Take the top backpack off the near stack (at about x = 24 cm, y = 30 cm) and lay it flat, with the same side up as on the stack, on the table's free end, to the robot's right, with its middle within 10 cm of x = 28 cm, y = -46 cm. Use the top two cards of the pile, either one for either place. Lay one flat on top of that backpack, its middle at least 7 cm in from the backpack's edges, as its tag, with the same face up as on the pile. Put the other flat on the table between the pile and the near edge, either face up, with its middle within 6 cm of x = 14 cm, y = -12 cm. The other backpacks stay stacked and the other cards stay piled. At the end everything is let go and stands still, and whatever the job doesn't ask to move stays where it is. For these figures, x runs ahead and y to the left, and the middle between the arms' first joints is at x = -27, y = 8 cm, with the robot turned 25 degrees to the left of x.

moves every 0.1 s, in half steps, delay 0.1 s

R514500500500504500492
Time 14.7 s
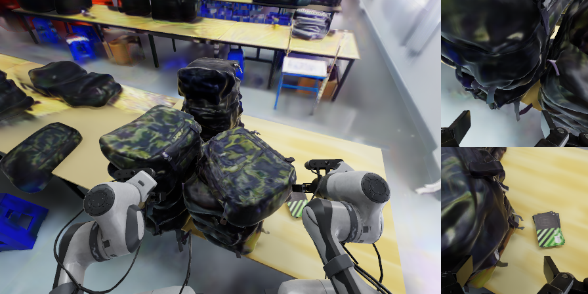C548 R585680355495586551600503505088e579638203 L431682345498588548600497508088e459637196

R526500500500508498492
R555500503500518498478
R582502505497528496484
R601508526497552492474
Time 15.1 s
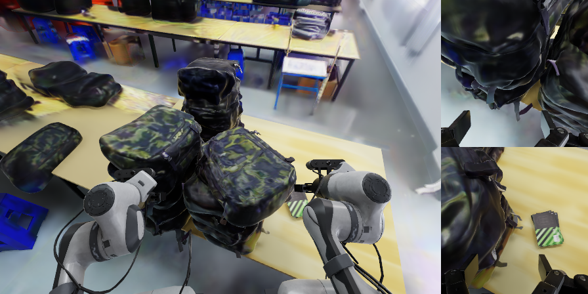C548 R589680355497586551600503500067e576636204 L431682345498588548600497508088e459637196

R609512545494570489484
R597520572492588485482
R583526590487600484489
R576534605487606484491
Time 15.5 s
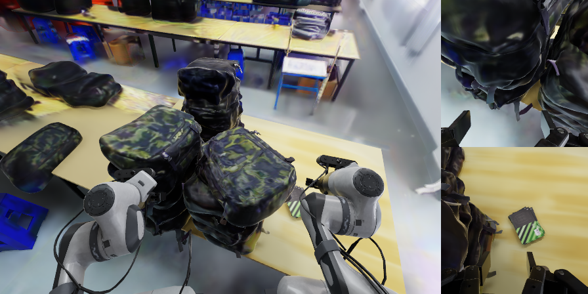C548 R601683361520587546592499462045e564629215 L431682345498588548600497508088e459637196

R572538618485608484495
R570556633484604490492
R567570643486600498495
R562592646485586508494
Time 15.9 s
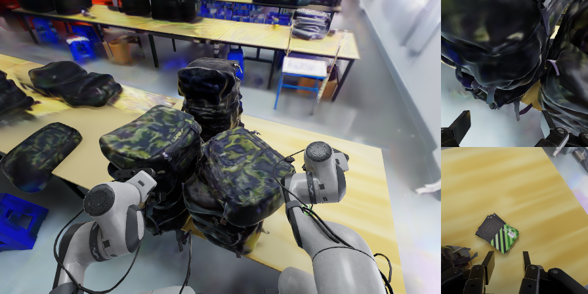C548 R610691375546586522560489421035e556616244 L431682345498588548600497508088e459637196

R556606647487572518500
R547618642488552526500
R540626637489540530500
R535630632489528534500
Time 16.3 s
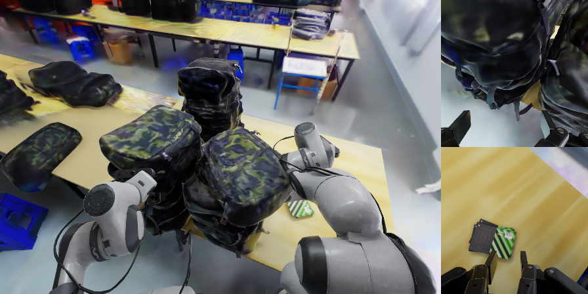C548 R616708393542591504535488407033e571611276 L431682345498588548600497508088e459637196

R528634627489522534500
R526634623492518536500
R527636621491518534500
R529638617491516532495
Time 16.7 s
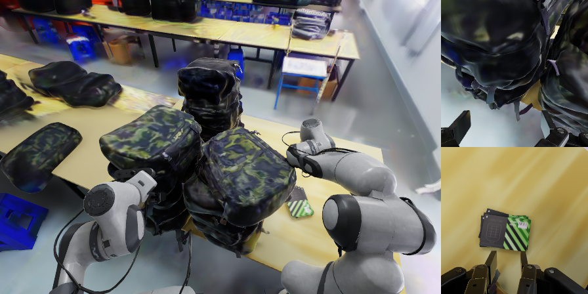C548 R619728409524597498529491405033e592619299 L431682345498588548600497508088e459637196

R527642615491516530495
R521638604492514524500
R515632595493512519500
R513614579494510515500
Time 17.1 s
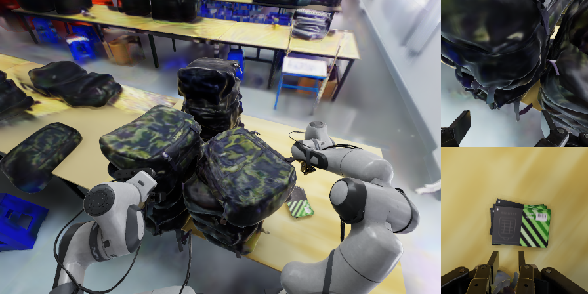C548 R622750422509599494525492403028e606634315 L431682345498588548600497508088e459637196

R511596567496508511500
R510572553497506507500
R511554543
R509528531
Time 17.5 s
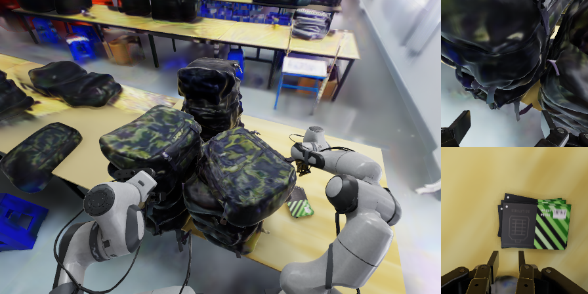C548 R622764430503600493522492403028e610646325 L431682345498588548600497508088e459637196

R509510521
R510498513
R511492508
R511492504
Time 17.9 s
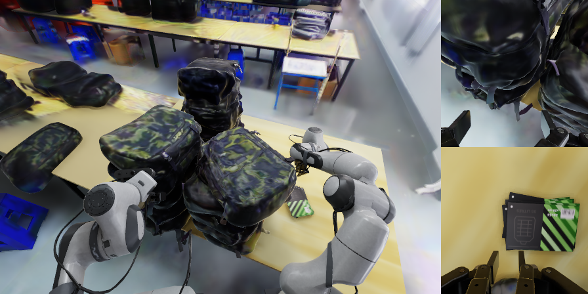C548 R622766432502600493522493403028e611650327 L431682345498588548600497508088e459637196

R511494502
R508496501
R504498501
hold
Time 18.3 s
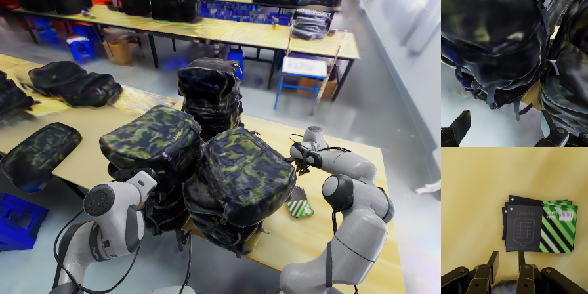C548 R623765432504600492521492403028e610650327 L431682345498588548600497508088e459637196

hold
hold
hold
hold
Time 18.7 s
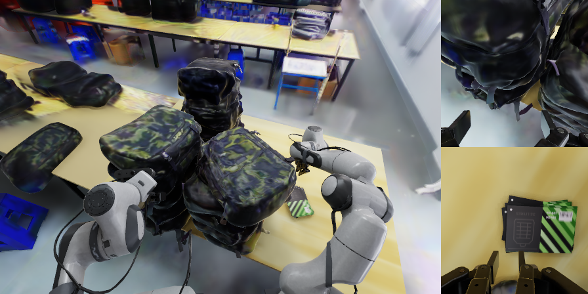C548 R623766432504600492521491403028e610651328 L431682345498588548600497508088e459637196

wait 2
R501516504502502500500
R499534508
R499566518502504502500
R497594529504504501500
R494624541507506503500
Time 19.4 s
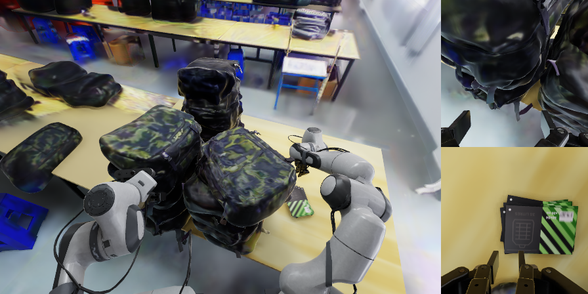C548 R623771432503600491521490403028e610655330 L431682345498588548600497508088e459637196

R492644550509506503500
R494634550509508503500
R496620549509508503500
R499594543508508501500
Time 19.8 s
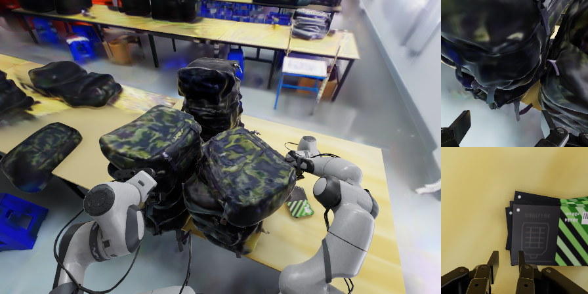C548 R622792436501600492520492402028e610667336 L431682345498588548600497508088e459637196

R502574538508508501500
R503550520506508501500
R507534503506506501500
R507518491506506501500
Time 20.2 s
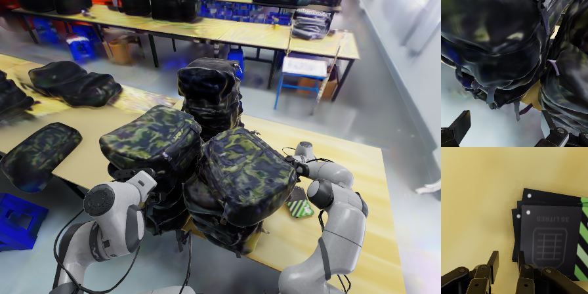C548 R622802438501600493519493402028e609676338 L431682345498588548600497508088e459637196

R506508485506506501500
R503502481504506501500
R500498478504506501500
R499494480504504501500
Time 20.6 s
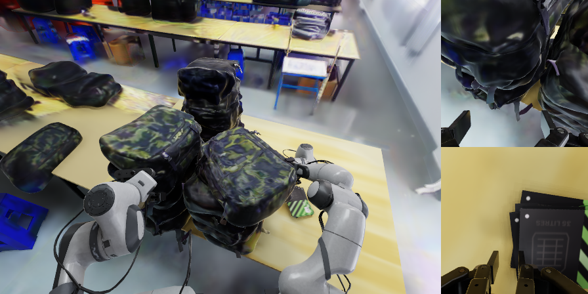C548 R623804437501600494519494402028e610676338 L431682345498588548600497508088e459637196

R497490484
R498488486
R498486488
R498486488
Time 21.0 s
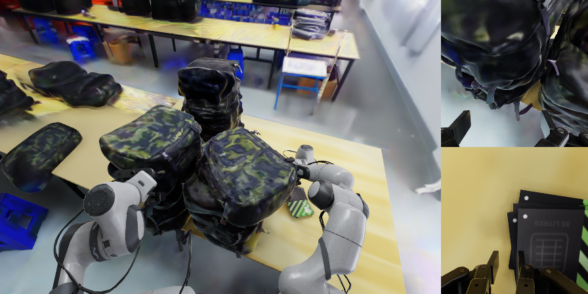C548 R623804437501600494519494402028e610676338 L431682345498588548600497508088e459637196

R498486488
R497490484
R493498481
R489506482
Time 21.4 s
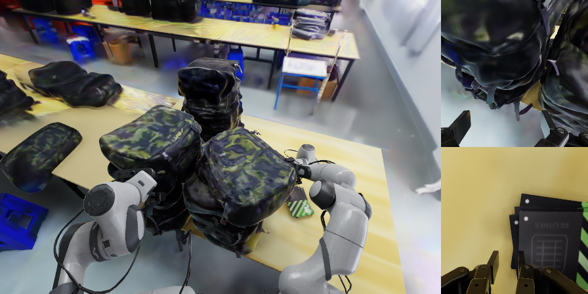C548 R624802437501600496517496402028e611674337 L431682345498588548600497508088e459637196

R488510488
R491508493
R496504501
R501502504
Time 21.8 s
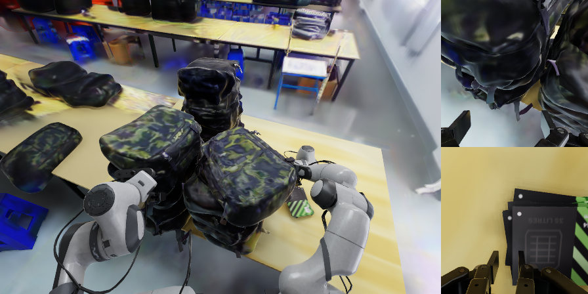C548 R623803434500600495517495402028e611672337 L431682345498588548600497508088e459637196

R503500506
R503500506
R503500506
R503500506
R503500506
R501500504
hold
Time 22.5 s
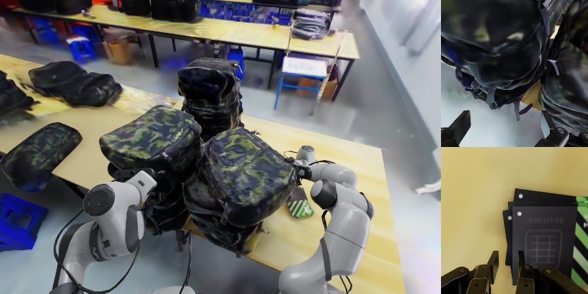C548 R623803435501600496517496402028e611672337 L431682345498588548600497508088e459637196

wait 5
R500508502
R500514502
R500518502
R500524502
R500526502
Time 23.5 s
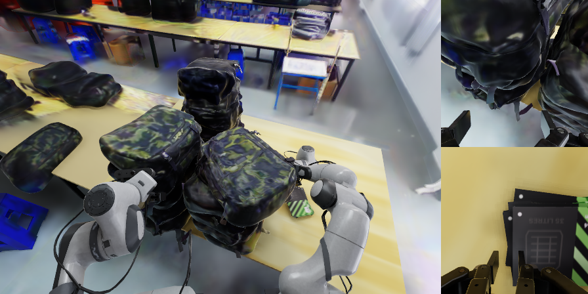C548 R623804435500600495517495402028e611673337 L431682345498588548600497508088e459637196

R501526504
R501526506
R501526508
R503526508
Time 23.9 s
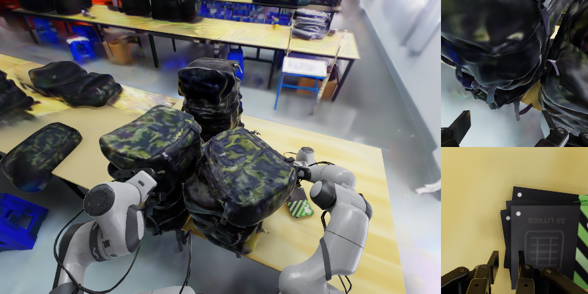C548 R622806434500600495516495401028e611675337 L431682345498588548600497508088e459637196

R503526508
R504526510
R504526510
R504526510
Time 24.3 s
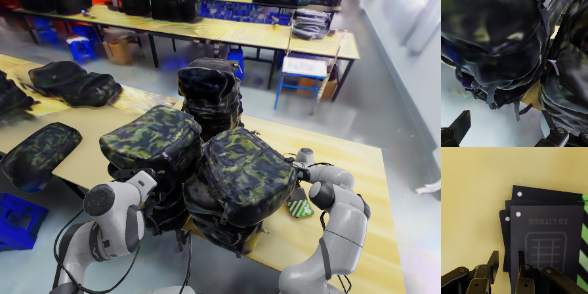C548 R622809434500600495516495401028e611677338 L431682345498588548600497508088e459637196

R504528510
R504526510
R504526510
R503526508
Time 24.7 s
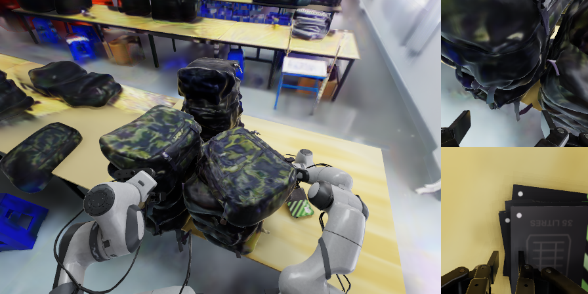C548 R622812434500600495516495401028e611679338 L431682345498588548600497508088e459637196

R503526508
R500500500500500500500
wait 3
R499498496
R501496492502498498500
R501496492
R501496492
R500496490
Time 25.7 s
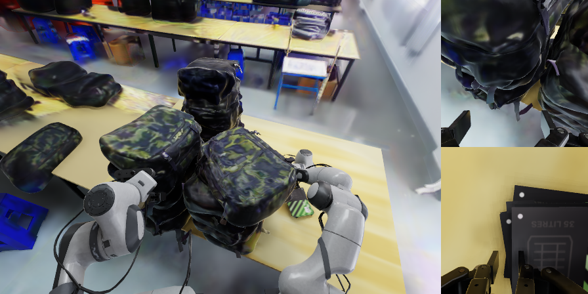C548 R623812434500600495516495401028e611679338 L431682345498588548600497508088e459637196

R500496490
R500496490
R498496490
R497496492
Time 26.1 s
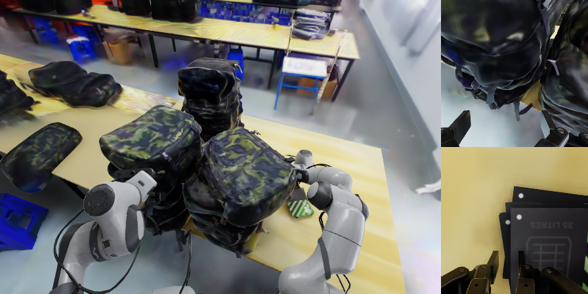C548 R623811434501600496517495402028e610678338 L431682345498588548600497508088e459637196

R495496497
R496496501
R496498503
hold
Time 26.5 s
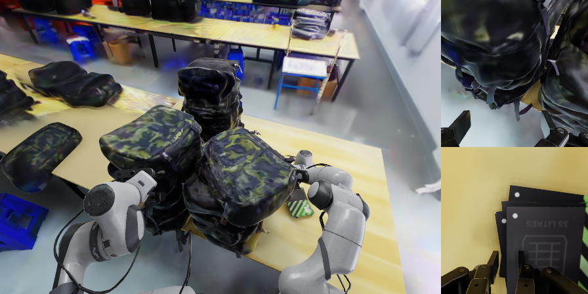C548 R623811433501600495517495402028e610677338 L431682345498588548600497508088e459637196

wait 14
R502502500
R501502496
R501502496
R501502496
R501502496
R501502496
R501502496
R503502495
R503500495
R504500497
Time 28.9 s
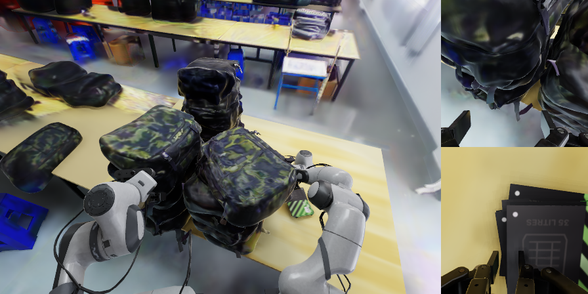C548 R622811433501600495517495402028e610677338 L431682345498588548600497508088e459637196

hold
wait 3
R499498496
R499498494
R501498494
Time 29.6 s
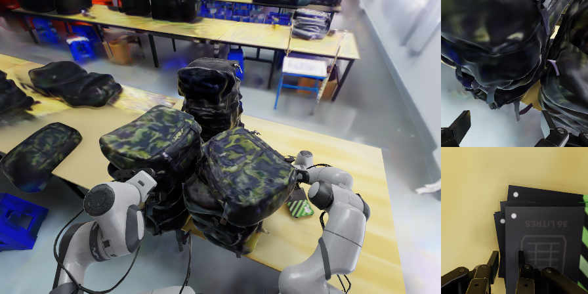C548 R623811432501600496517495402028e611677338 L431682345498588548600497508088e459637196

R501496494
R501496494
R501496494
R501496494
R501496494
R501496496
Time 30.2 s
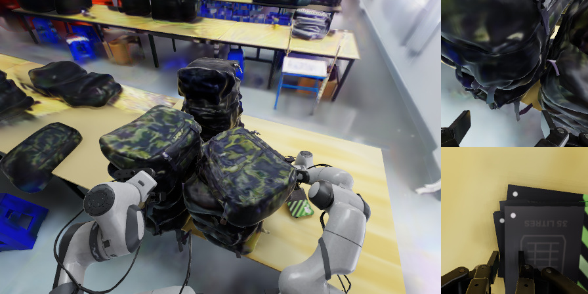C548 R623811432501600496517495402028e611676338 L431682345498588548600497508088e459637196

R502496498
hold
hold
hold
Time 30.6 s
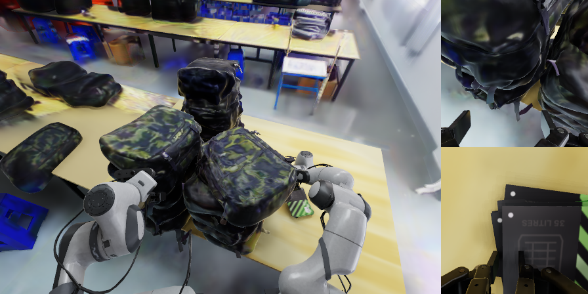C548 R623811431501600495517495402028e611676338 L431682345498588548600497508088e459637196

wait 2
R500502498
R501502494
R501502496
hold
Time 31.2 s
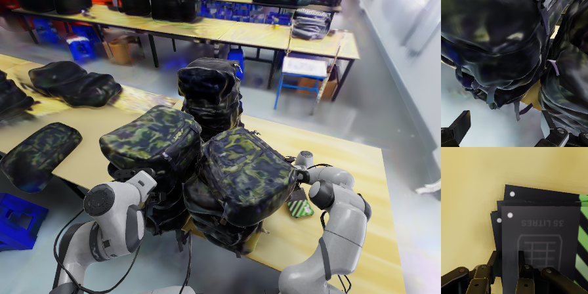C548 R623811431501600495517495402028e611675338 L431682345498588548600497508088e459637196

hold
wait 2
R501498492
R502500486
R504500477
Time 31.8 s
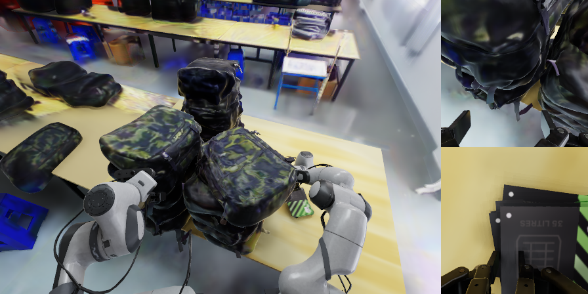C548 R623811430501600495517495402028e611675337 L431682345498588548600497508088e459637196

R504500475
R506498473
R504496473
R503496471
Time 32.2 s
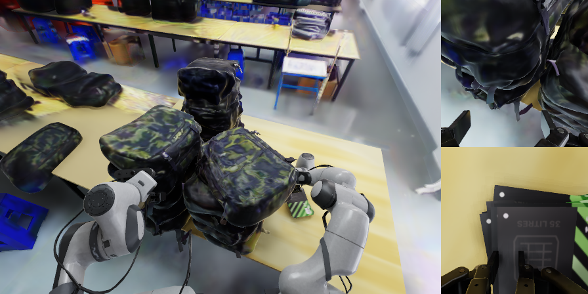C548 R624811427501600495517495402028e612672336 L431682345498588548600497508088e459637196

R504496473
R504496473
R504496473
R502496473
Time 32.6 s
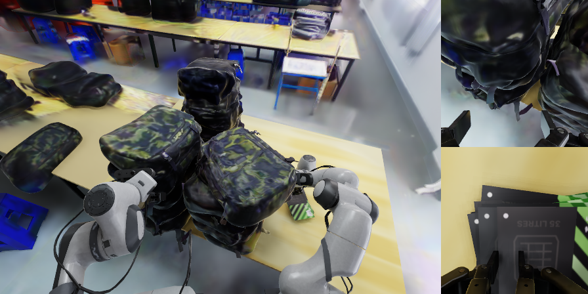C548 R625811423500600495517495402028e613669335 L431682345498588548600497508088e459637196

R502496475
R502496475
R504496475
R504498475
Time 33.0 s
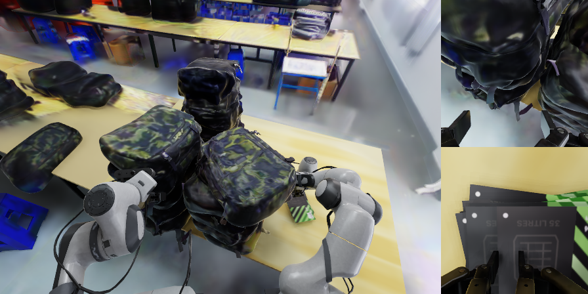C548 R625811419500600495517495402028e614667334 L431682345498588548600497508088e459637196

R504498475
R503498483
R501496492
R500496500
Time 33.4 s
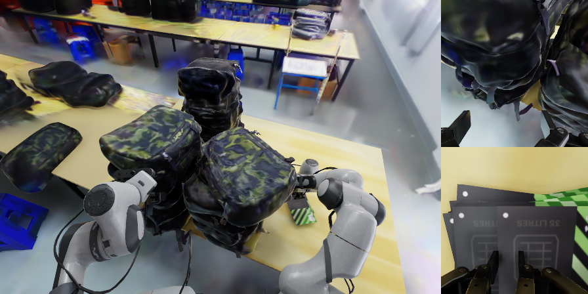C548 R625811416500600495516495401028e614665333 L431682345498588548600497508088e459637196

R501496504
R501498504
R501498504
R501500504
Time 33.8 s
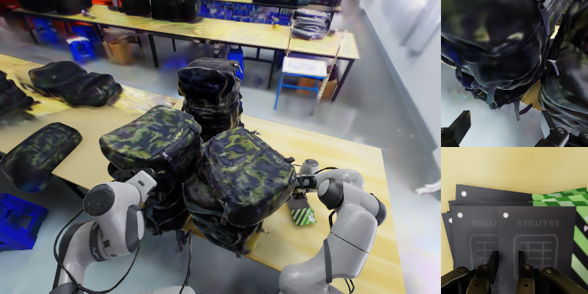C548 R626811416501600495517495402028e614665333 L431682345498588548600497508088e459637196

R499500504
R499500504
R499500504
R498500502
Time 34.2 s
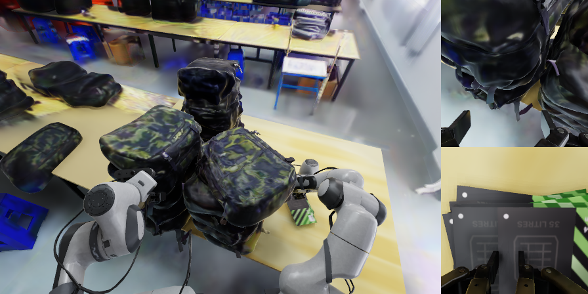C548 R626811416501600495517495402028e614664333 L431682345498588548600497508088e459637196

R496500503
R496500503
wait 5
R500494502
R501486504
R501472504
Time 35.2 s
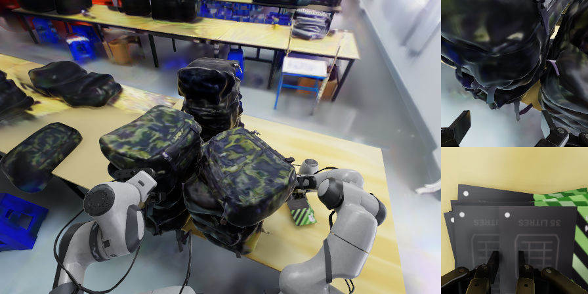C548 R625811416501600496517495402028e614664333 L431682345498588548600497508088e459637196

R501460504
R498452490490506516500
R494450477478510530500
R489450455469524547500
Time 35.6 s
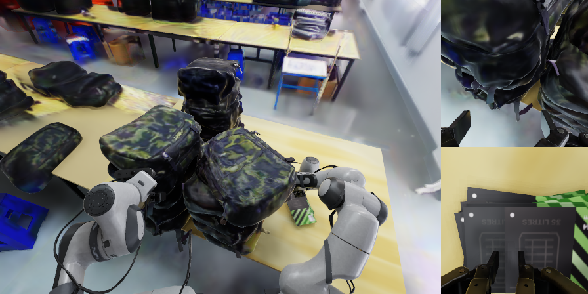C548 R625805416498600493514493401028e616662331 L431682345498588548600497508088e459637196

R488454447467534558500
R480464436463546563500
R471476432464554565500
R459486434461562563500
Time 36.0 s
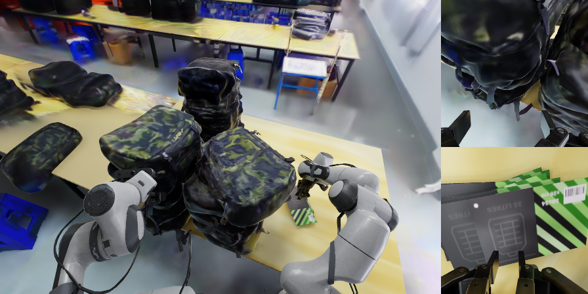C548 R624797405470593477496475403028e622662326 L431682345498588548600497508088e459637196

R449490437461566561500
R446490444459572557500
R443484448458574553500
R446480454457576549500
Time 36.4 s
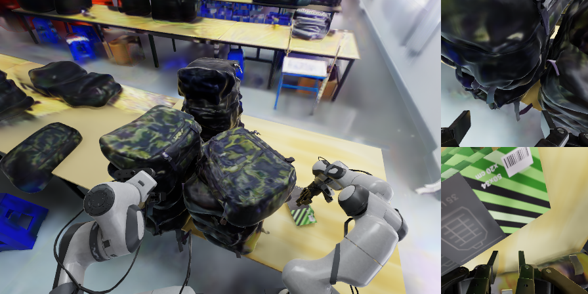C548 R619795393439575475474451417028e630666322 L431682345498588548600497508088e459637196

R446474456457578547500
R449470458456578543500
R451468459454580542500
R458466462453580538500
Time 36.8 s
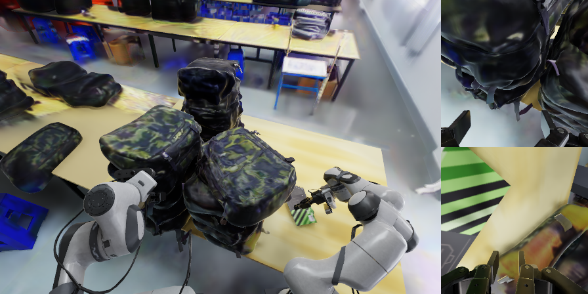C548 R612793386418556489458428444028e636667315 L431682345498588548600497508088e459637196

R464464463453582534500
R477464467454582528505
R485464470453584522505
R495466470452584518500
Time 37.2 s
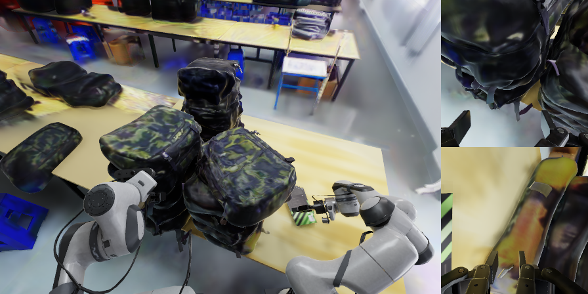C548 R608790381410541512457411482033e641664308 L431682345498588548600497508088e459637196

R503470471452584516500
R513476470451586512500
R521480468453588510500
R531488465455588507500
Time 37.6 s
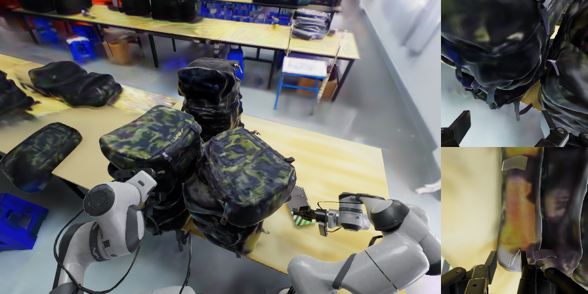C548 R608788379418540540466408521033e641655301 L431682345498588548600497508088e459637196

R538492461456588505500
R550504456461590498500
R557512452465592495500
R557524448472586488500
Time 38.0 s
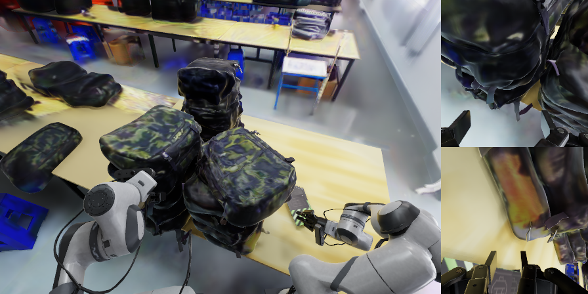C548 R615790374442550564486416553033e638646295 L431682345498588548600497508088e459637196

R556534444479580483500
R548548448490566477500
R541558455500554472500
R533562466505538469500
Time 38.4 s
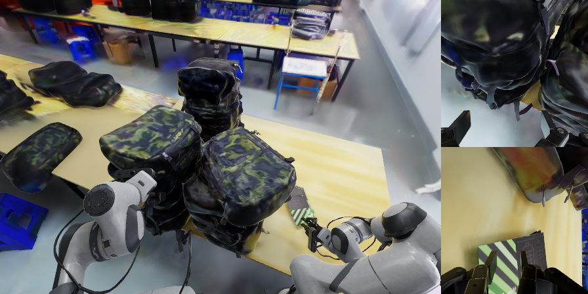C548 R621796366472559576501422562033e638644292 L431682345498588548600497508088e459637196

R528568475511526468500
R524560488512516472505
R521552495510512476505
R520536501507508483500
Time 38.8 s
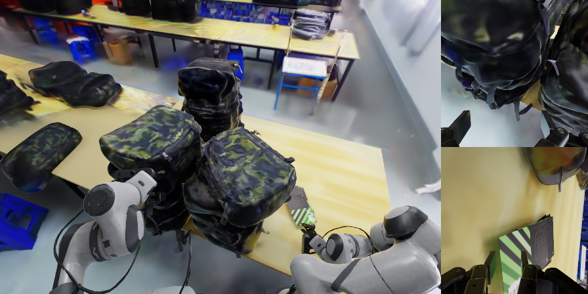C548 R622804362487559580497419559038e642649292 L431682345498588548600497508088e459637196

R521524507504506487500
R524516510502504489500
R526512510503504491500
R524510508503504491500
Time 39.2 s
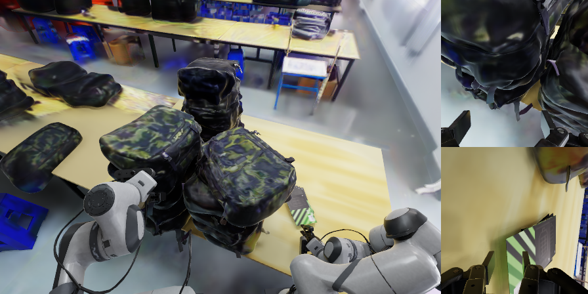C548 R622805362489558581496418558038e643652292 L431682345498588548600497508088e459637196

R522510509501504494500
R517512505501504494500
R509510503
R502508502
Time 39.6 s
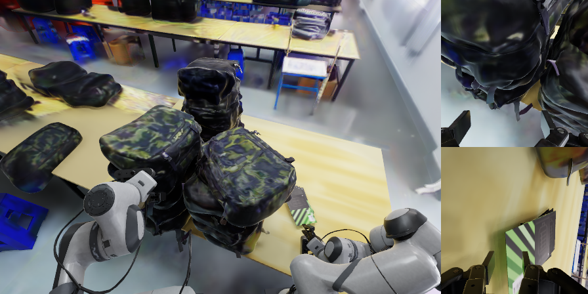C548 R624806363492557582494418557038e644653292 L431682345498588548600497508088e459637196

R498506500
hold
hold
hold
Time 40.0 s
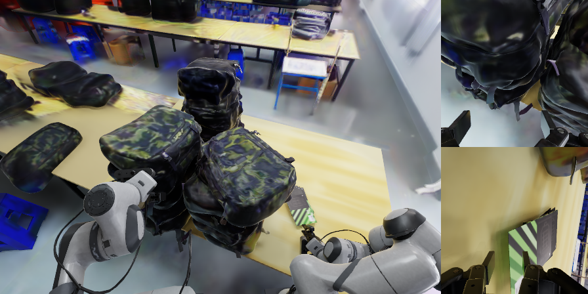C548 R624807363492557582494418557038e644654293 L431682345498588548600497508088e459637196

hold
hold
R502496500
R502496500
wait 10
R498498498
R496500499
R496506501
R496512503
R497524509
R498534512
R499544518
R500552522
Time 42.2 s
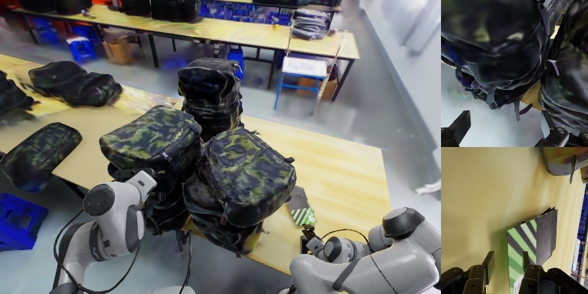C548 R625808364492557582494418557038e644655294 L431682345498588548600497508088e459637196

R498554527
R496554527
R495544531
R495536533
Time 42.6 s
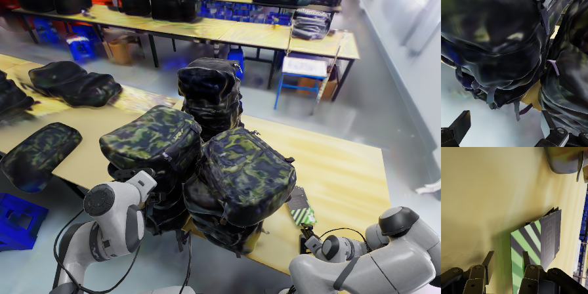C548 R625812367492557582494418557038e645658296 L431682345498588548600497508088e459637196

R496528541
R495524545
R491520548
R489520548
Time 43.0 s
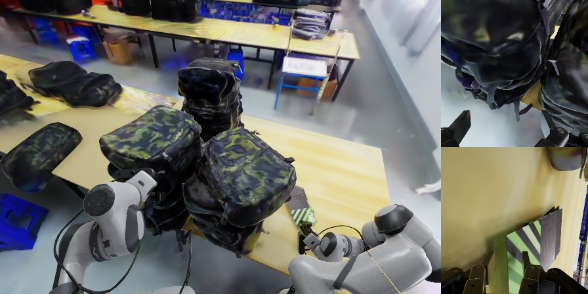C548 R625813372493557582494418556038e644660299 L431682345498588548600497508088e459637196

R490512536
R492506526
R494494511503500504500
R496482503507500503500
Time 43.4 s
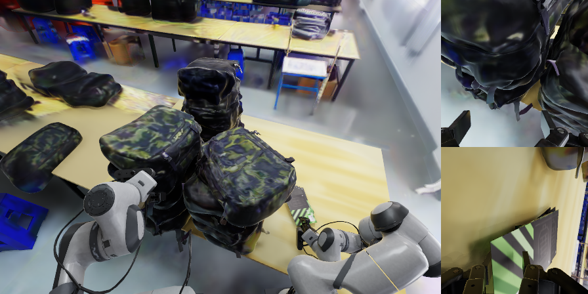C548 R624812377492556582494417556038e643660301 L431682345498588548600497508088e459637196

R498466498515500504491
R498450498523500504491
R496440501531500505486
R494438503533500505493
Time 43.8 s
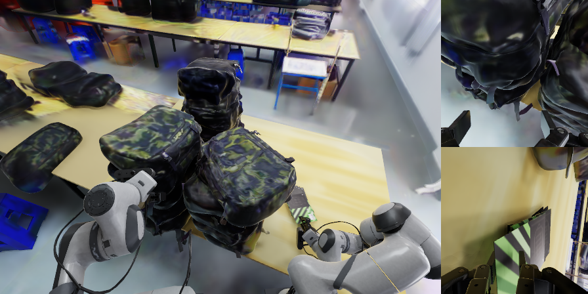C548 R624808377492550586495413550027e644660299 L431682345498588548600497508088e459637196

R493442509531498505487
R490448514527498504492
R488458516521498503485
R486468516515498504491
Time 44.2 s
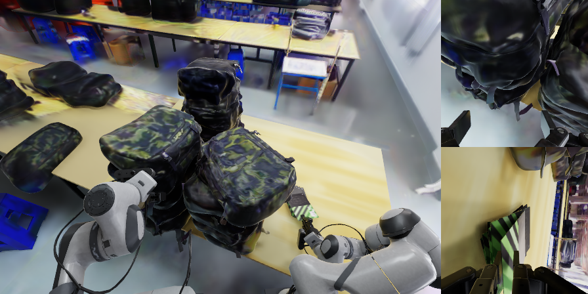C548 R625801378493539592496408538013e646659295 L431682345498588548600497508088e459637196

R488478512511496502487
R489484508507496503494
R492478503506498501494
R494474499
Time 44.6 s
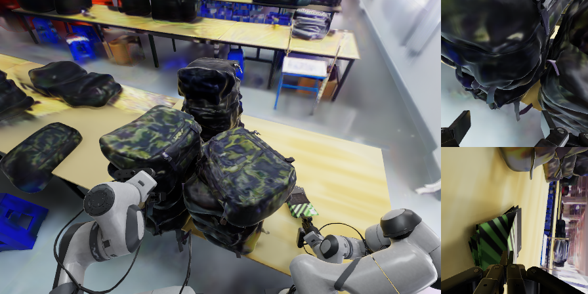C548 R624798380492535593496406535002e646659294 L431682345498588548600497508088e459637196

R493454497
R495434497
R498418498
R499412496
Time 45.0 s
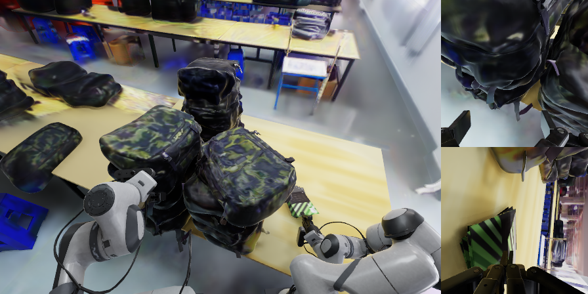C548 R623792381491534594497406534002e644654293 L431682345498588548600497508088e459637196

R499424494
R499438492
R498460490
R499478492
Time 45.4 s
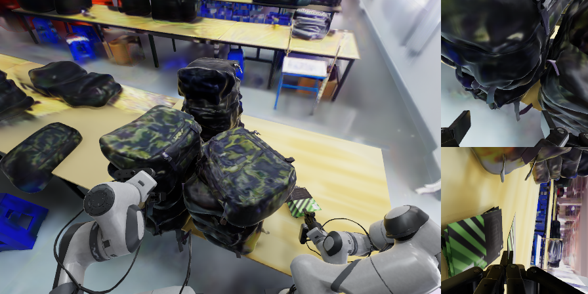C548 R623783381491533594496406533002e640646291 L431682345498588548600497508088e459637196

R501490494
R501496496
hold
hold
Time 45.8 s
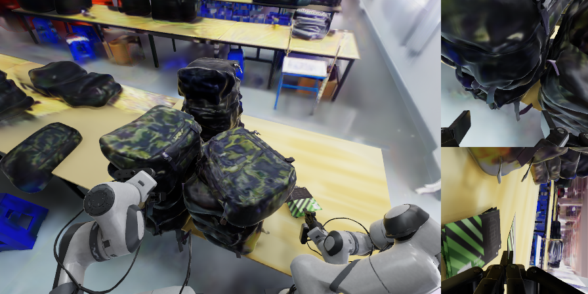C548 R623782380491534594496406534002e638643291 L431682345498588548600497508088e459637196

hold
hold
hold
hold
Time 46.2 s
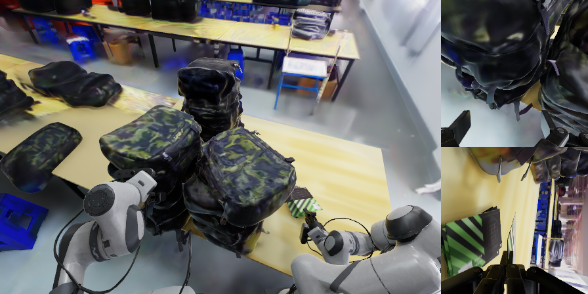C548 R623781380491534594497406534002e638643290 L431682345498588548600497508088e459637196

hold
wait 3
R494502487498494498498
R490502473496488499498
R480500449493478497498
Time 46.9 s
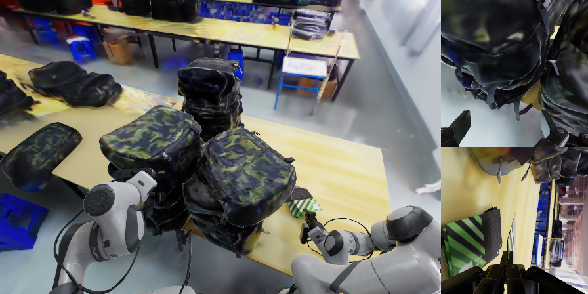C548 R623782379490535593497406535002e638643289 L431682345498588548600497508088e459637196

R474498427493470495498
R470496400489462496498
R465492380487456494498
R456488363485450494498
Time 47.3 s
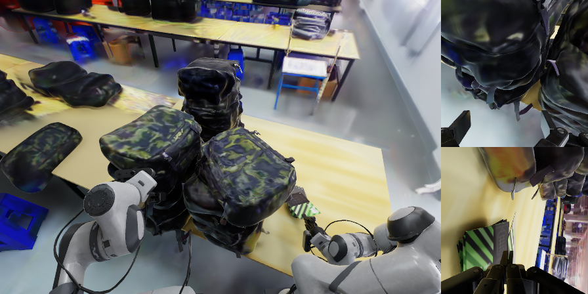C548 R618783368476540588487409538002e636639287 L431682345498588548600497508088e459637196

R450484354483446493498
R445480349481442493498
R445478349481442493498
R447480357481444493498
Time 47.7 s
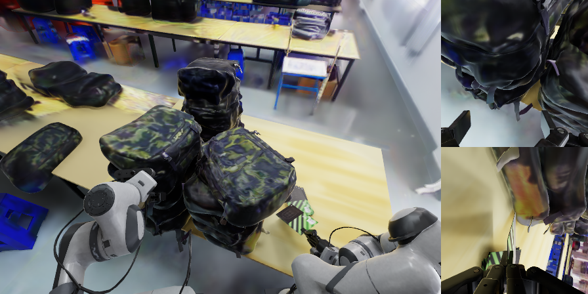C548 R610782346455549574471413540002e631632283 L431682345498588548600497508088e459637196

R450486366483448493498
R457510394485458496498
R464532417488466498498
R474552450492478501498
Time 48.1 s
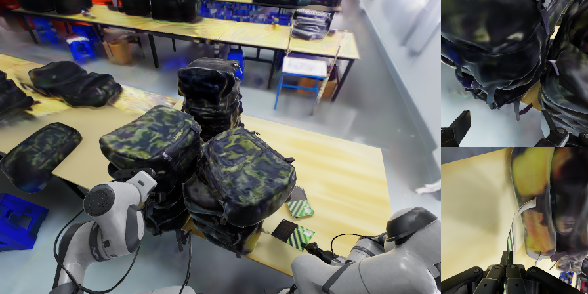C548 R605783329443557559459418539002e626628281 L431682345498588548600497508088e459637196

R481566471494486503498
R495574479499490504498
R509580478501492504498
R519584477503494504498
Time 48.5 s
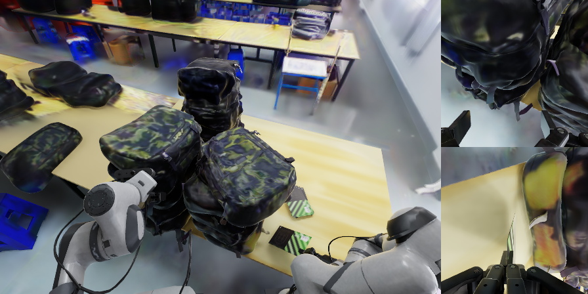C548 R604789325441559555457419540002e631632283 L431682345498588548600497508088e459637196

R522586474503494504498
R518588475503492504514
R516588475501494504508
R513592480499494504513
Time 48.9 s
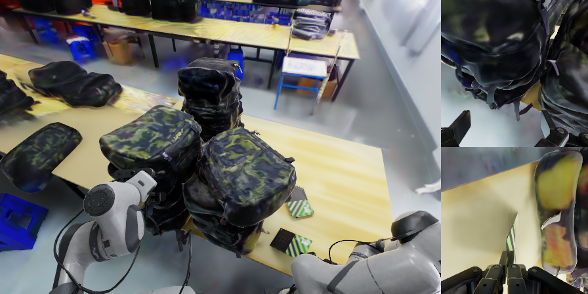C548 R608798323441559556457419540013e638640284 L431682345498588548600497508088e459637196

R505588483501494504500
R499578484503492504509
R498568486503494504507
R496554488503494504508
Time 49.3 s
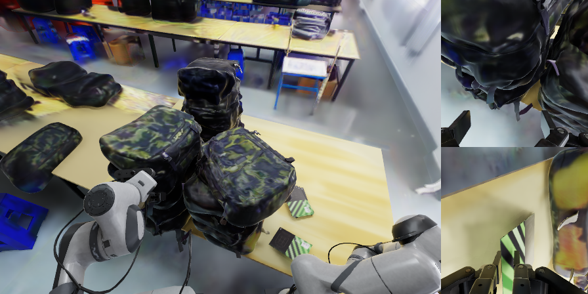C548 R609807322441559555457419540022e644649285 L431682345498588548600497508088e459637196

R496544488503494504500
R503532483502494502506
R510522476502494502500
R521516464502494502506
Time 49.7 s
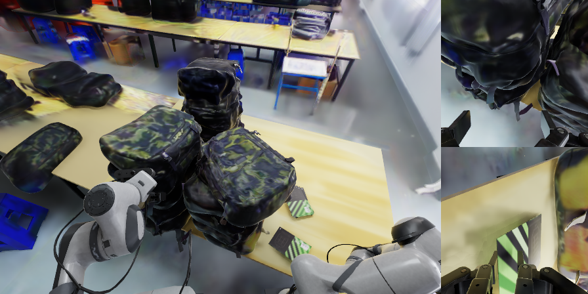C548 R610810321441559555457419540029e646653285 L431682345498588548600497508088e459637196

R528512457503494504500
R533508454503496504500
R537502454503496506500
R534484456503498508500
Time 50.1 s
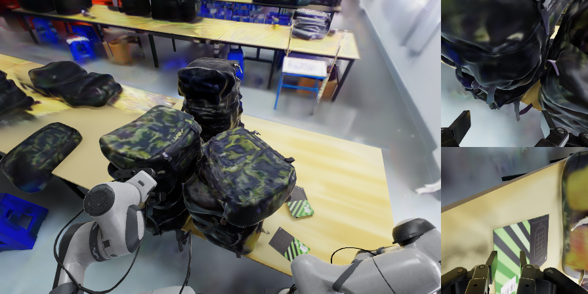C548 R615812316441560554455420540031e646652284 L431682345498588548600497508088e459637196

R528466461503498508500
R518468471503498508500
R507472481503498508500
R496480486501496508500
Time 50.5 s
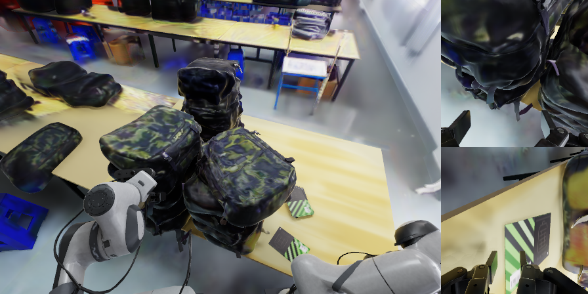C548 R620809313442560555455420539031e646651282 L431682345498588548600497508088e459637196

R488486488501496508500
R486488488501496508500
R486490488501496508500
R490492489501498506500
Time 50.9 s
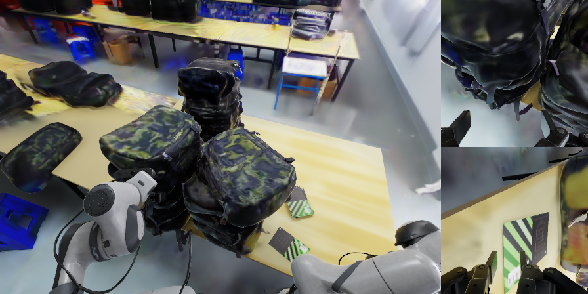C548 R620808312440559555455419538031e646650282 L431682345498588548600497508088e459637196

R495496493
R497498496
hold
hold
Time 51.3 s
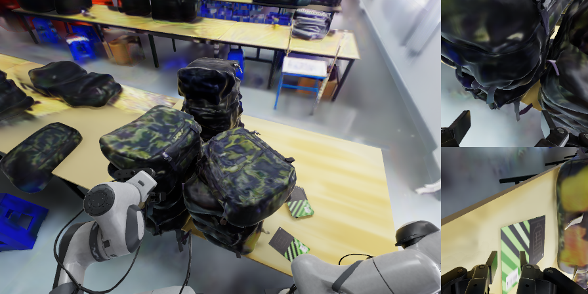C548 R619807311439557555457418538031e645650282 L431682345498588548600497508088e459637196

hold
R505486505 L503484504
R512470510 L503468508
R520444523502500498505 L508438515500500500492
R528422534503498495505 L514416522498500500492
R535396551507492493506 L523388529496500499486
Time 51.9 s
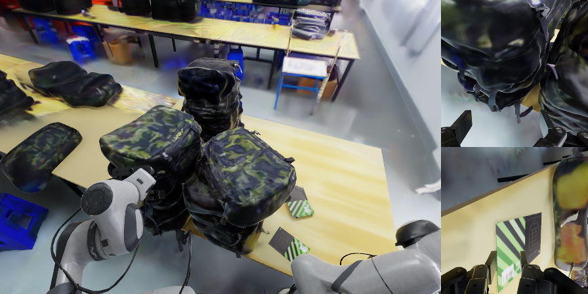C548 R621802314439556556457417537036e642646282 L430675346497586550600498508080e459636197

R538378563509486492500 L528368536495500497492
R539364581514478488505 L546354545494506499481
R539356593516472485500 L561348553492512501487
R535356606520462483505 L600374557489528508472
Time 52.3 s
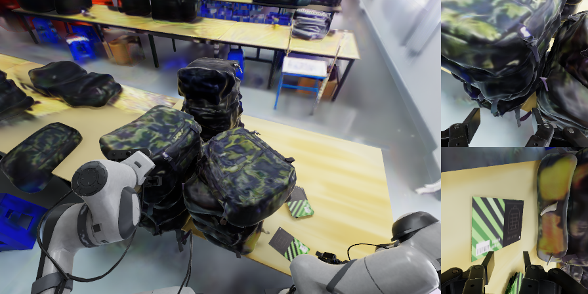C548 R627784324436554554452417526042e632634283 L434655350496586551600501506059e457631202

R530358613521456480500 L633402558488540514482
R527364621523450480505 L660452553487558520467
R524370624523446478500 L674488547488570526477
R514374627525440478505 L666522538487578532475
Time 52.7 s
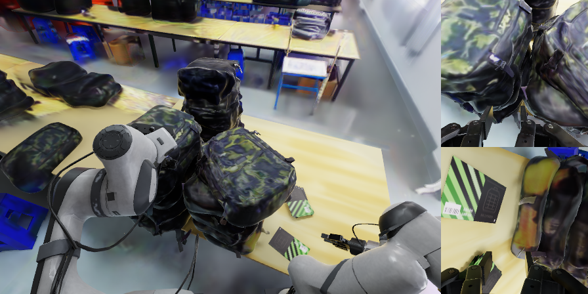C548 R630762341429555544440420503047e620624285 L455643358499587549598512482028e453624210

R508378628525438478500 L655538532487582534485
R498378630527434477505 L630546528489580534483
R493380631527432477500 L610546529493576533490
R482380630529430479500 L588540529497566531492
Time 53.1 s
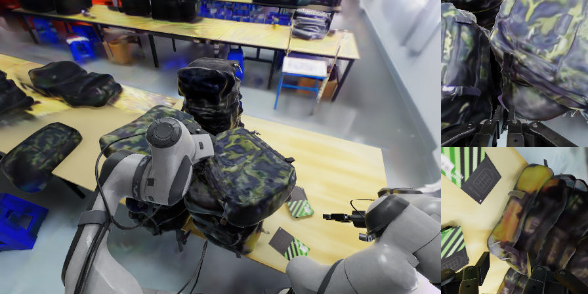C548 R629743358423559525436428473053e612620288 L478650360503590543580524445007e448620217

R474380632529428479500 L571536527498558529500
R464382629531428479505 L556528523500548524495
R458382628533426480505 L546524521499542520500
R449382624533424480507 L533516519501532516500
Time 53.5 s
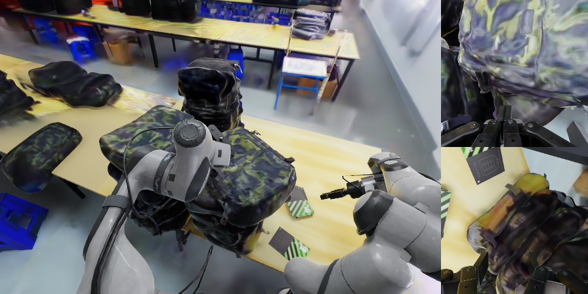C548 R624726374424565507442439446056e607619292 L487656362504591541562530427002e446617222

R442382621534424482500 L525510516500524514500
R433384616534424484505 L514502514502516510500
R427386615534424486500 L506498511503510508500
R421390612535424488505 L502496512503506506499
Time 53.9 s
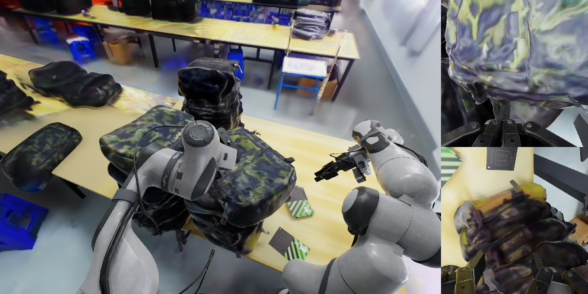C548 R611704389435575488464455418064e602620297 L491658363504591540552532421001e446616225

R416392609535424490500 L500496510503504504499
R407392602535424492505 L500496510503504504499
R400392597536424494500 L500496510503504504499
R393394588536422496506 L501496508
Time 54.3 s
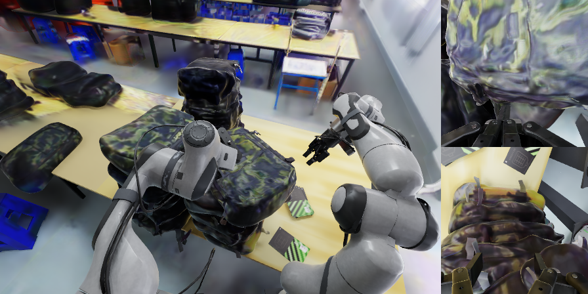C548 R596686400449583477494471405070e597621303 L491658364504591541551534421001e446616225

R385396581536422498500 L501498506
R386406571535428501507
R388414560533432503500
R400432546527442506508
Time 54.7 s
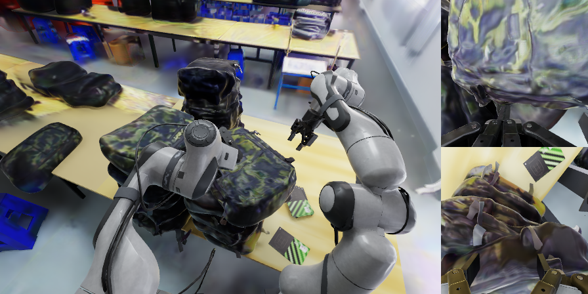C548 R578669407463590475527484405078e592623308 L491657365503591541550535420001e446615226

R411446537523448506500
R425462526520458509507
R436474518518466511500
R455488511514476514505
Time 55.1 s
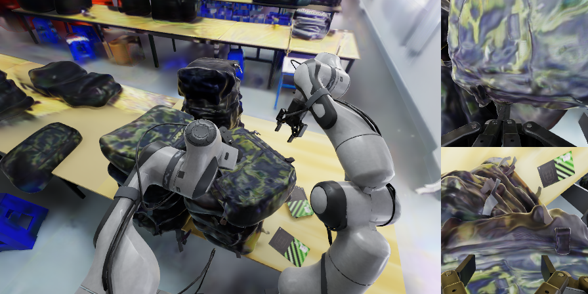C548 R567661408469592476544492411084e588623311 L491657365503591541550534420001e446615226

R470498503512484514500
R481502505510490513500
R483504507508492513500
R483504511506494513500
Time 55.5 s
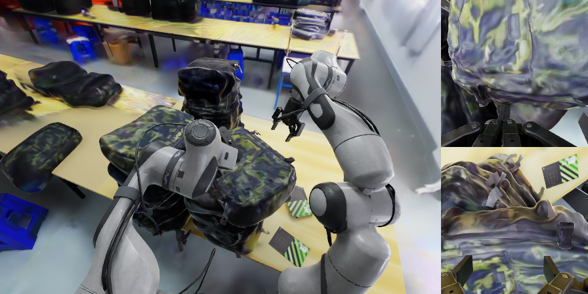C548 R564660406470593477549494413088e586622309 L491657365503591541550534420001e446615226

R484506515506494515500
R482506515506494515500
R482506517506494515500
R488504512506496511500
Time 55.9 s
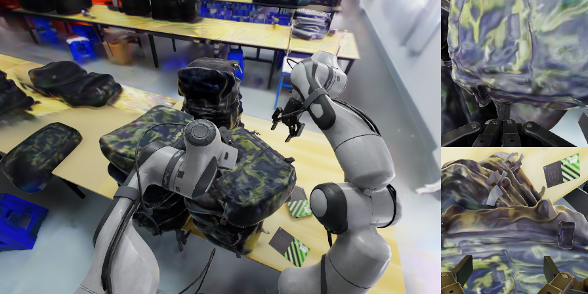C548 R563660407467592478551497414088e587622309 L491657365503591541550534420001e446615226

R491502508503498508500
R493500505
R496498501
hold
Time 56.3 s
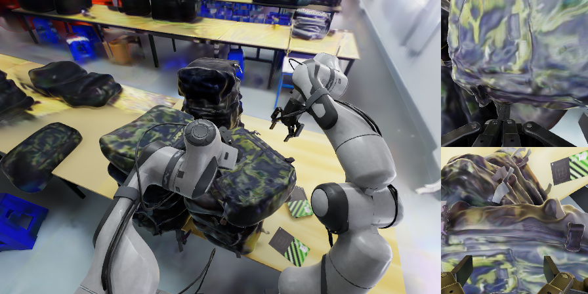C548 R562661408464591479552500414088e587622309 L491657365503591541550534420001e446615226

hold
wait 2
R496514503 L498516500
R489530506500498498500 L494532503
R480562511 L489564508500498500499
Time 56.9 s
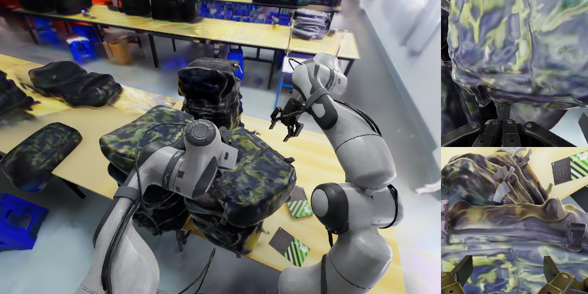C548 R562661409464591479552500414088e587622308 L491658365503591541550534420001e446615226

R472586513 L486590512500496500499
R471612509500496498500 L488618512
R474628502 L490636512
R481622495 L493632509
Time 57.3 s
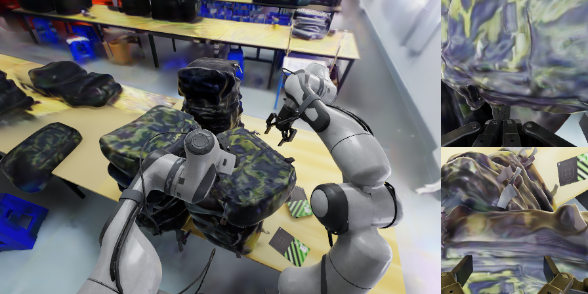C548 R558676412464591479552501415088e587622308 L490671367503591541550534420001e446615227

R488612488 L497624507
R494586487 L497598505500494500499
R498568486 L498580502502494500499
R500544490 L500556502502492500499
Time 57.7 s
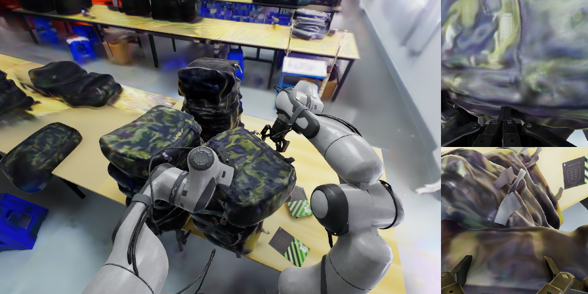C548 R556692411465591477553500415088e586621307 L490687368504592540549533419001e446614229

R501528492 L500540500502492502499
R492512487 L509526507502494502499
R481502483 L518516513502494502499
R463496473500498500500 L532508521504494497499
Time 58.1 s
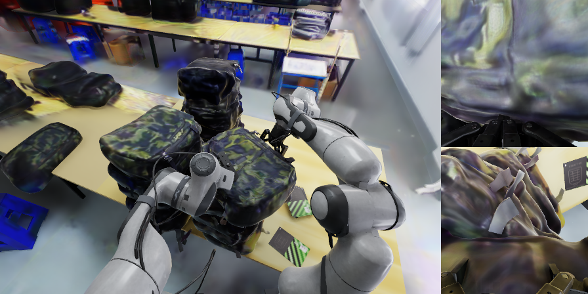C548 R555696410465591478553500415088e586620306 L491691368503591541549534420001e447614230

R450494467496496503500 L541502528503496495499
R442494465494494503500 L549494531505498495499
R437496461493494505500 L556488532505498493499
R423496451487492508500 L569484538509500491499
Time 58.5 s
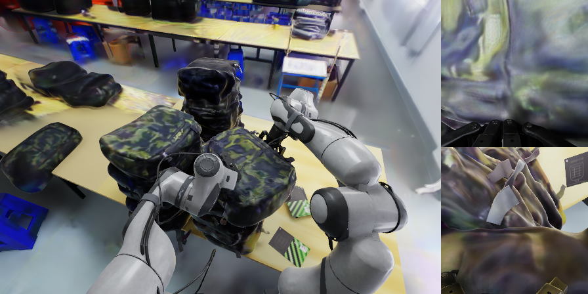C548 R552696408464591478553500415088e584619304 L494692369504591542549535420001e448613231

R408494444485490510500 L582478544510500488499
R401492439483490511500 L588472547512502486499
R394488434482488511500 L595468552514502484499
R392476434484488513500 L596454554514502484499
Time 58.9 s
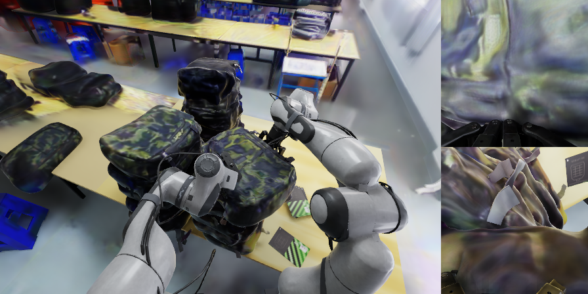C548 R552696408464591479552501415088e584619304 L494691369504591542549535420001e448613231

R393466436484488513500 L596442556516502483499
R393452436484488513500 L596430556516502483499
R393440436484488513500 L596418556516502483499
R392422434484488513500 L596400554516502483499
R392406432482488513500 L597388551516504483499
R391394428480488513500 L597378547516504483499
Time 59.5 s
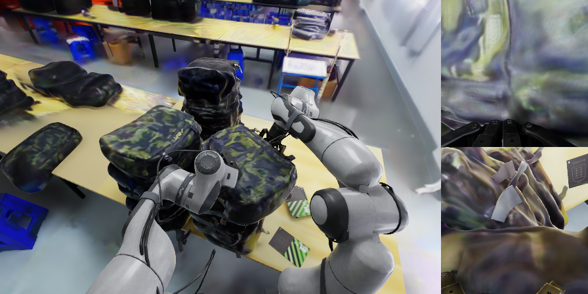C548 R552692409464591481552502415088e584618303 L494688370504591542549535420001e448613231

R391390426478488514500 L594372546516504483499
R389396425478486514500 L594378544516504483499
R389406425476486514500 L594386544515506481499
R389424425476486512500 L594402544513506482499
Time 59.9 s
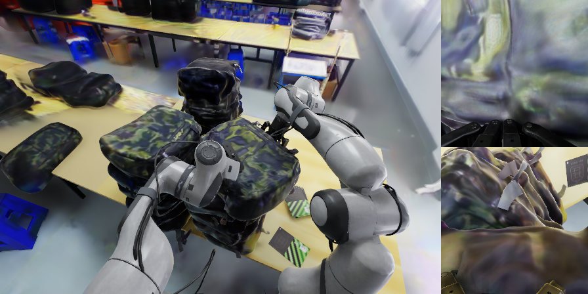C548 R553680409464592482552504414088e584618302 L495677370503590543550536421001e448613231

R387436425476486512500 L594416544513506482499
R387452425476486512500 L594430544513506482499
R389462427476486512500 L594440546513508482499
R389468427476486512500 L596444545515508481499
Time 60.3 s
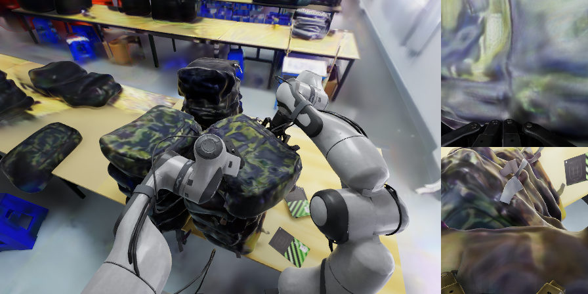C548 R553676409464592482552504414088e583618302 L494673370502591542550535421001e448613230

R389470427476486512500 L596446545515508481499
R389470427476486512500 L596446545515508481499
R389470427476486512500 L596446545515508481499
R389470427476486512500 L596446545515508481499
R389470427476486512500 L596446545515508481499
R399470423476488512500 L604446542515510481499
R408470417476490512500 L612446541515512479499
R427470408476494514500 L625446535517514477499
R444470402476496514500 L639446531518518475499
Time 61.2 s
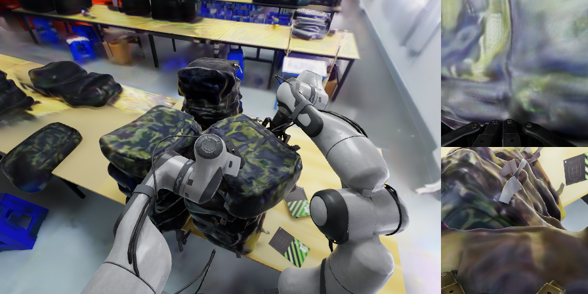C548 R554676409464591482551503414088e584618302 L495673370503591542550535421001e447613230

R465470392478500514500 L656446526518522473499
R480470386480504513500 L669446520519524469499
R497470377482508513500 L684450513519528467499
R508472373484510513500 L693452506519530465499
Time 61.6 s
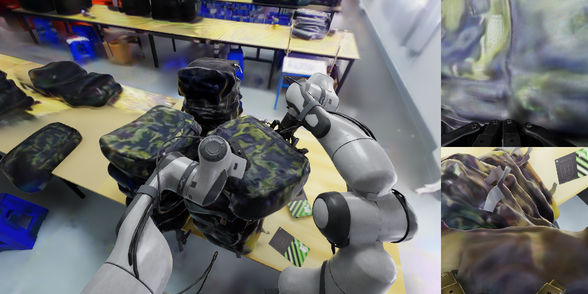C548 R565676403462591482545501411088e584615296 L504671369509589544545536418001e446613231

R521472365484514513500 L708458499518532463499
R531474361484516515500 L717462492516534461499
R534474361486518514500 L723464487516536459499
R533474363486520516500 L724464484514536459499
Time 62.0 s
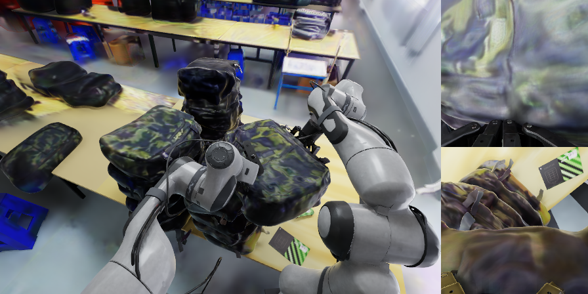C548 R586676391461591487533500406088e582612286 L521670365523586545536536414001e444613233

R530474368489520518500 L724464482511536458499
R525472375489520518500 L721464479509534458499
R522472381489520520500 L721464477508534458499
R519472388489520520500 L721462475508534458499
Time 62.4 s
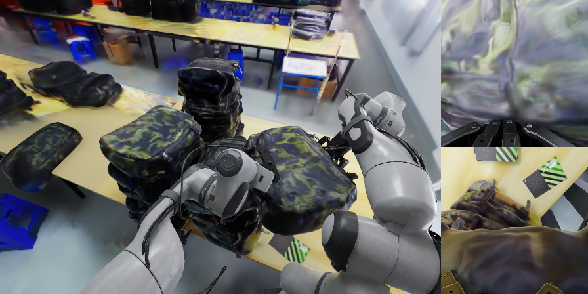C548 R609676377459591494518501402088e581610277 L541671361539581543525535410001e444611239

R519472394491520520500 L724460472504534459499
R520472400491520520500 L728458470502532459499
R523472405491520520500 L731456465500532462499
R524472411489520520500 L735456460498534464499
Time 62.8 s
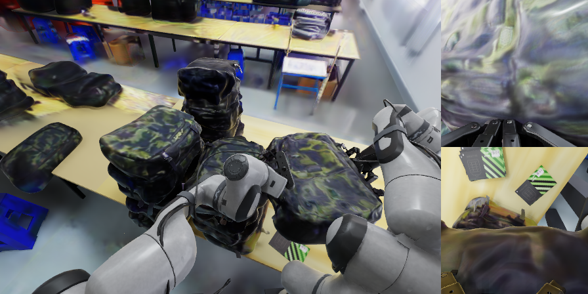C548 R629676363457590502502503400088e581609272 L560671358555575536515534407001e446610247

R526480419489518520500 L738464458497534466499
R525486427491518520500 L738472456495534466499
R523504440491516520500 L740488454493532469499
R525520453491514522500 L740502454493530469499
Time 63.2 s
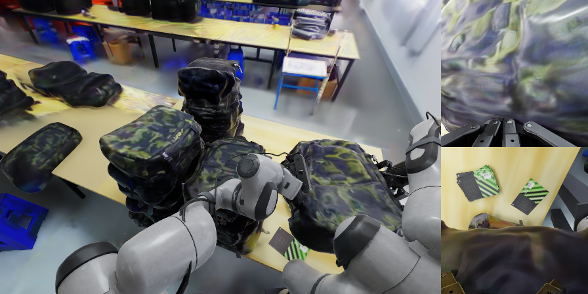C548 R649677348458590509486503401088e584609270 L580673354566570526503532405001e454609258

R520542471491510522500 L738520454491528471499
R516560483492508524500 L733534453492526473499
R506576497492504524500 L724550454490524477499
R497588509492502524500 L715558453490520477499
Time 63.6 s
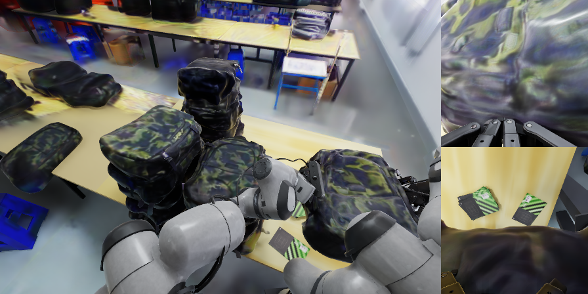C548 R666688339459590514475503403088e591611273 L599685353573567517494530405001e468612268

R491596518494500523500 L707564453491518479499
R485602523494498523500 L703568451491518479499
R482604525496498525500 L701568450491516479499
R480604527496498527500 L699566450490516477499
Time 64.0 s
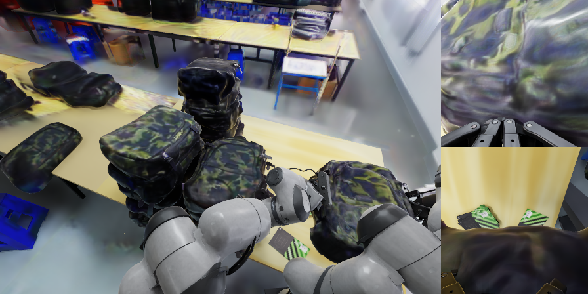C548 R680706336461591514470502405088e601614278 L613703353574567511488530405001e483618278

R477604532498500527500 L699564450488516478499
R477602536500500528500 L699562452488516476499
R476602542500500528500 L697560452488514476499
R477602546503498530500 L697562452488514476499
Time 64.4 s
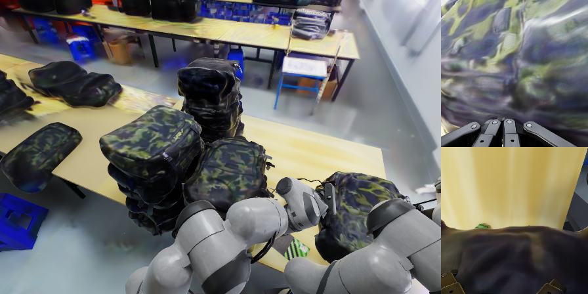C548 R692725332462591515465501406088e612620283 L626722353574567508482530406001e497630287

R474608551503498530500 L693564451486512474499
R470612553503498530500 L688566450486512474499
R462618557503498530500 L680570449486512474499
R457622560503496530500 L672570448485510472499
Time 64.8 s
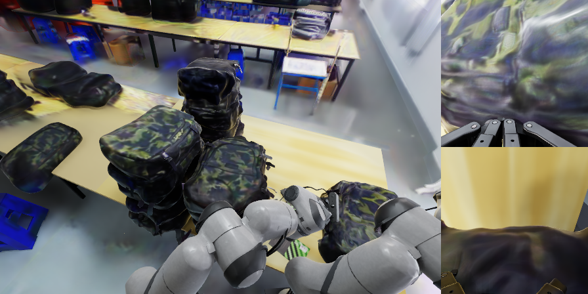C548 R703744329463591517461501408088e624629288 L638742353574567504478530407001e508645294

R447628563503496530500 L661574446485508472499
R439632564503494530500 L653574445485508472499
R428636568503494532500 L641576445483506472499
R420638571505494532500 L631574447483504472499
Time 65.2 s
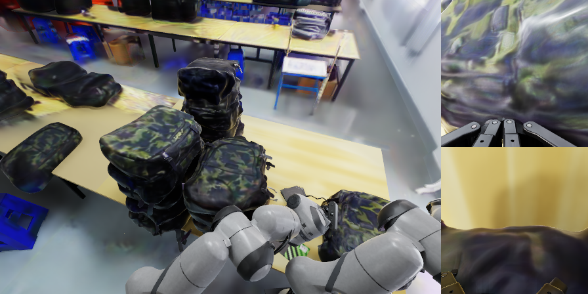C548 R709765327463591517459501409088e634640293 L645765352574568501475530408001e516663299

R411632575505492532500 L621564448485502472499
R403624578507492531500 L613554449485502472499
R399608579507492529500 L610538450485502472499
R395596580507492531500 L606524451485502472499
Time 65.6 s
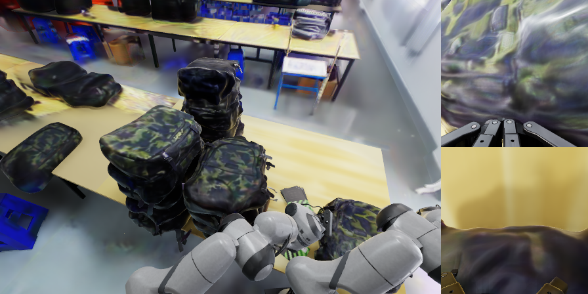C548 R711786327462591517459500409088e641652296 L647785352574568501474529408001e520680300

R395580580507492531500 L605506449485502472499
R395572578507492531500 L603496447485502472499
R393560578507492531500 L603482445485502472499
R393552576507492529500 L600474443485504472499
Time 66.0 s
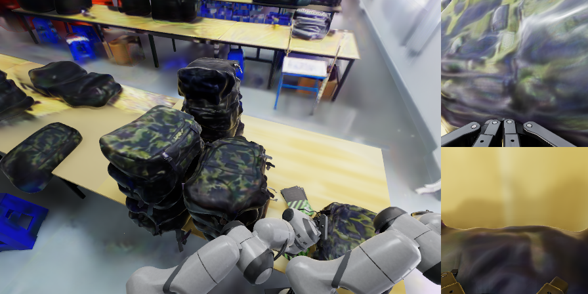C548 R711798327462591517458500409088e645660298 L648798353574567501475529408001e521693300

R391542576507492531500 L598464444486504474499
R389536577509492531500 L596456444486504474499
R394528574509492529500 L591450447486504476499
R400524571506492527500 L585448450486504476499
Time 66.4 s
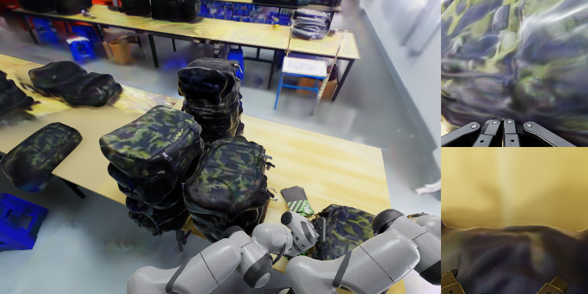C548 R712804328463591517458500409088e647665298 L649804354575566503476531408001e522701298

R407520563506492525500 L574452454486502478499
R412520559504490524500 L562462458485502482499
R425522550503490520500 L548474468488500486499
R438522542503492516500 L531488477488498490499
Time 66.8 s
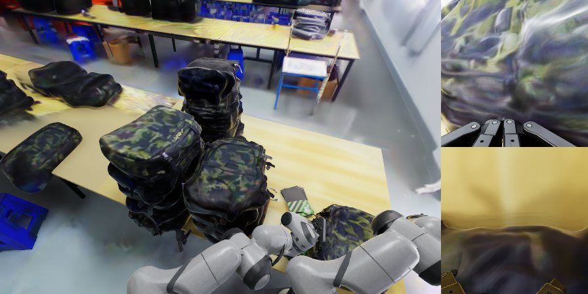C548 R713806328463591517458500409088e647667298 L650804354576565503477531408001e522703298

R436518545503492516500 L531488477488498490499
R436514545503492518500 L531488477488498490499
R434510545503490518500 L531488479488500490499
R434508545503490518500 L529488477488500490499
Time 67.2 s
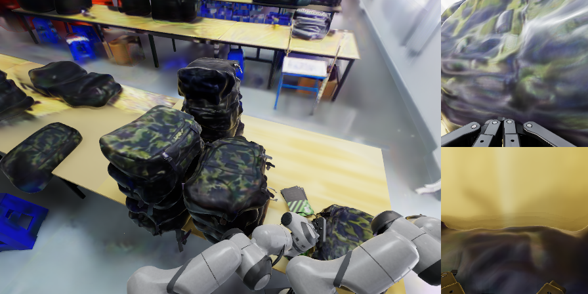C548 R713807327464592517458500409088e647668298 L650803354576565503477531408001e522703298

R434508545503490518500 L529488477488500490499
R434508545503490518500 L529488479488498490499
R434508545503490518500 L529488479488498490499
R434508545503490518500 L529488479488498490499
R451508538502492514500 L517496491491496491499
R470510529502492510500 L503506504491494495499
R487510522501492506500 L490510516493492497499
R504508514500492502500 L478516526493492497499
R514508510500492502500 L467516532494492499499
R523508506500494502500 L457516535494492499499
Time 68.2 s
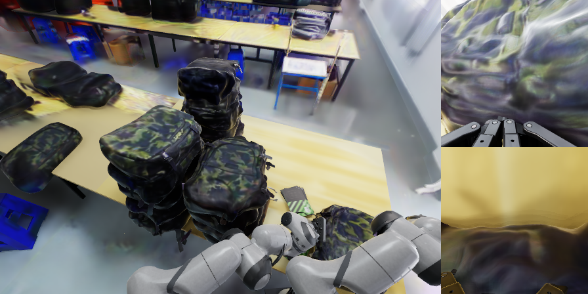C548 R714807327464592517458501409088e648668298 L650803355576565503477531408001e521703298

R522494509499494504500 L464500530494492499499
R514482510499492504500 L477482520494494499499
R508456515499492504495 L498440512493496497499
R504432515497492505495 L511406506493498497499
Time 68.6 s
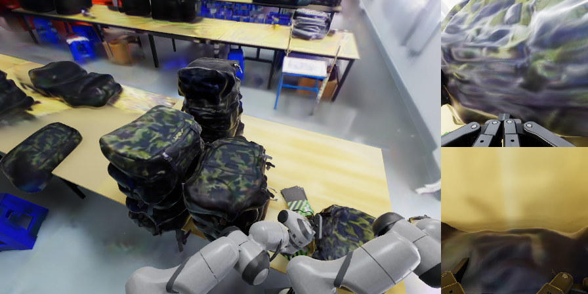C548 R717805327465592519457502410087e648667297 L647803359576564504478532408001e520701301

R501398518497492505492 L517368505493500497499
R501372516495492505495 L515344508493500497499
R490352526492490503489 L506324511492500499499
R475344536490490502494 L494314515490500502499
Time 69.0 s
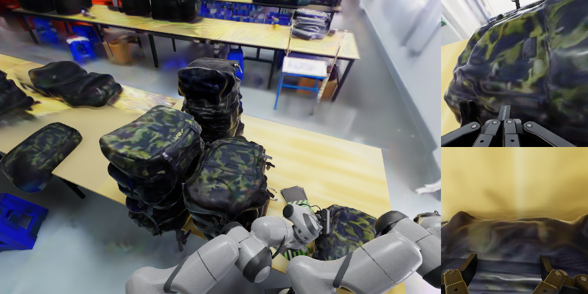C548 R720789329465591521458505409077e645660296 L655781361580560505479536409001e520690301

R444364566488486498488 L475312520490498504499
R415388589487482494494 L461312524490498504499
R387430607485478492489 L445316525489496506499
R375462615484476488494 L433320525489496506499
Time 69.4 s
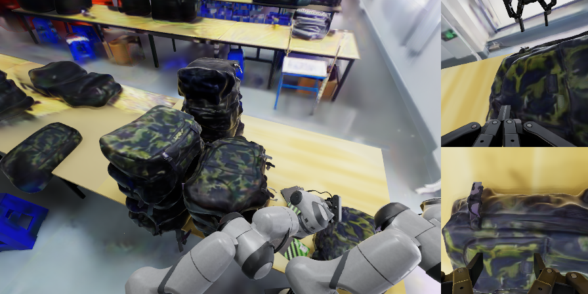C548 R714770342466592519464506407065e637648299 L657750366581558507480539410001e517672301

R375488615483474484491 L419324525489494506499
R376502613485474484500 L409326527489492506499
R380506612485476484492 L397332527491490506499
R386506611487476484500 L389336526491488506499
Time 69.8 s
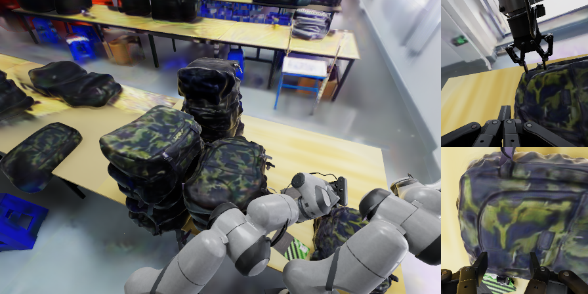C548 R697769361471595512475504403055e626641307 L651721373582556510483540410001e510653300

R390504613489476482493 L376342524491486506499
R391502615489476482500 L368346523489486506499
R391502617489476482493 L358354523488484504499
R393502618489476482500 L350360524488482504499
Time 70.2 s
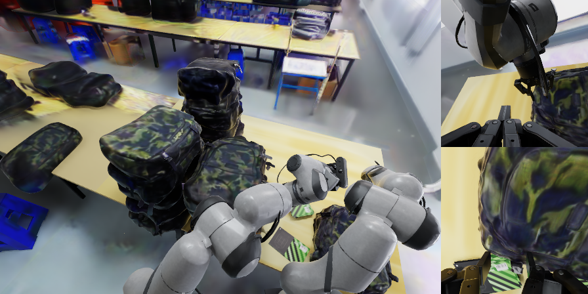C548 R681770379477597506486503401048e617639313 L638694380582555516490542410001e500637295

R396504620491476481492 L339370522488480504499
R396504622491476481500 L333376519488480504499
R398506622491476479493 L322386516488478504499
R401508627491476479500 L316394515489476506499
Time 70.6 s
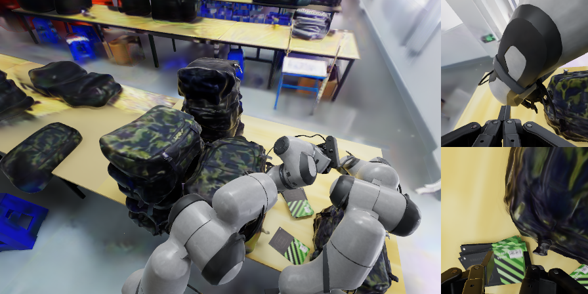C548 R664770397484599502497502400040e609639320 L619671388581554524499543410001e487624289

R406514633491478479493 L308408512487472506499
R408522636491478479500 L303418509485470504499
R410538636493478479494 L296436506485468504499
R410554636491480481500 L292448503483468505499
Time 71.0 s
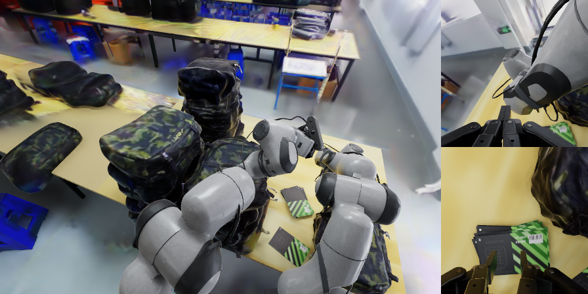C548 R648769414492600499508500400033e601642326 L593653395576555535511542410001e473615280

R411576630493482483495 L287464500483464505499
R412594623492484485500 L285476498481462505499
R423612603492488487500 L284492492479458505499
R433620588494492489500 L283504488477458506499
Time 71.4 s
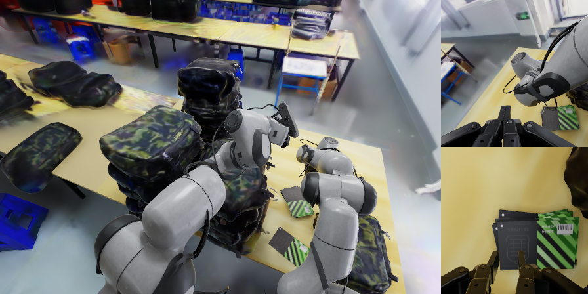C548 R633779430497600498515498401028e595653335 L563645400567558546527539412001e460610269

R447616571494496491500 L285520484476454504499
R454608564497496492500 L286532479474454504499
R460592557497496492500 L301544473474454504499
R463580550497496492500 L317550470474456504499
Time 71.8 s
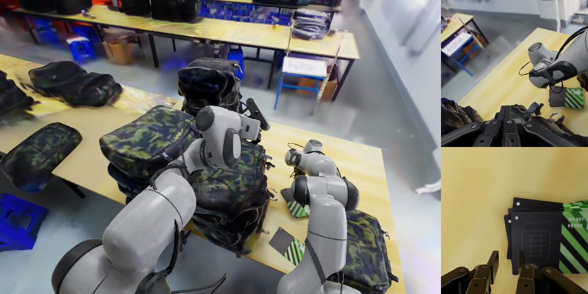C548 R626794436497600496515497401028e593665341 L532646402554564554545532417001e451609259

R472564531499496492500 L345550468478460501499
R478552512499496492500 L365550467480462501499
R486536498497496494500 L391546467482468499499
R488524488497496494500 L410542468482472499499
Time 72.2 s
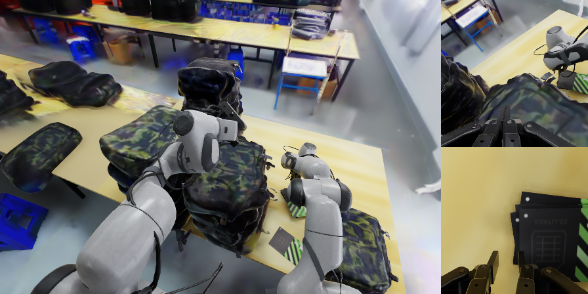C548 R624801438498600496515497401028e592672343 L511651401543569558559527424001e447609251

R490516485497496494500 L434534470486478500499
R489512483497496494500 L449526474488482500499
R488508488497496494500 L468520477490488500499
R488502490497496496500 L482516479492492499499
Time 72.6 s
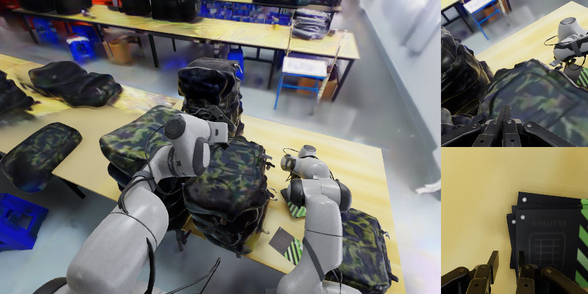C548 R624804436499600497515497401028e592672343 L503654400539571558565524428001e447609248

R487498494497496496500 L489512480494494499499
R485496494495496497500 L491510481494494499499
R485498496495496497500 L491510481494494499499
R485498496495496497500 L491510481494494499499
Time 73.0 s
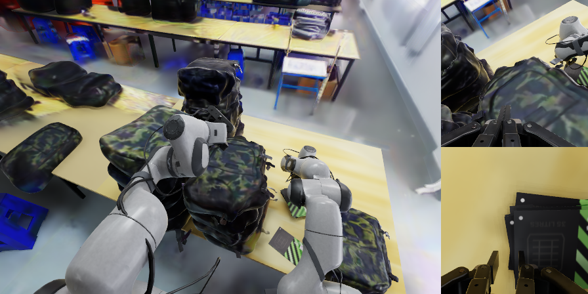C548 R624803436499600497515497401028e592672343 L503655399538572558565523428001e446610247

R485500496495496497500 L491508483496494501499
R485500496 L494504489
R489500496 L497502492
R495498495
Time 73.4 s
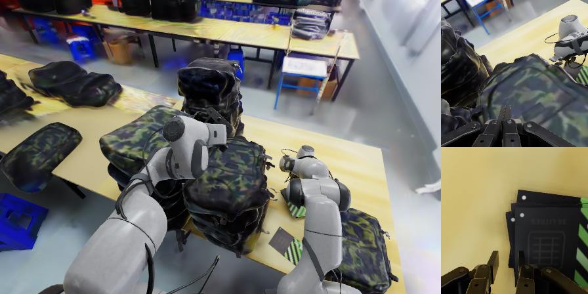C548 R622804436501600496517496402028e591671343 L502656397537573558567522429001e447610245

R501498496
R506498497
R506498499 L503500504
R506500499 L503500504
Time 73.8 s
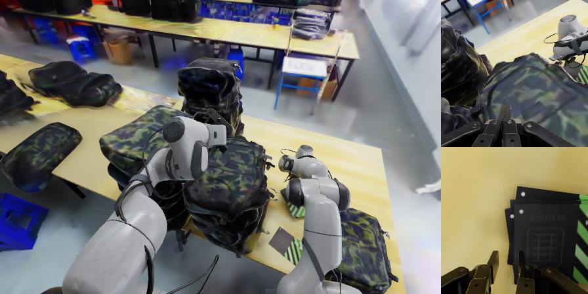C548 R622803435500600495517495402028e591671343 L501656397537573558567522429001e447610244

R506500499 L503500504
R504500499 L501500504
L501500504
L501500504
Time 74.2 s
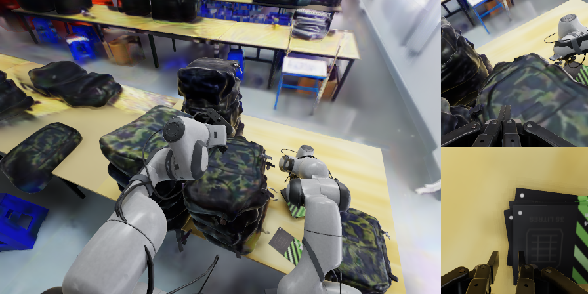C548 R623803435500600495516495401028e591671343 L501656397537573558567522429001e447610245

L501500504
L501500504
L501500504
L501500504
L501500504
L501500504
L501500504
L501498504
L501498504
L501496504
L501496504
R500506500 L501496504
R500512500 L501496504
R500516500 L501498504
R500522502
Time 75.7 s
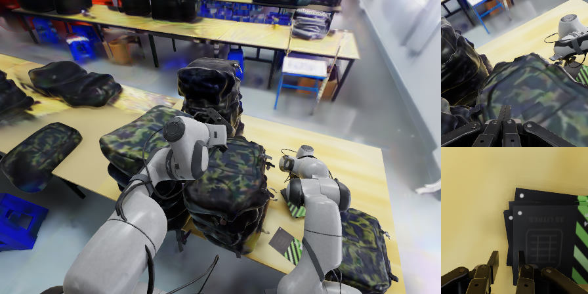C548 R623803435500600495516495401028e591671343 L502656397537573558567522429001e447610245

R500526502
R501528504
R501530506
R501532508
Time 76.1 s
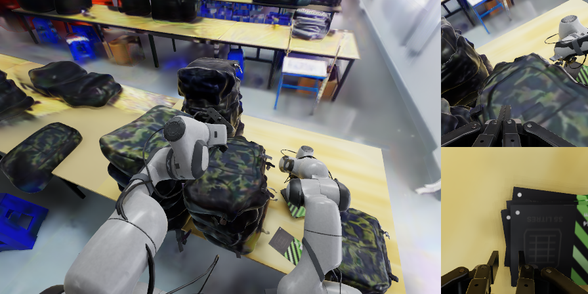C548 R622805434500600494516494402028e591672343 L502656397537573557567522429001e447610245

R502532512
R502534514
R503534518
R503532520
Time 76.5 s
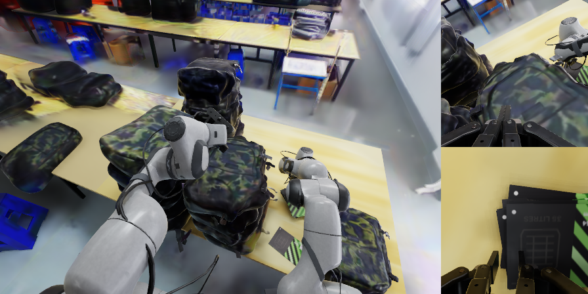C548 R622807432500600493516493402028e591673344 L502656397537573558567522429001e447610245

R503534522506498499500
R504536524506498499500
R504534524506498499500
R504536526506500499500
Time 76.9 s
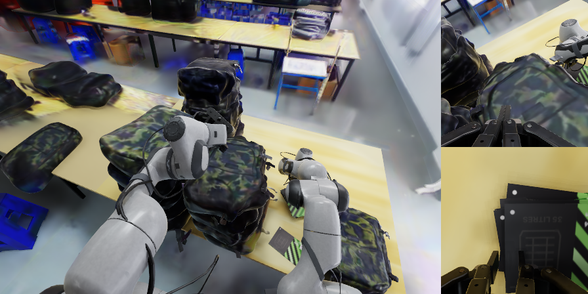C548 R622809432500600492516492402028e591674344 L501656398537573558567522429001e447610245

R504536526506500499500
R504534526506500499500
R504536524506500499500
R504538524508500499500
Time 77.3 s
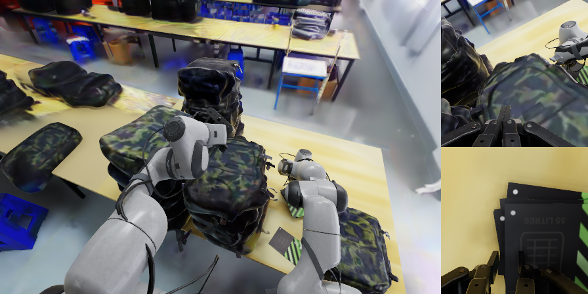C548 R622812432500600492517492402028e591676344 L501656398537573558567522429001e447610245

R504536524508500499500
R504532524506500499500
R504530524506500499500
R500500500500500500500
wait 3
R501498496504500499500
R501496492506500499500
R501496494506500499500
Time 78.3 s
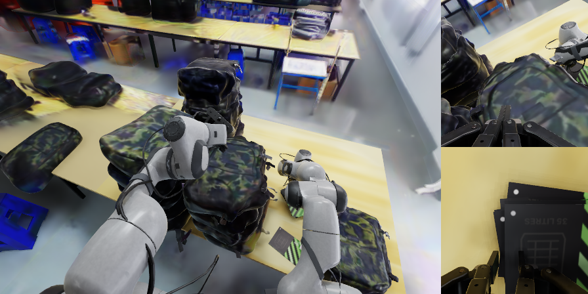C548 R622812432501600493517493402028e591676344 L501656398537573558567522429001e447610245

R499496496
hold
hold
R499500504
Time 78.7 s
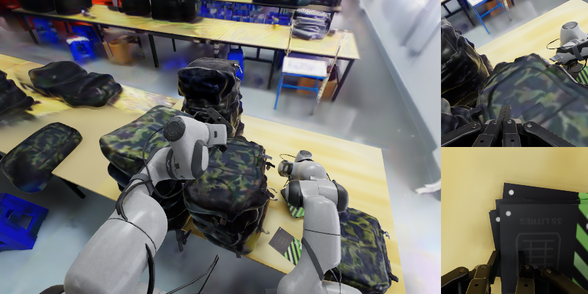C548 R622811431501600493516493402028e591675344 L502656398537573558567522429001e447610245

R499502504
R499502504
R496502503
hold
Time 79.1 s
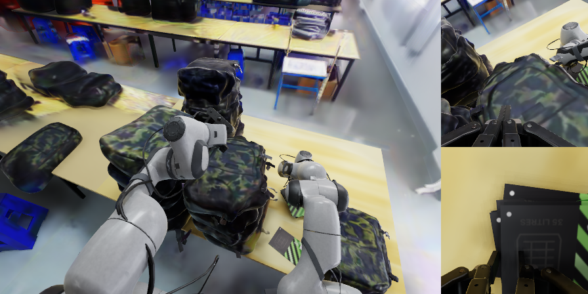C548 R623812431501600495517494402028e591674344 L502656398537573558567522429001e447610245

hold
hold
R500500498
R499500494
R499500494
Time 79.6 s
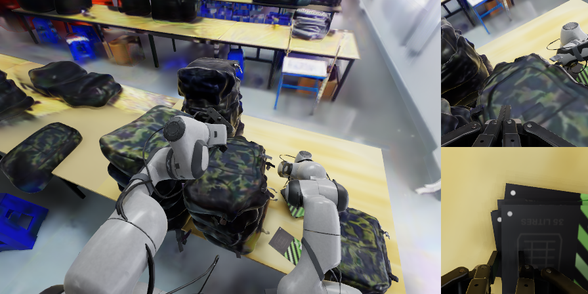C548 R623812431502600495517495402028e591674344 L502656398537573558567522429001e447610245

R499500496
hold
hold
hold
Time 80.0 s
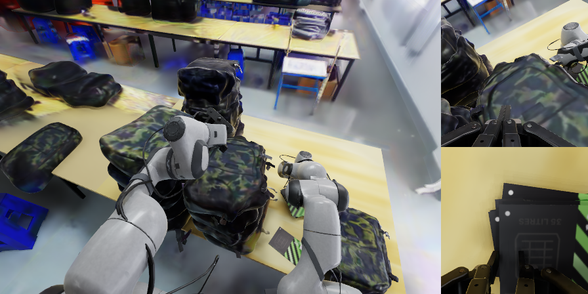C548 R622811431501600495517495402028e591674344 L502656398537573558567522429001e447610245

hold
R501502494
R502502486
R505500479
R506498475
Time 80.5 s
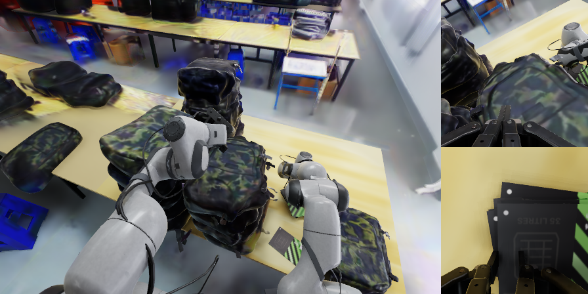C548 R622812429501600495517495402028e591673344 L502656398537573558567522429001e447610245

R506496473
R507496470
R508496472
R508496472
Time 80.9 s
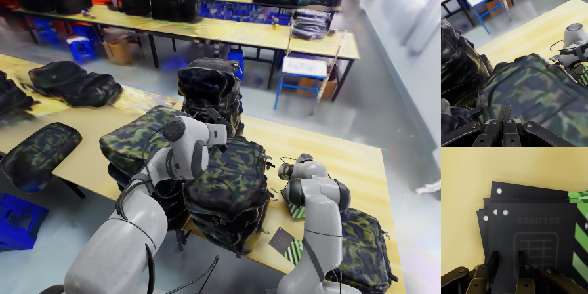C548 R623812426501600495517495402028e591670343 L502656398537573558567522429001e447610245

R508496472
R508496472
R508496472
R506496473
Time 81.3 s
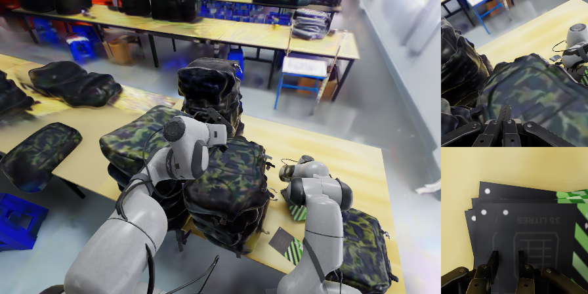C548 R624812422501600495517495402028e591668342 L502656398537573558567522429001e447610245

R506496475
R506496475
R508496474
R508496474
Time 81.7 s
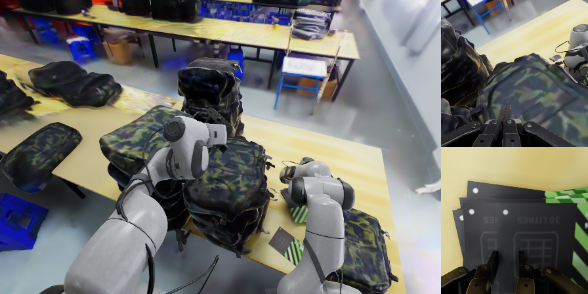C548 R624812418501600495517495402028e591665341 L502656398537573558567522429001e447610245

R507496483
R504496489
R504496497
hold
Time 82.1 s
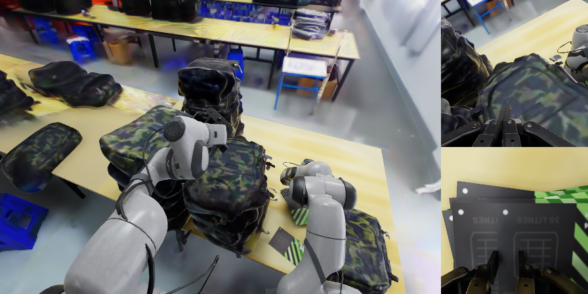C548 R625812416501600495517494402028e591664341 L502656398537573558567522429001e447610245

hold
R503500504
hold
hold
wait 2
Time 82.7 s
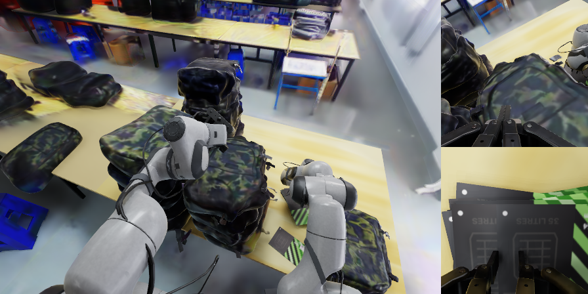C548 R625811416501600495517495402028e592663341 L502656398537573558567522429001e447610245

hold
R499500504
hold
hold
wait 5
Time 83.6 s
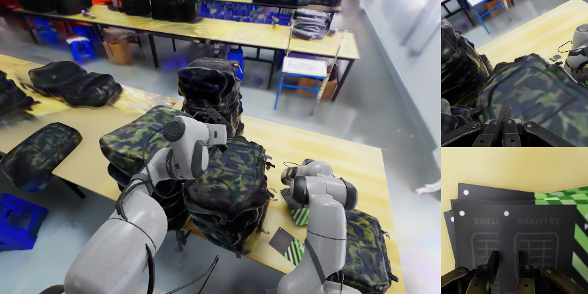C548 R625811417501600495517495402028e592663340 L502656398537573558567522429001e447610245

hold
R498496500
R498488502
R498474502
R498460500
R497448480497514509500
R495442456497528517500
R490450423494548527500
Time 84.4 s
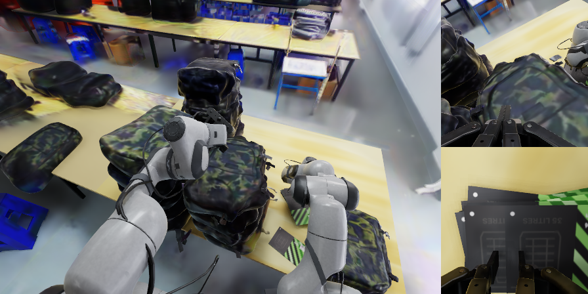C548 R625806418498600497513497401028e593660339 L502656398537573558567522429001e447610245

R484460399492564536500
R474472387491576544500
R465478382489584546500
R456478390488586549500
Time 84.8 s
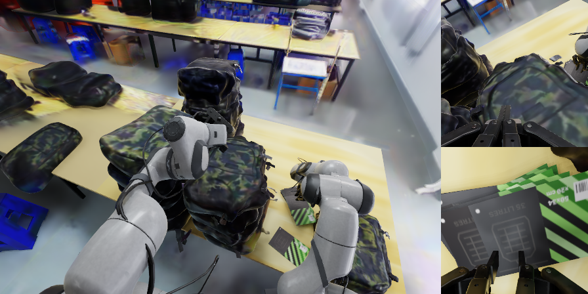C548 R624803406477597499480495402028e601653333 L502656398537573558567522429001e447610245

R451476394488588549500
R449472407486588549500
R448468413486590549500
R451466423486590549500
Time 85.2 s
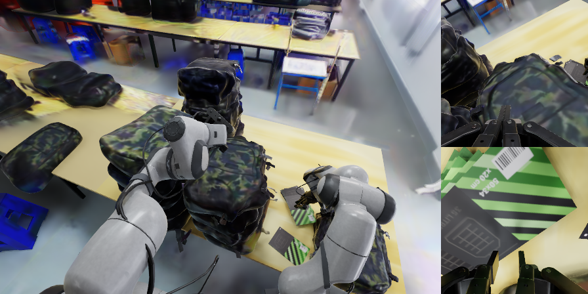C548 R618801394455588512443481420028e610648326 L502656397537573558567522429001e447610245

R454464428486590549500
R459462436486588551500
R464460441484588551500
R471460446484588551505
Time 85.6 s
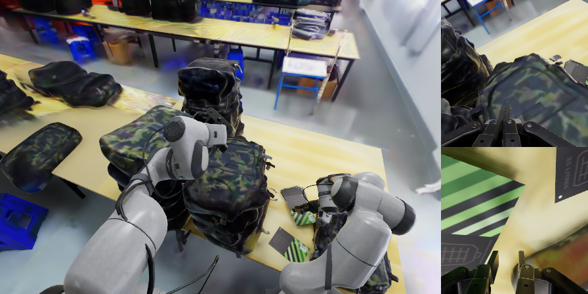C548 R613798387443576532421461453028e616644319 L502656397537573558567522429001e447610245

R478460451484590551505
R485462454486590551500
R491464455486590551500
R499468456486588551500
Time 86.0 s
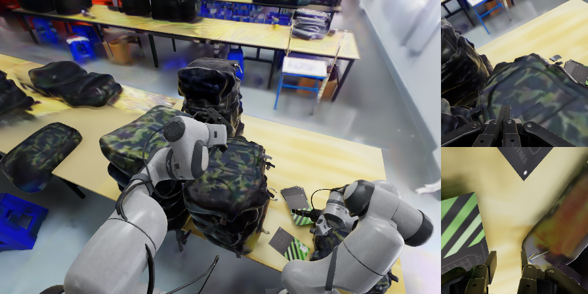C548 R612794382446564555420440492033e622642312 L502656397537573558567522429001e447610245

R507472454486588551500
R515478453486590549500
R521482452488590549500
R526492447488590549500
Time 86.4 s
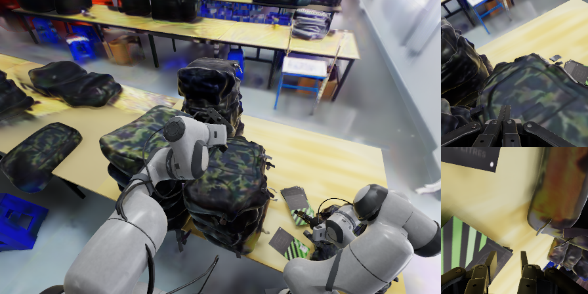C548 R615792378463556574441424527033e626640307 L502656397537573558567522429001e447610245

R531498442489590548500
R533512440489586546500
R533522438491580542500
R525540443490570536500
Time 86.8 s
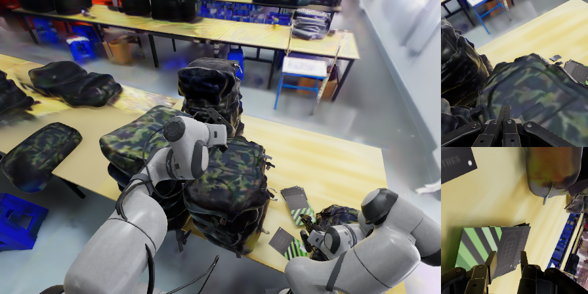C548 R622793371488554583475417550033e629641303 L502656397537573558567522429001e447610245

R518556447491560532500
R506566459492544526500
R499572466493532521500
R494566475494520515500
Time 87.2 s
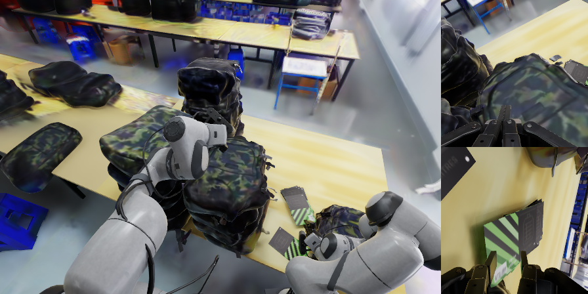C548 R625799365503556583497417556033e633644302 L502656397537573558567522429001e447610245

R495558481496512511500
R500542486497506507500
R502530486497504505500
R502522486
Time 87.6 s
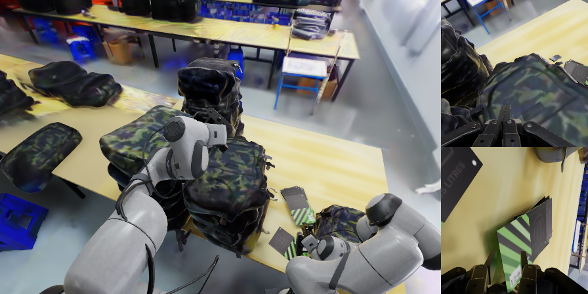C548 R624804365504557582502418557033e635649303 L502656397537573558567522429001e447610245

R502518486
R499516484
R499516484
R498516486
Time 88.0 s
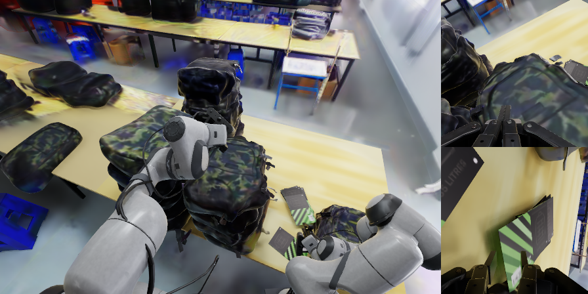C548 R625805364505557582502418557033e636650304 L502656397537573558567522429001e447610245

R496512490
R496506499
R496502503
R499498504
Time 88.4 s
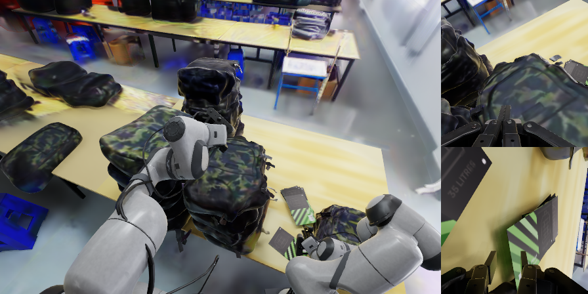C548 R624807362505558581503418558033e636651304 L502656397537573558567522429001e447610245

R499498504
hold
hold
hold
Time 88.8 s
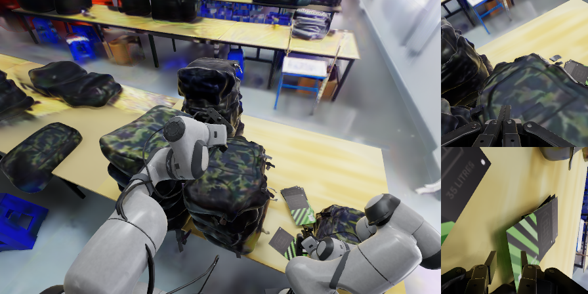C548 R624807363504558581503418558033e636651304 L502656397537573558567522429001e447610245

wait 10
R500504502
R499510504
R497520509
R494532511
R491542518
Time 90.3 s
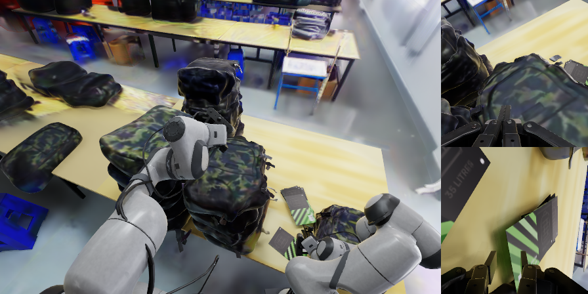C548 R625807363505558581504418558033e636652305 L502656397537573558567522429001e447610245

R489552520
R489552522
R494552523
R496542527
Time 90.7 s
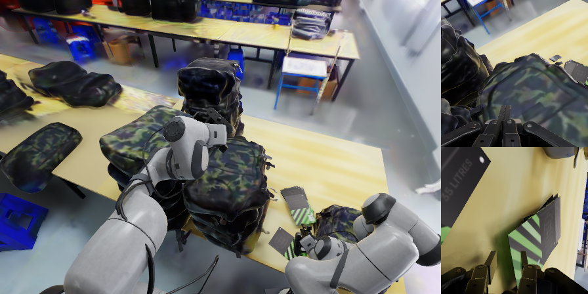C548 R624811366505558582505418558033e637655307 L502656397537573558567522429001e447610245

R497532531
R498524537
R495520543
R493518546
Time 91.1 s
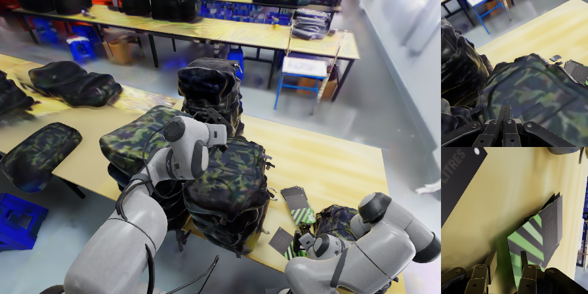C548 R625813371506557582504418557033e636657310 L502656397537573558567522429001e447610245

R491518544
R489512532
R489506520
R489496508500498502500
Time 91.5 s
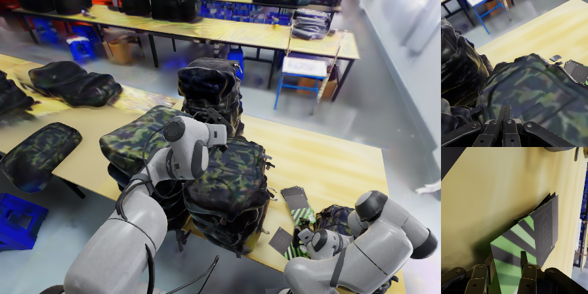C548 R625812376506556583503417556033e635658311 L502656397537573558567522429001e447610245

R491484497506500501500
R493468497514500502500e521496468
R491452495522498500500e528496459
R491444497528498500488
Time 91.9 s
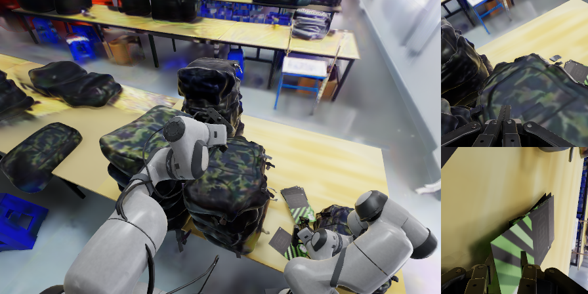C548 R625810377506552585503415552033e636657310 L502656397537573558567522429001e447610245

R492440499530498499488
R489444506528498498483
R485448510526496498492
R484460513518494497487
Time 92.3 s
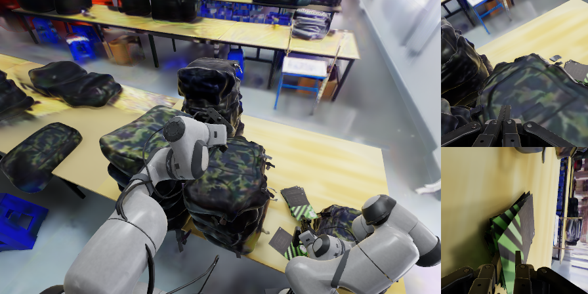C548 R625802378507540591504408540013e638657307 L502656397537573558567522429001e447610245

R484470513512494498493
R485480508508494497489
R486484504506496497494
R488478502504496497495
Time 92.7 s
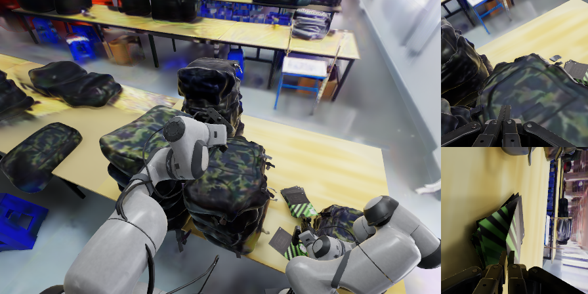C548 R625799380507535593504406535003e639657306 L502656397537573558567522429001e447610245

R487474496
R489454494
R489436492
R491424491
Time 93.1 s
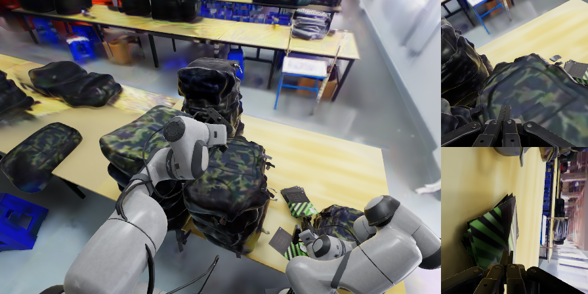C548 R624795381507534594503406534002e638653304 L502656397537573558567522429001e447610245

R492416491
R494426491
R494438489
R494460489
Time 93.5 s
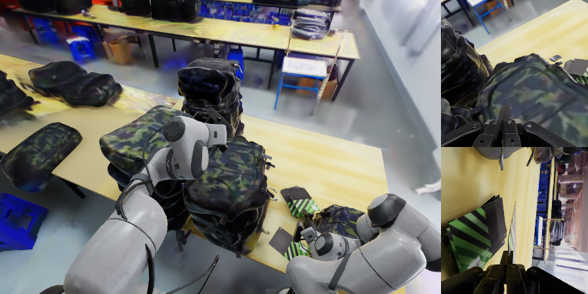C548 R624785381506533594502406533002e634645301 L502656397537573558567522429001e447610245

R494478489
R494492491
R495498493
R497500496
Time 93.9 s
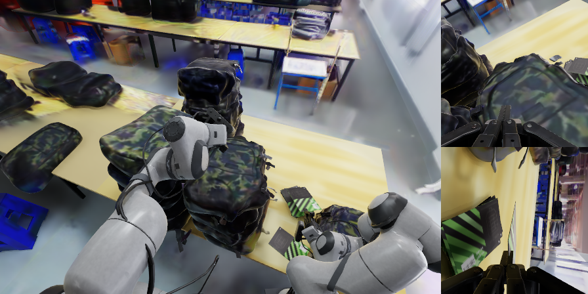C548 R623782380506534594502406534002e632641300 L502656397537573558567522429001e447610245

hold
hold
hold
hold
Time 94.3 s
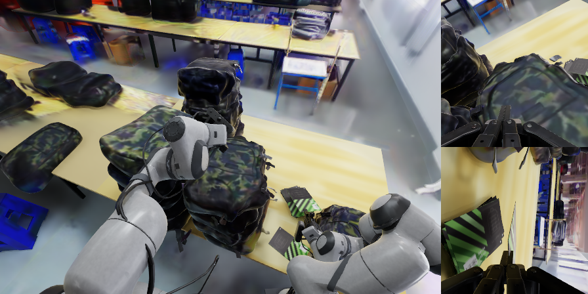C548 R623782380506535594503406535002e632640299 L502656397537573558567522429001e447610245

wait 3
R507488495500496498498
R515474490
R529448481498490498498
R538424472496486501498
R553396461496480501498
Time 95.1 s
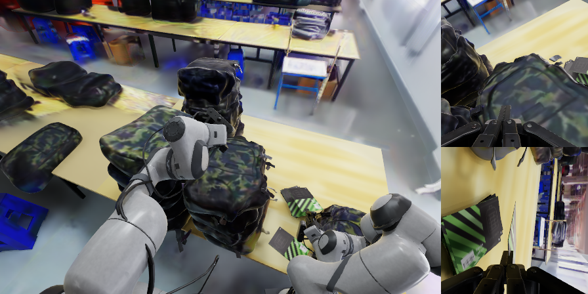C548 R627778379504536593501407536002e628635295 L502656397537573558567522429001e447610245

R563374453494478499498
R579366439491474497498
R590364427489470498498
R606384414488464498498
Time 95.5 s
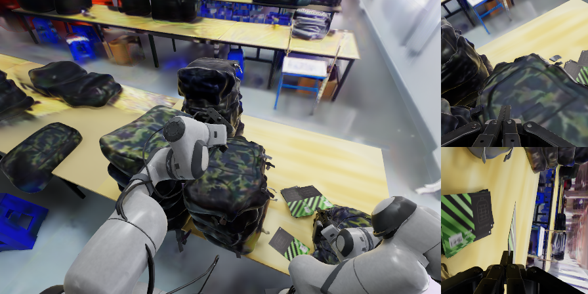C548 R639761372493539592494408539002e617623286 L502656397537573558567522429001e447610245

R619406406486462498498
R633440404484458499498
R639468407484456501498
R640494411484454503498
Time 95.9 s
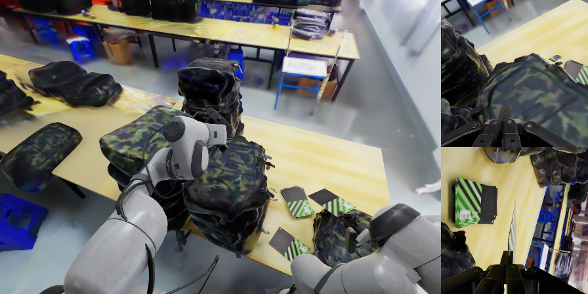C548 R658747357478548585481413545002e610617277 L502656397537573558567522429001e447610245

R642516413485454504498
R635532418485454506498
R627544423487456508498
R603566437489462510498
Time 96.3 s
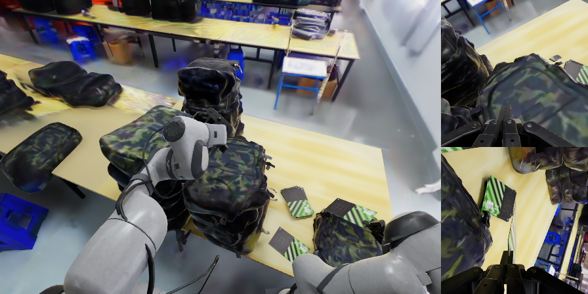C548 R679744344464556574469418547002e619622275 L502656397537573558567522429001e447610245

R585584446490466512498e623604523
R549600466492476513498e603596526
R523610480494482513498
R509608480496486511498
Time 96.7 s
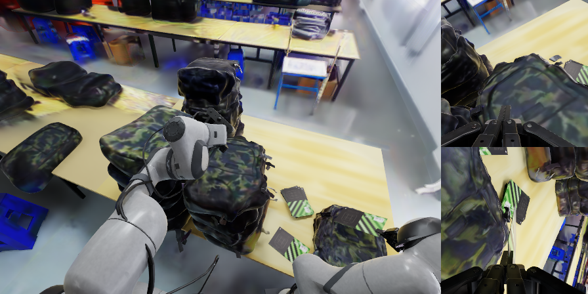C548 R690753338457558569466419547002e632631275 L502656397537573558567522429001e447610245

R506600473497486509498
R510594464497488507498
R516592459497490505498
R512592462499490504514
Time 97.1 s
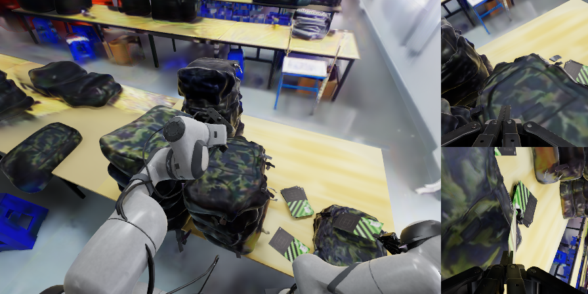C548 R692764336455558568466418547002e639639277 L502656397537573558567522429001e447610245

R510594464499490504508
R508600464497490505513
R503600469497490505500
R500590474499490504509
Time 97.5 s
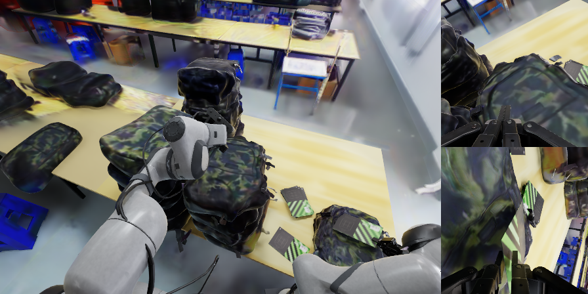C548 R694773333455558568466418547017e643645277 L502656397537573558567522429001e447610245

R497580478499490504505
R495566481499492504508
R493554483499492504500
R498542476498492502506
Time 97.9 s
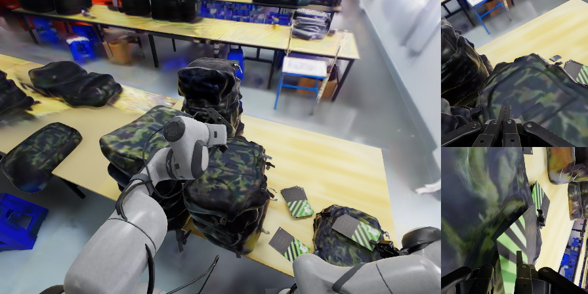C548 R695779333454557568467418547026e646650277 L502656397537573558567522429001e447610245

R503534469498492502500
R511528456498492502505
R516528445499492504500
R518526436499490506500
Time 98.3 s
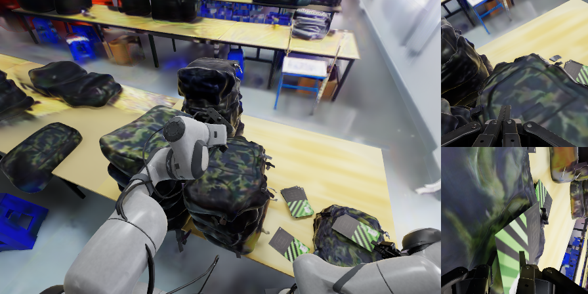C548 R698780330456559568465419547032e647651276 L502656397537573558567522429001e447610245

R518524434499490508500
R515510439499490508500
R509496444499490508500
R504470451499490508500
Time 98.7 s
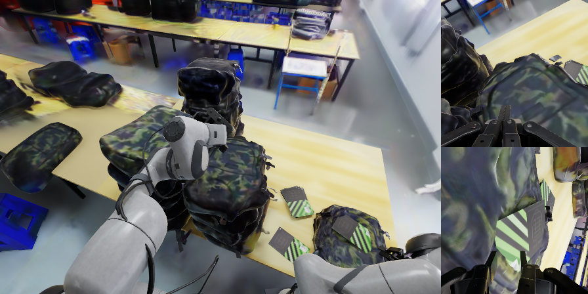C548 R704778323456559568465419547032e648652273 L502656397537573558567522429001e447610245

R501450455497490509500
R497434458497490509500
R493422459496492511500
R490428461496492511500
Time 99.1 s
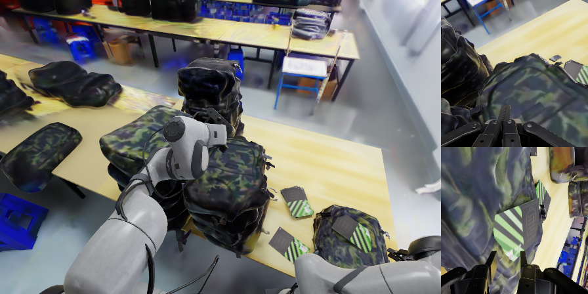C548 R708768320456558569464419545032e647650271 L502656397537573558567522429001e447610245

R486438464496492511500e486478502
R481468469496492511500e493490505
R476494476494492511500
R475512482494492511500
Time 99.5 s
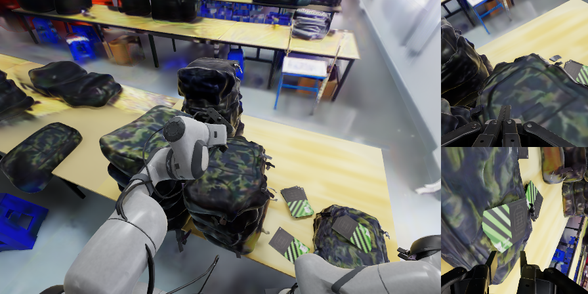C548 R709758317456557569464418545032e644645270 L502656397537573558567522429001e447610245

R473520486494492511500
R473520486494492511500
R473520484493492509500
R479520485493494509500
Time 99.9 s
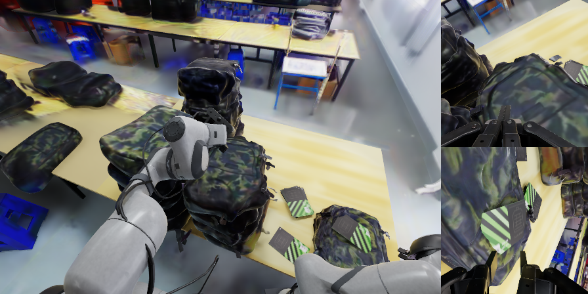C548 R707758316453557567465418545032e644645270 L502656397537573558567522429001e447610245

R489518492497496505500
R495512497
R502506498
R504500499
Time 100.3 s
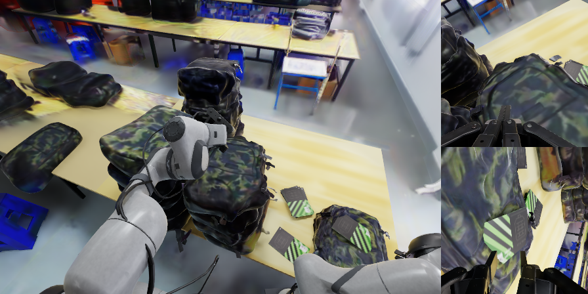C548 R705761315451557566466418546032e645646271 L502656397537573558567522429001e447610245

R506496499
R504496499
hold
hold
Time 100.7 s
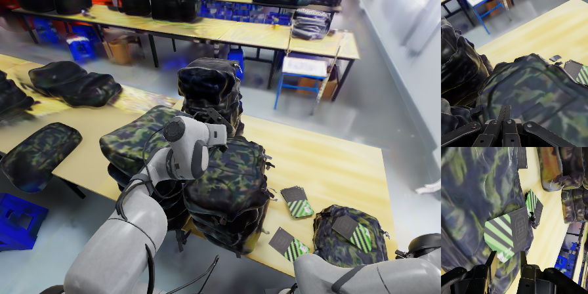C548 R706760315451558566466418546032e645646271 L502656397537573558567522429001e447610245

hold
hold
hold
hold
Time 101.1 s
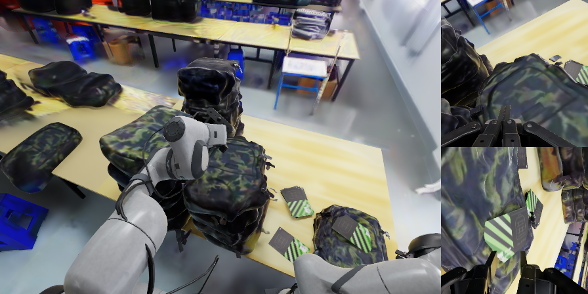C548 R706760315451558566466418546032e645646271 L502656397537573558567522429001e447610245

hold
hold
hold
hold
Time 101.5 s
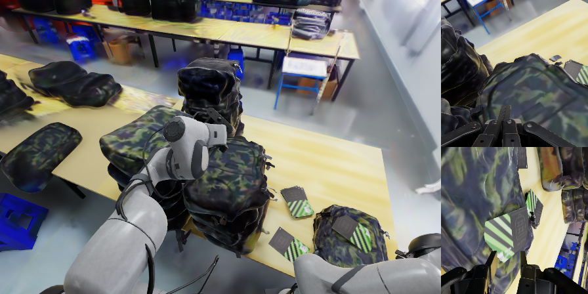C548 R706760315451558566466418546032e645646271 L502656397537573558567522429001e447610245

hold
hold
hold
hold
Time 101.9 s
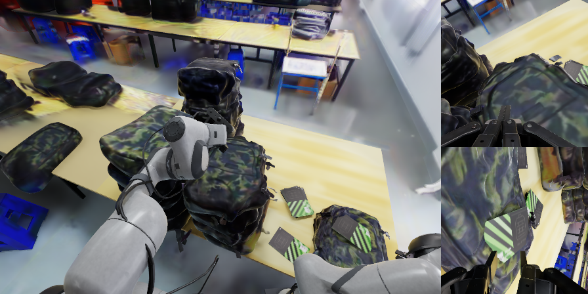C548 R706760315451558566466418546032e645646271 L502656397537573558567522429001e447610245

done
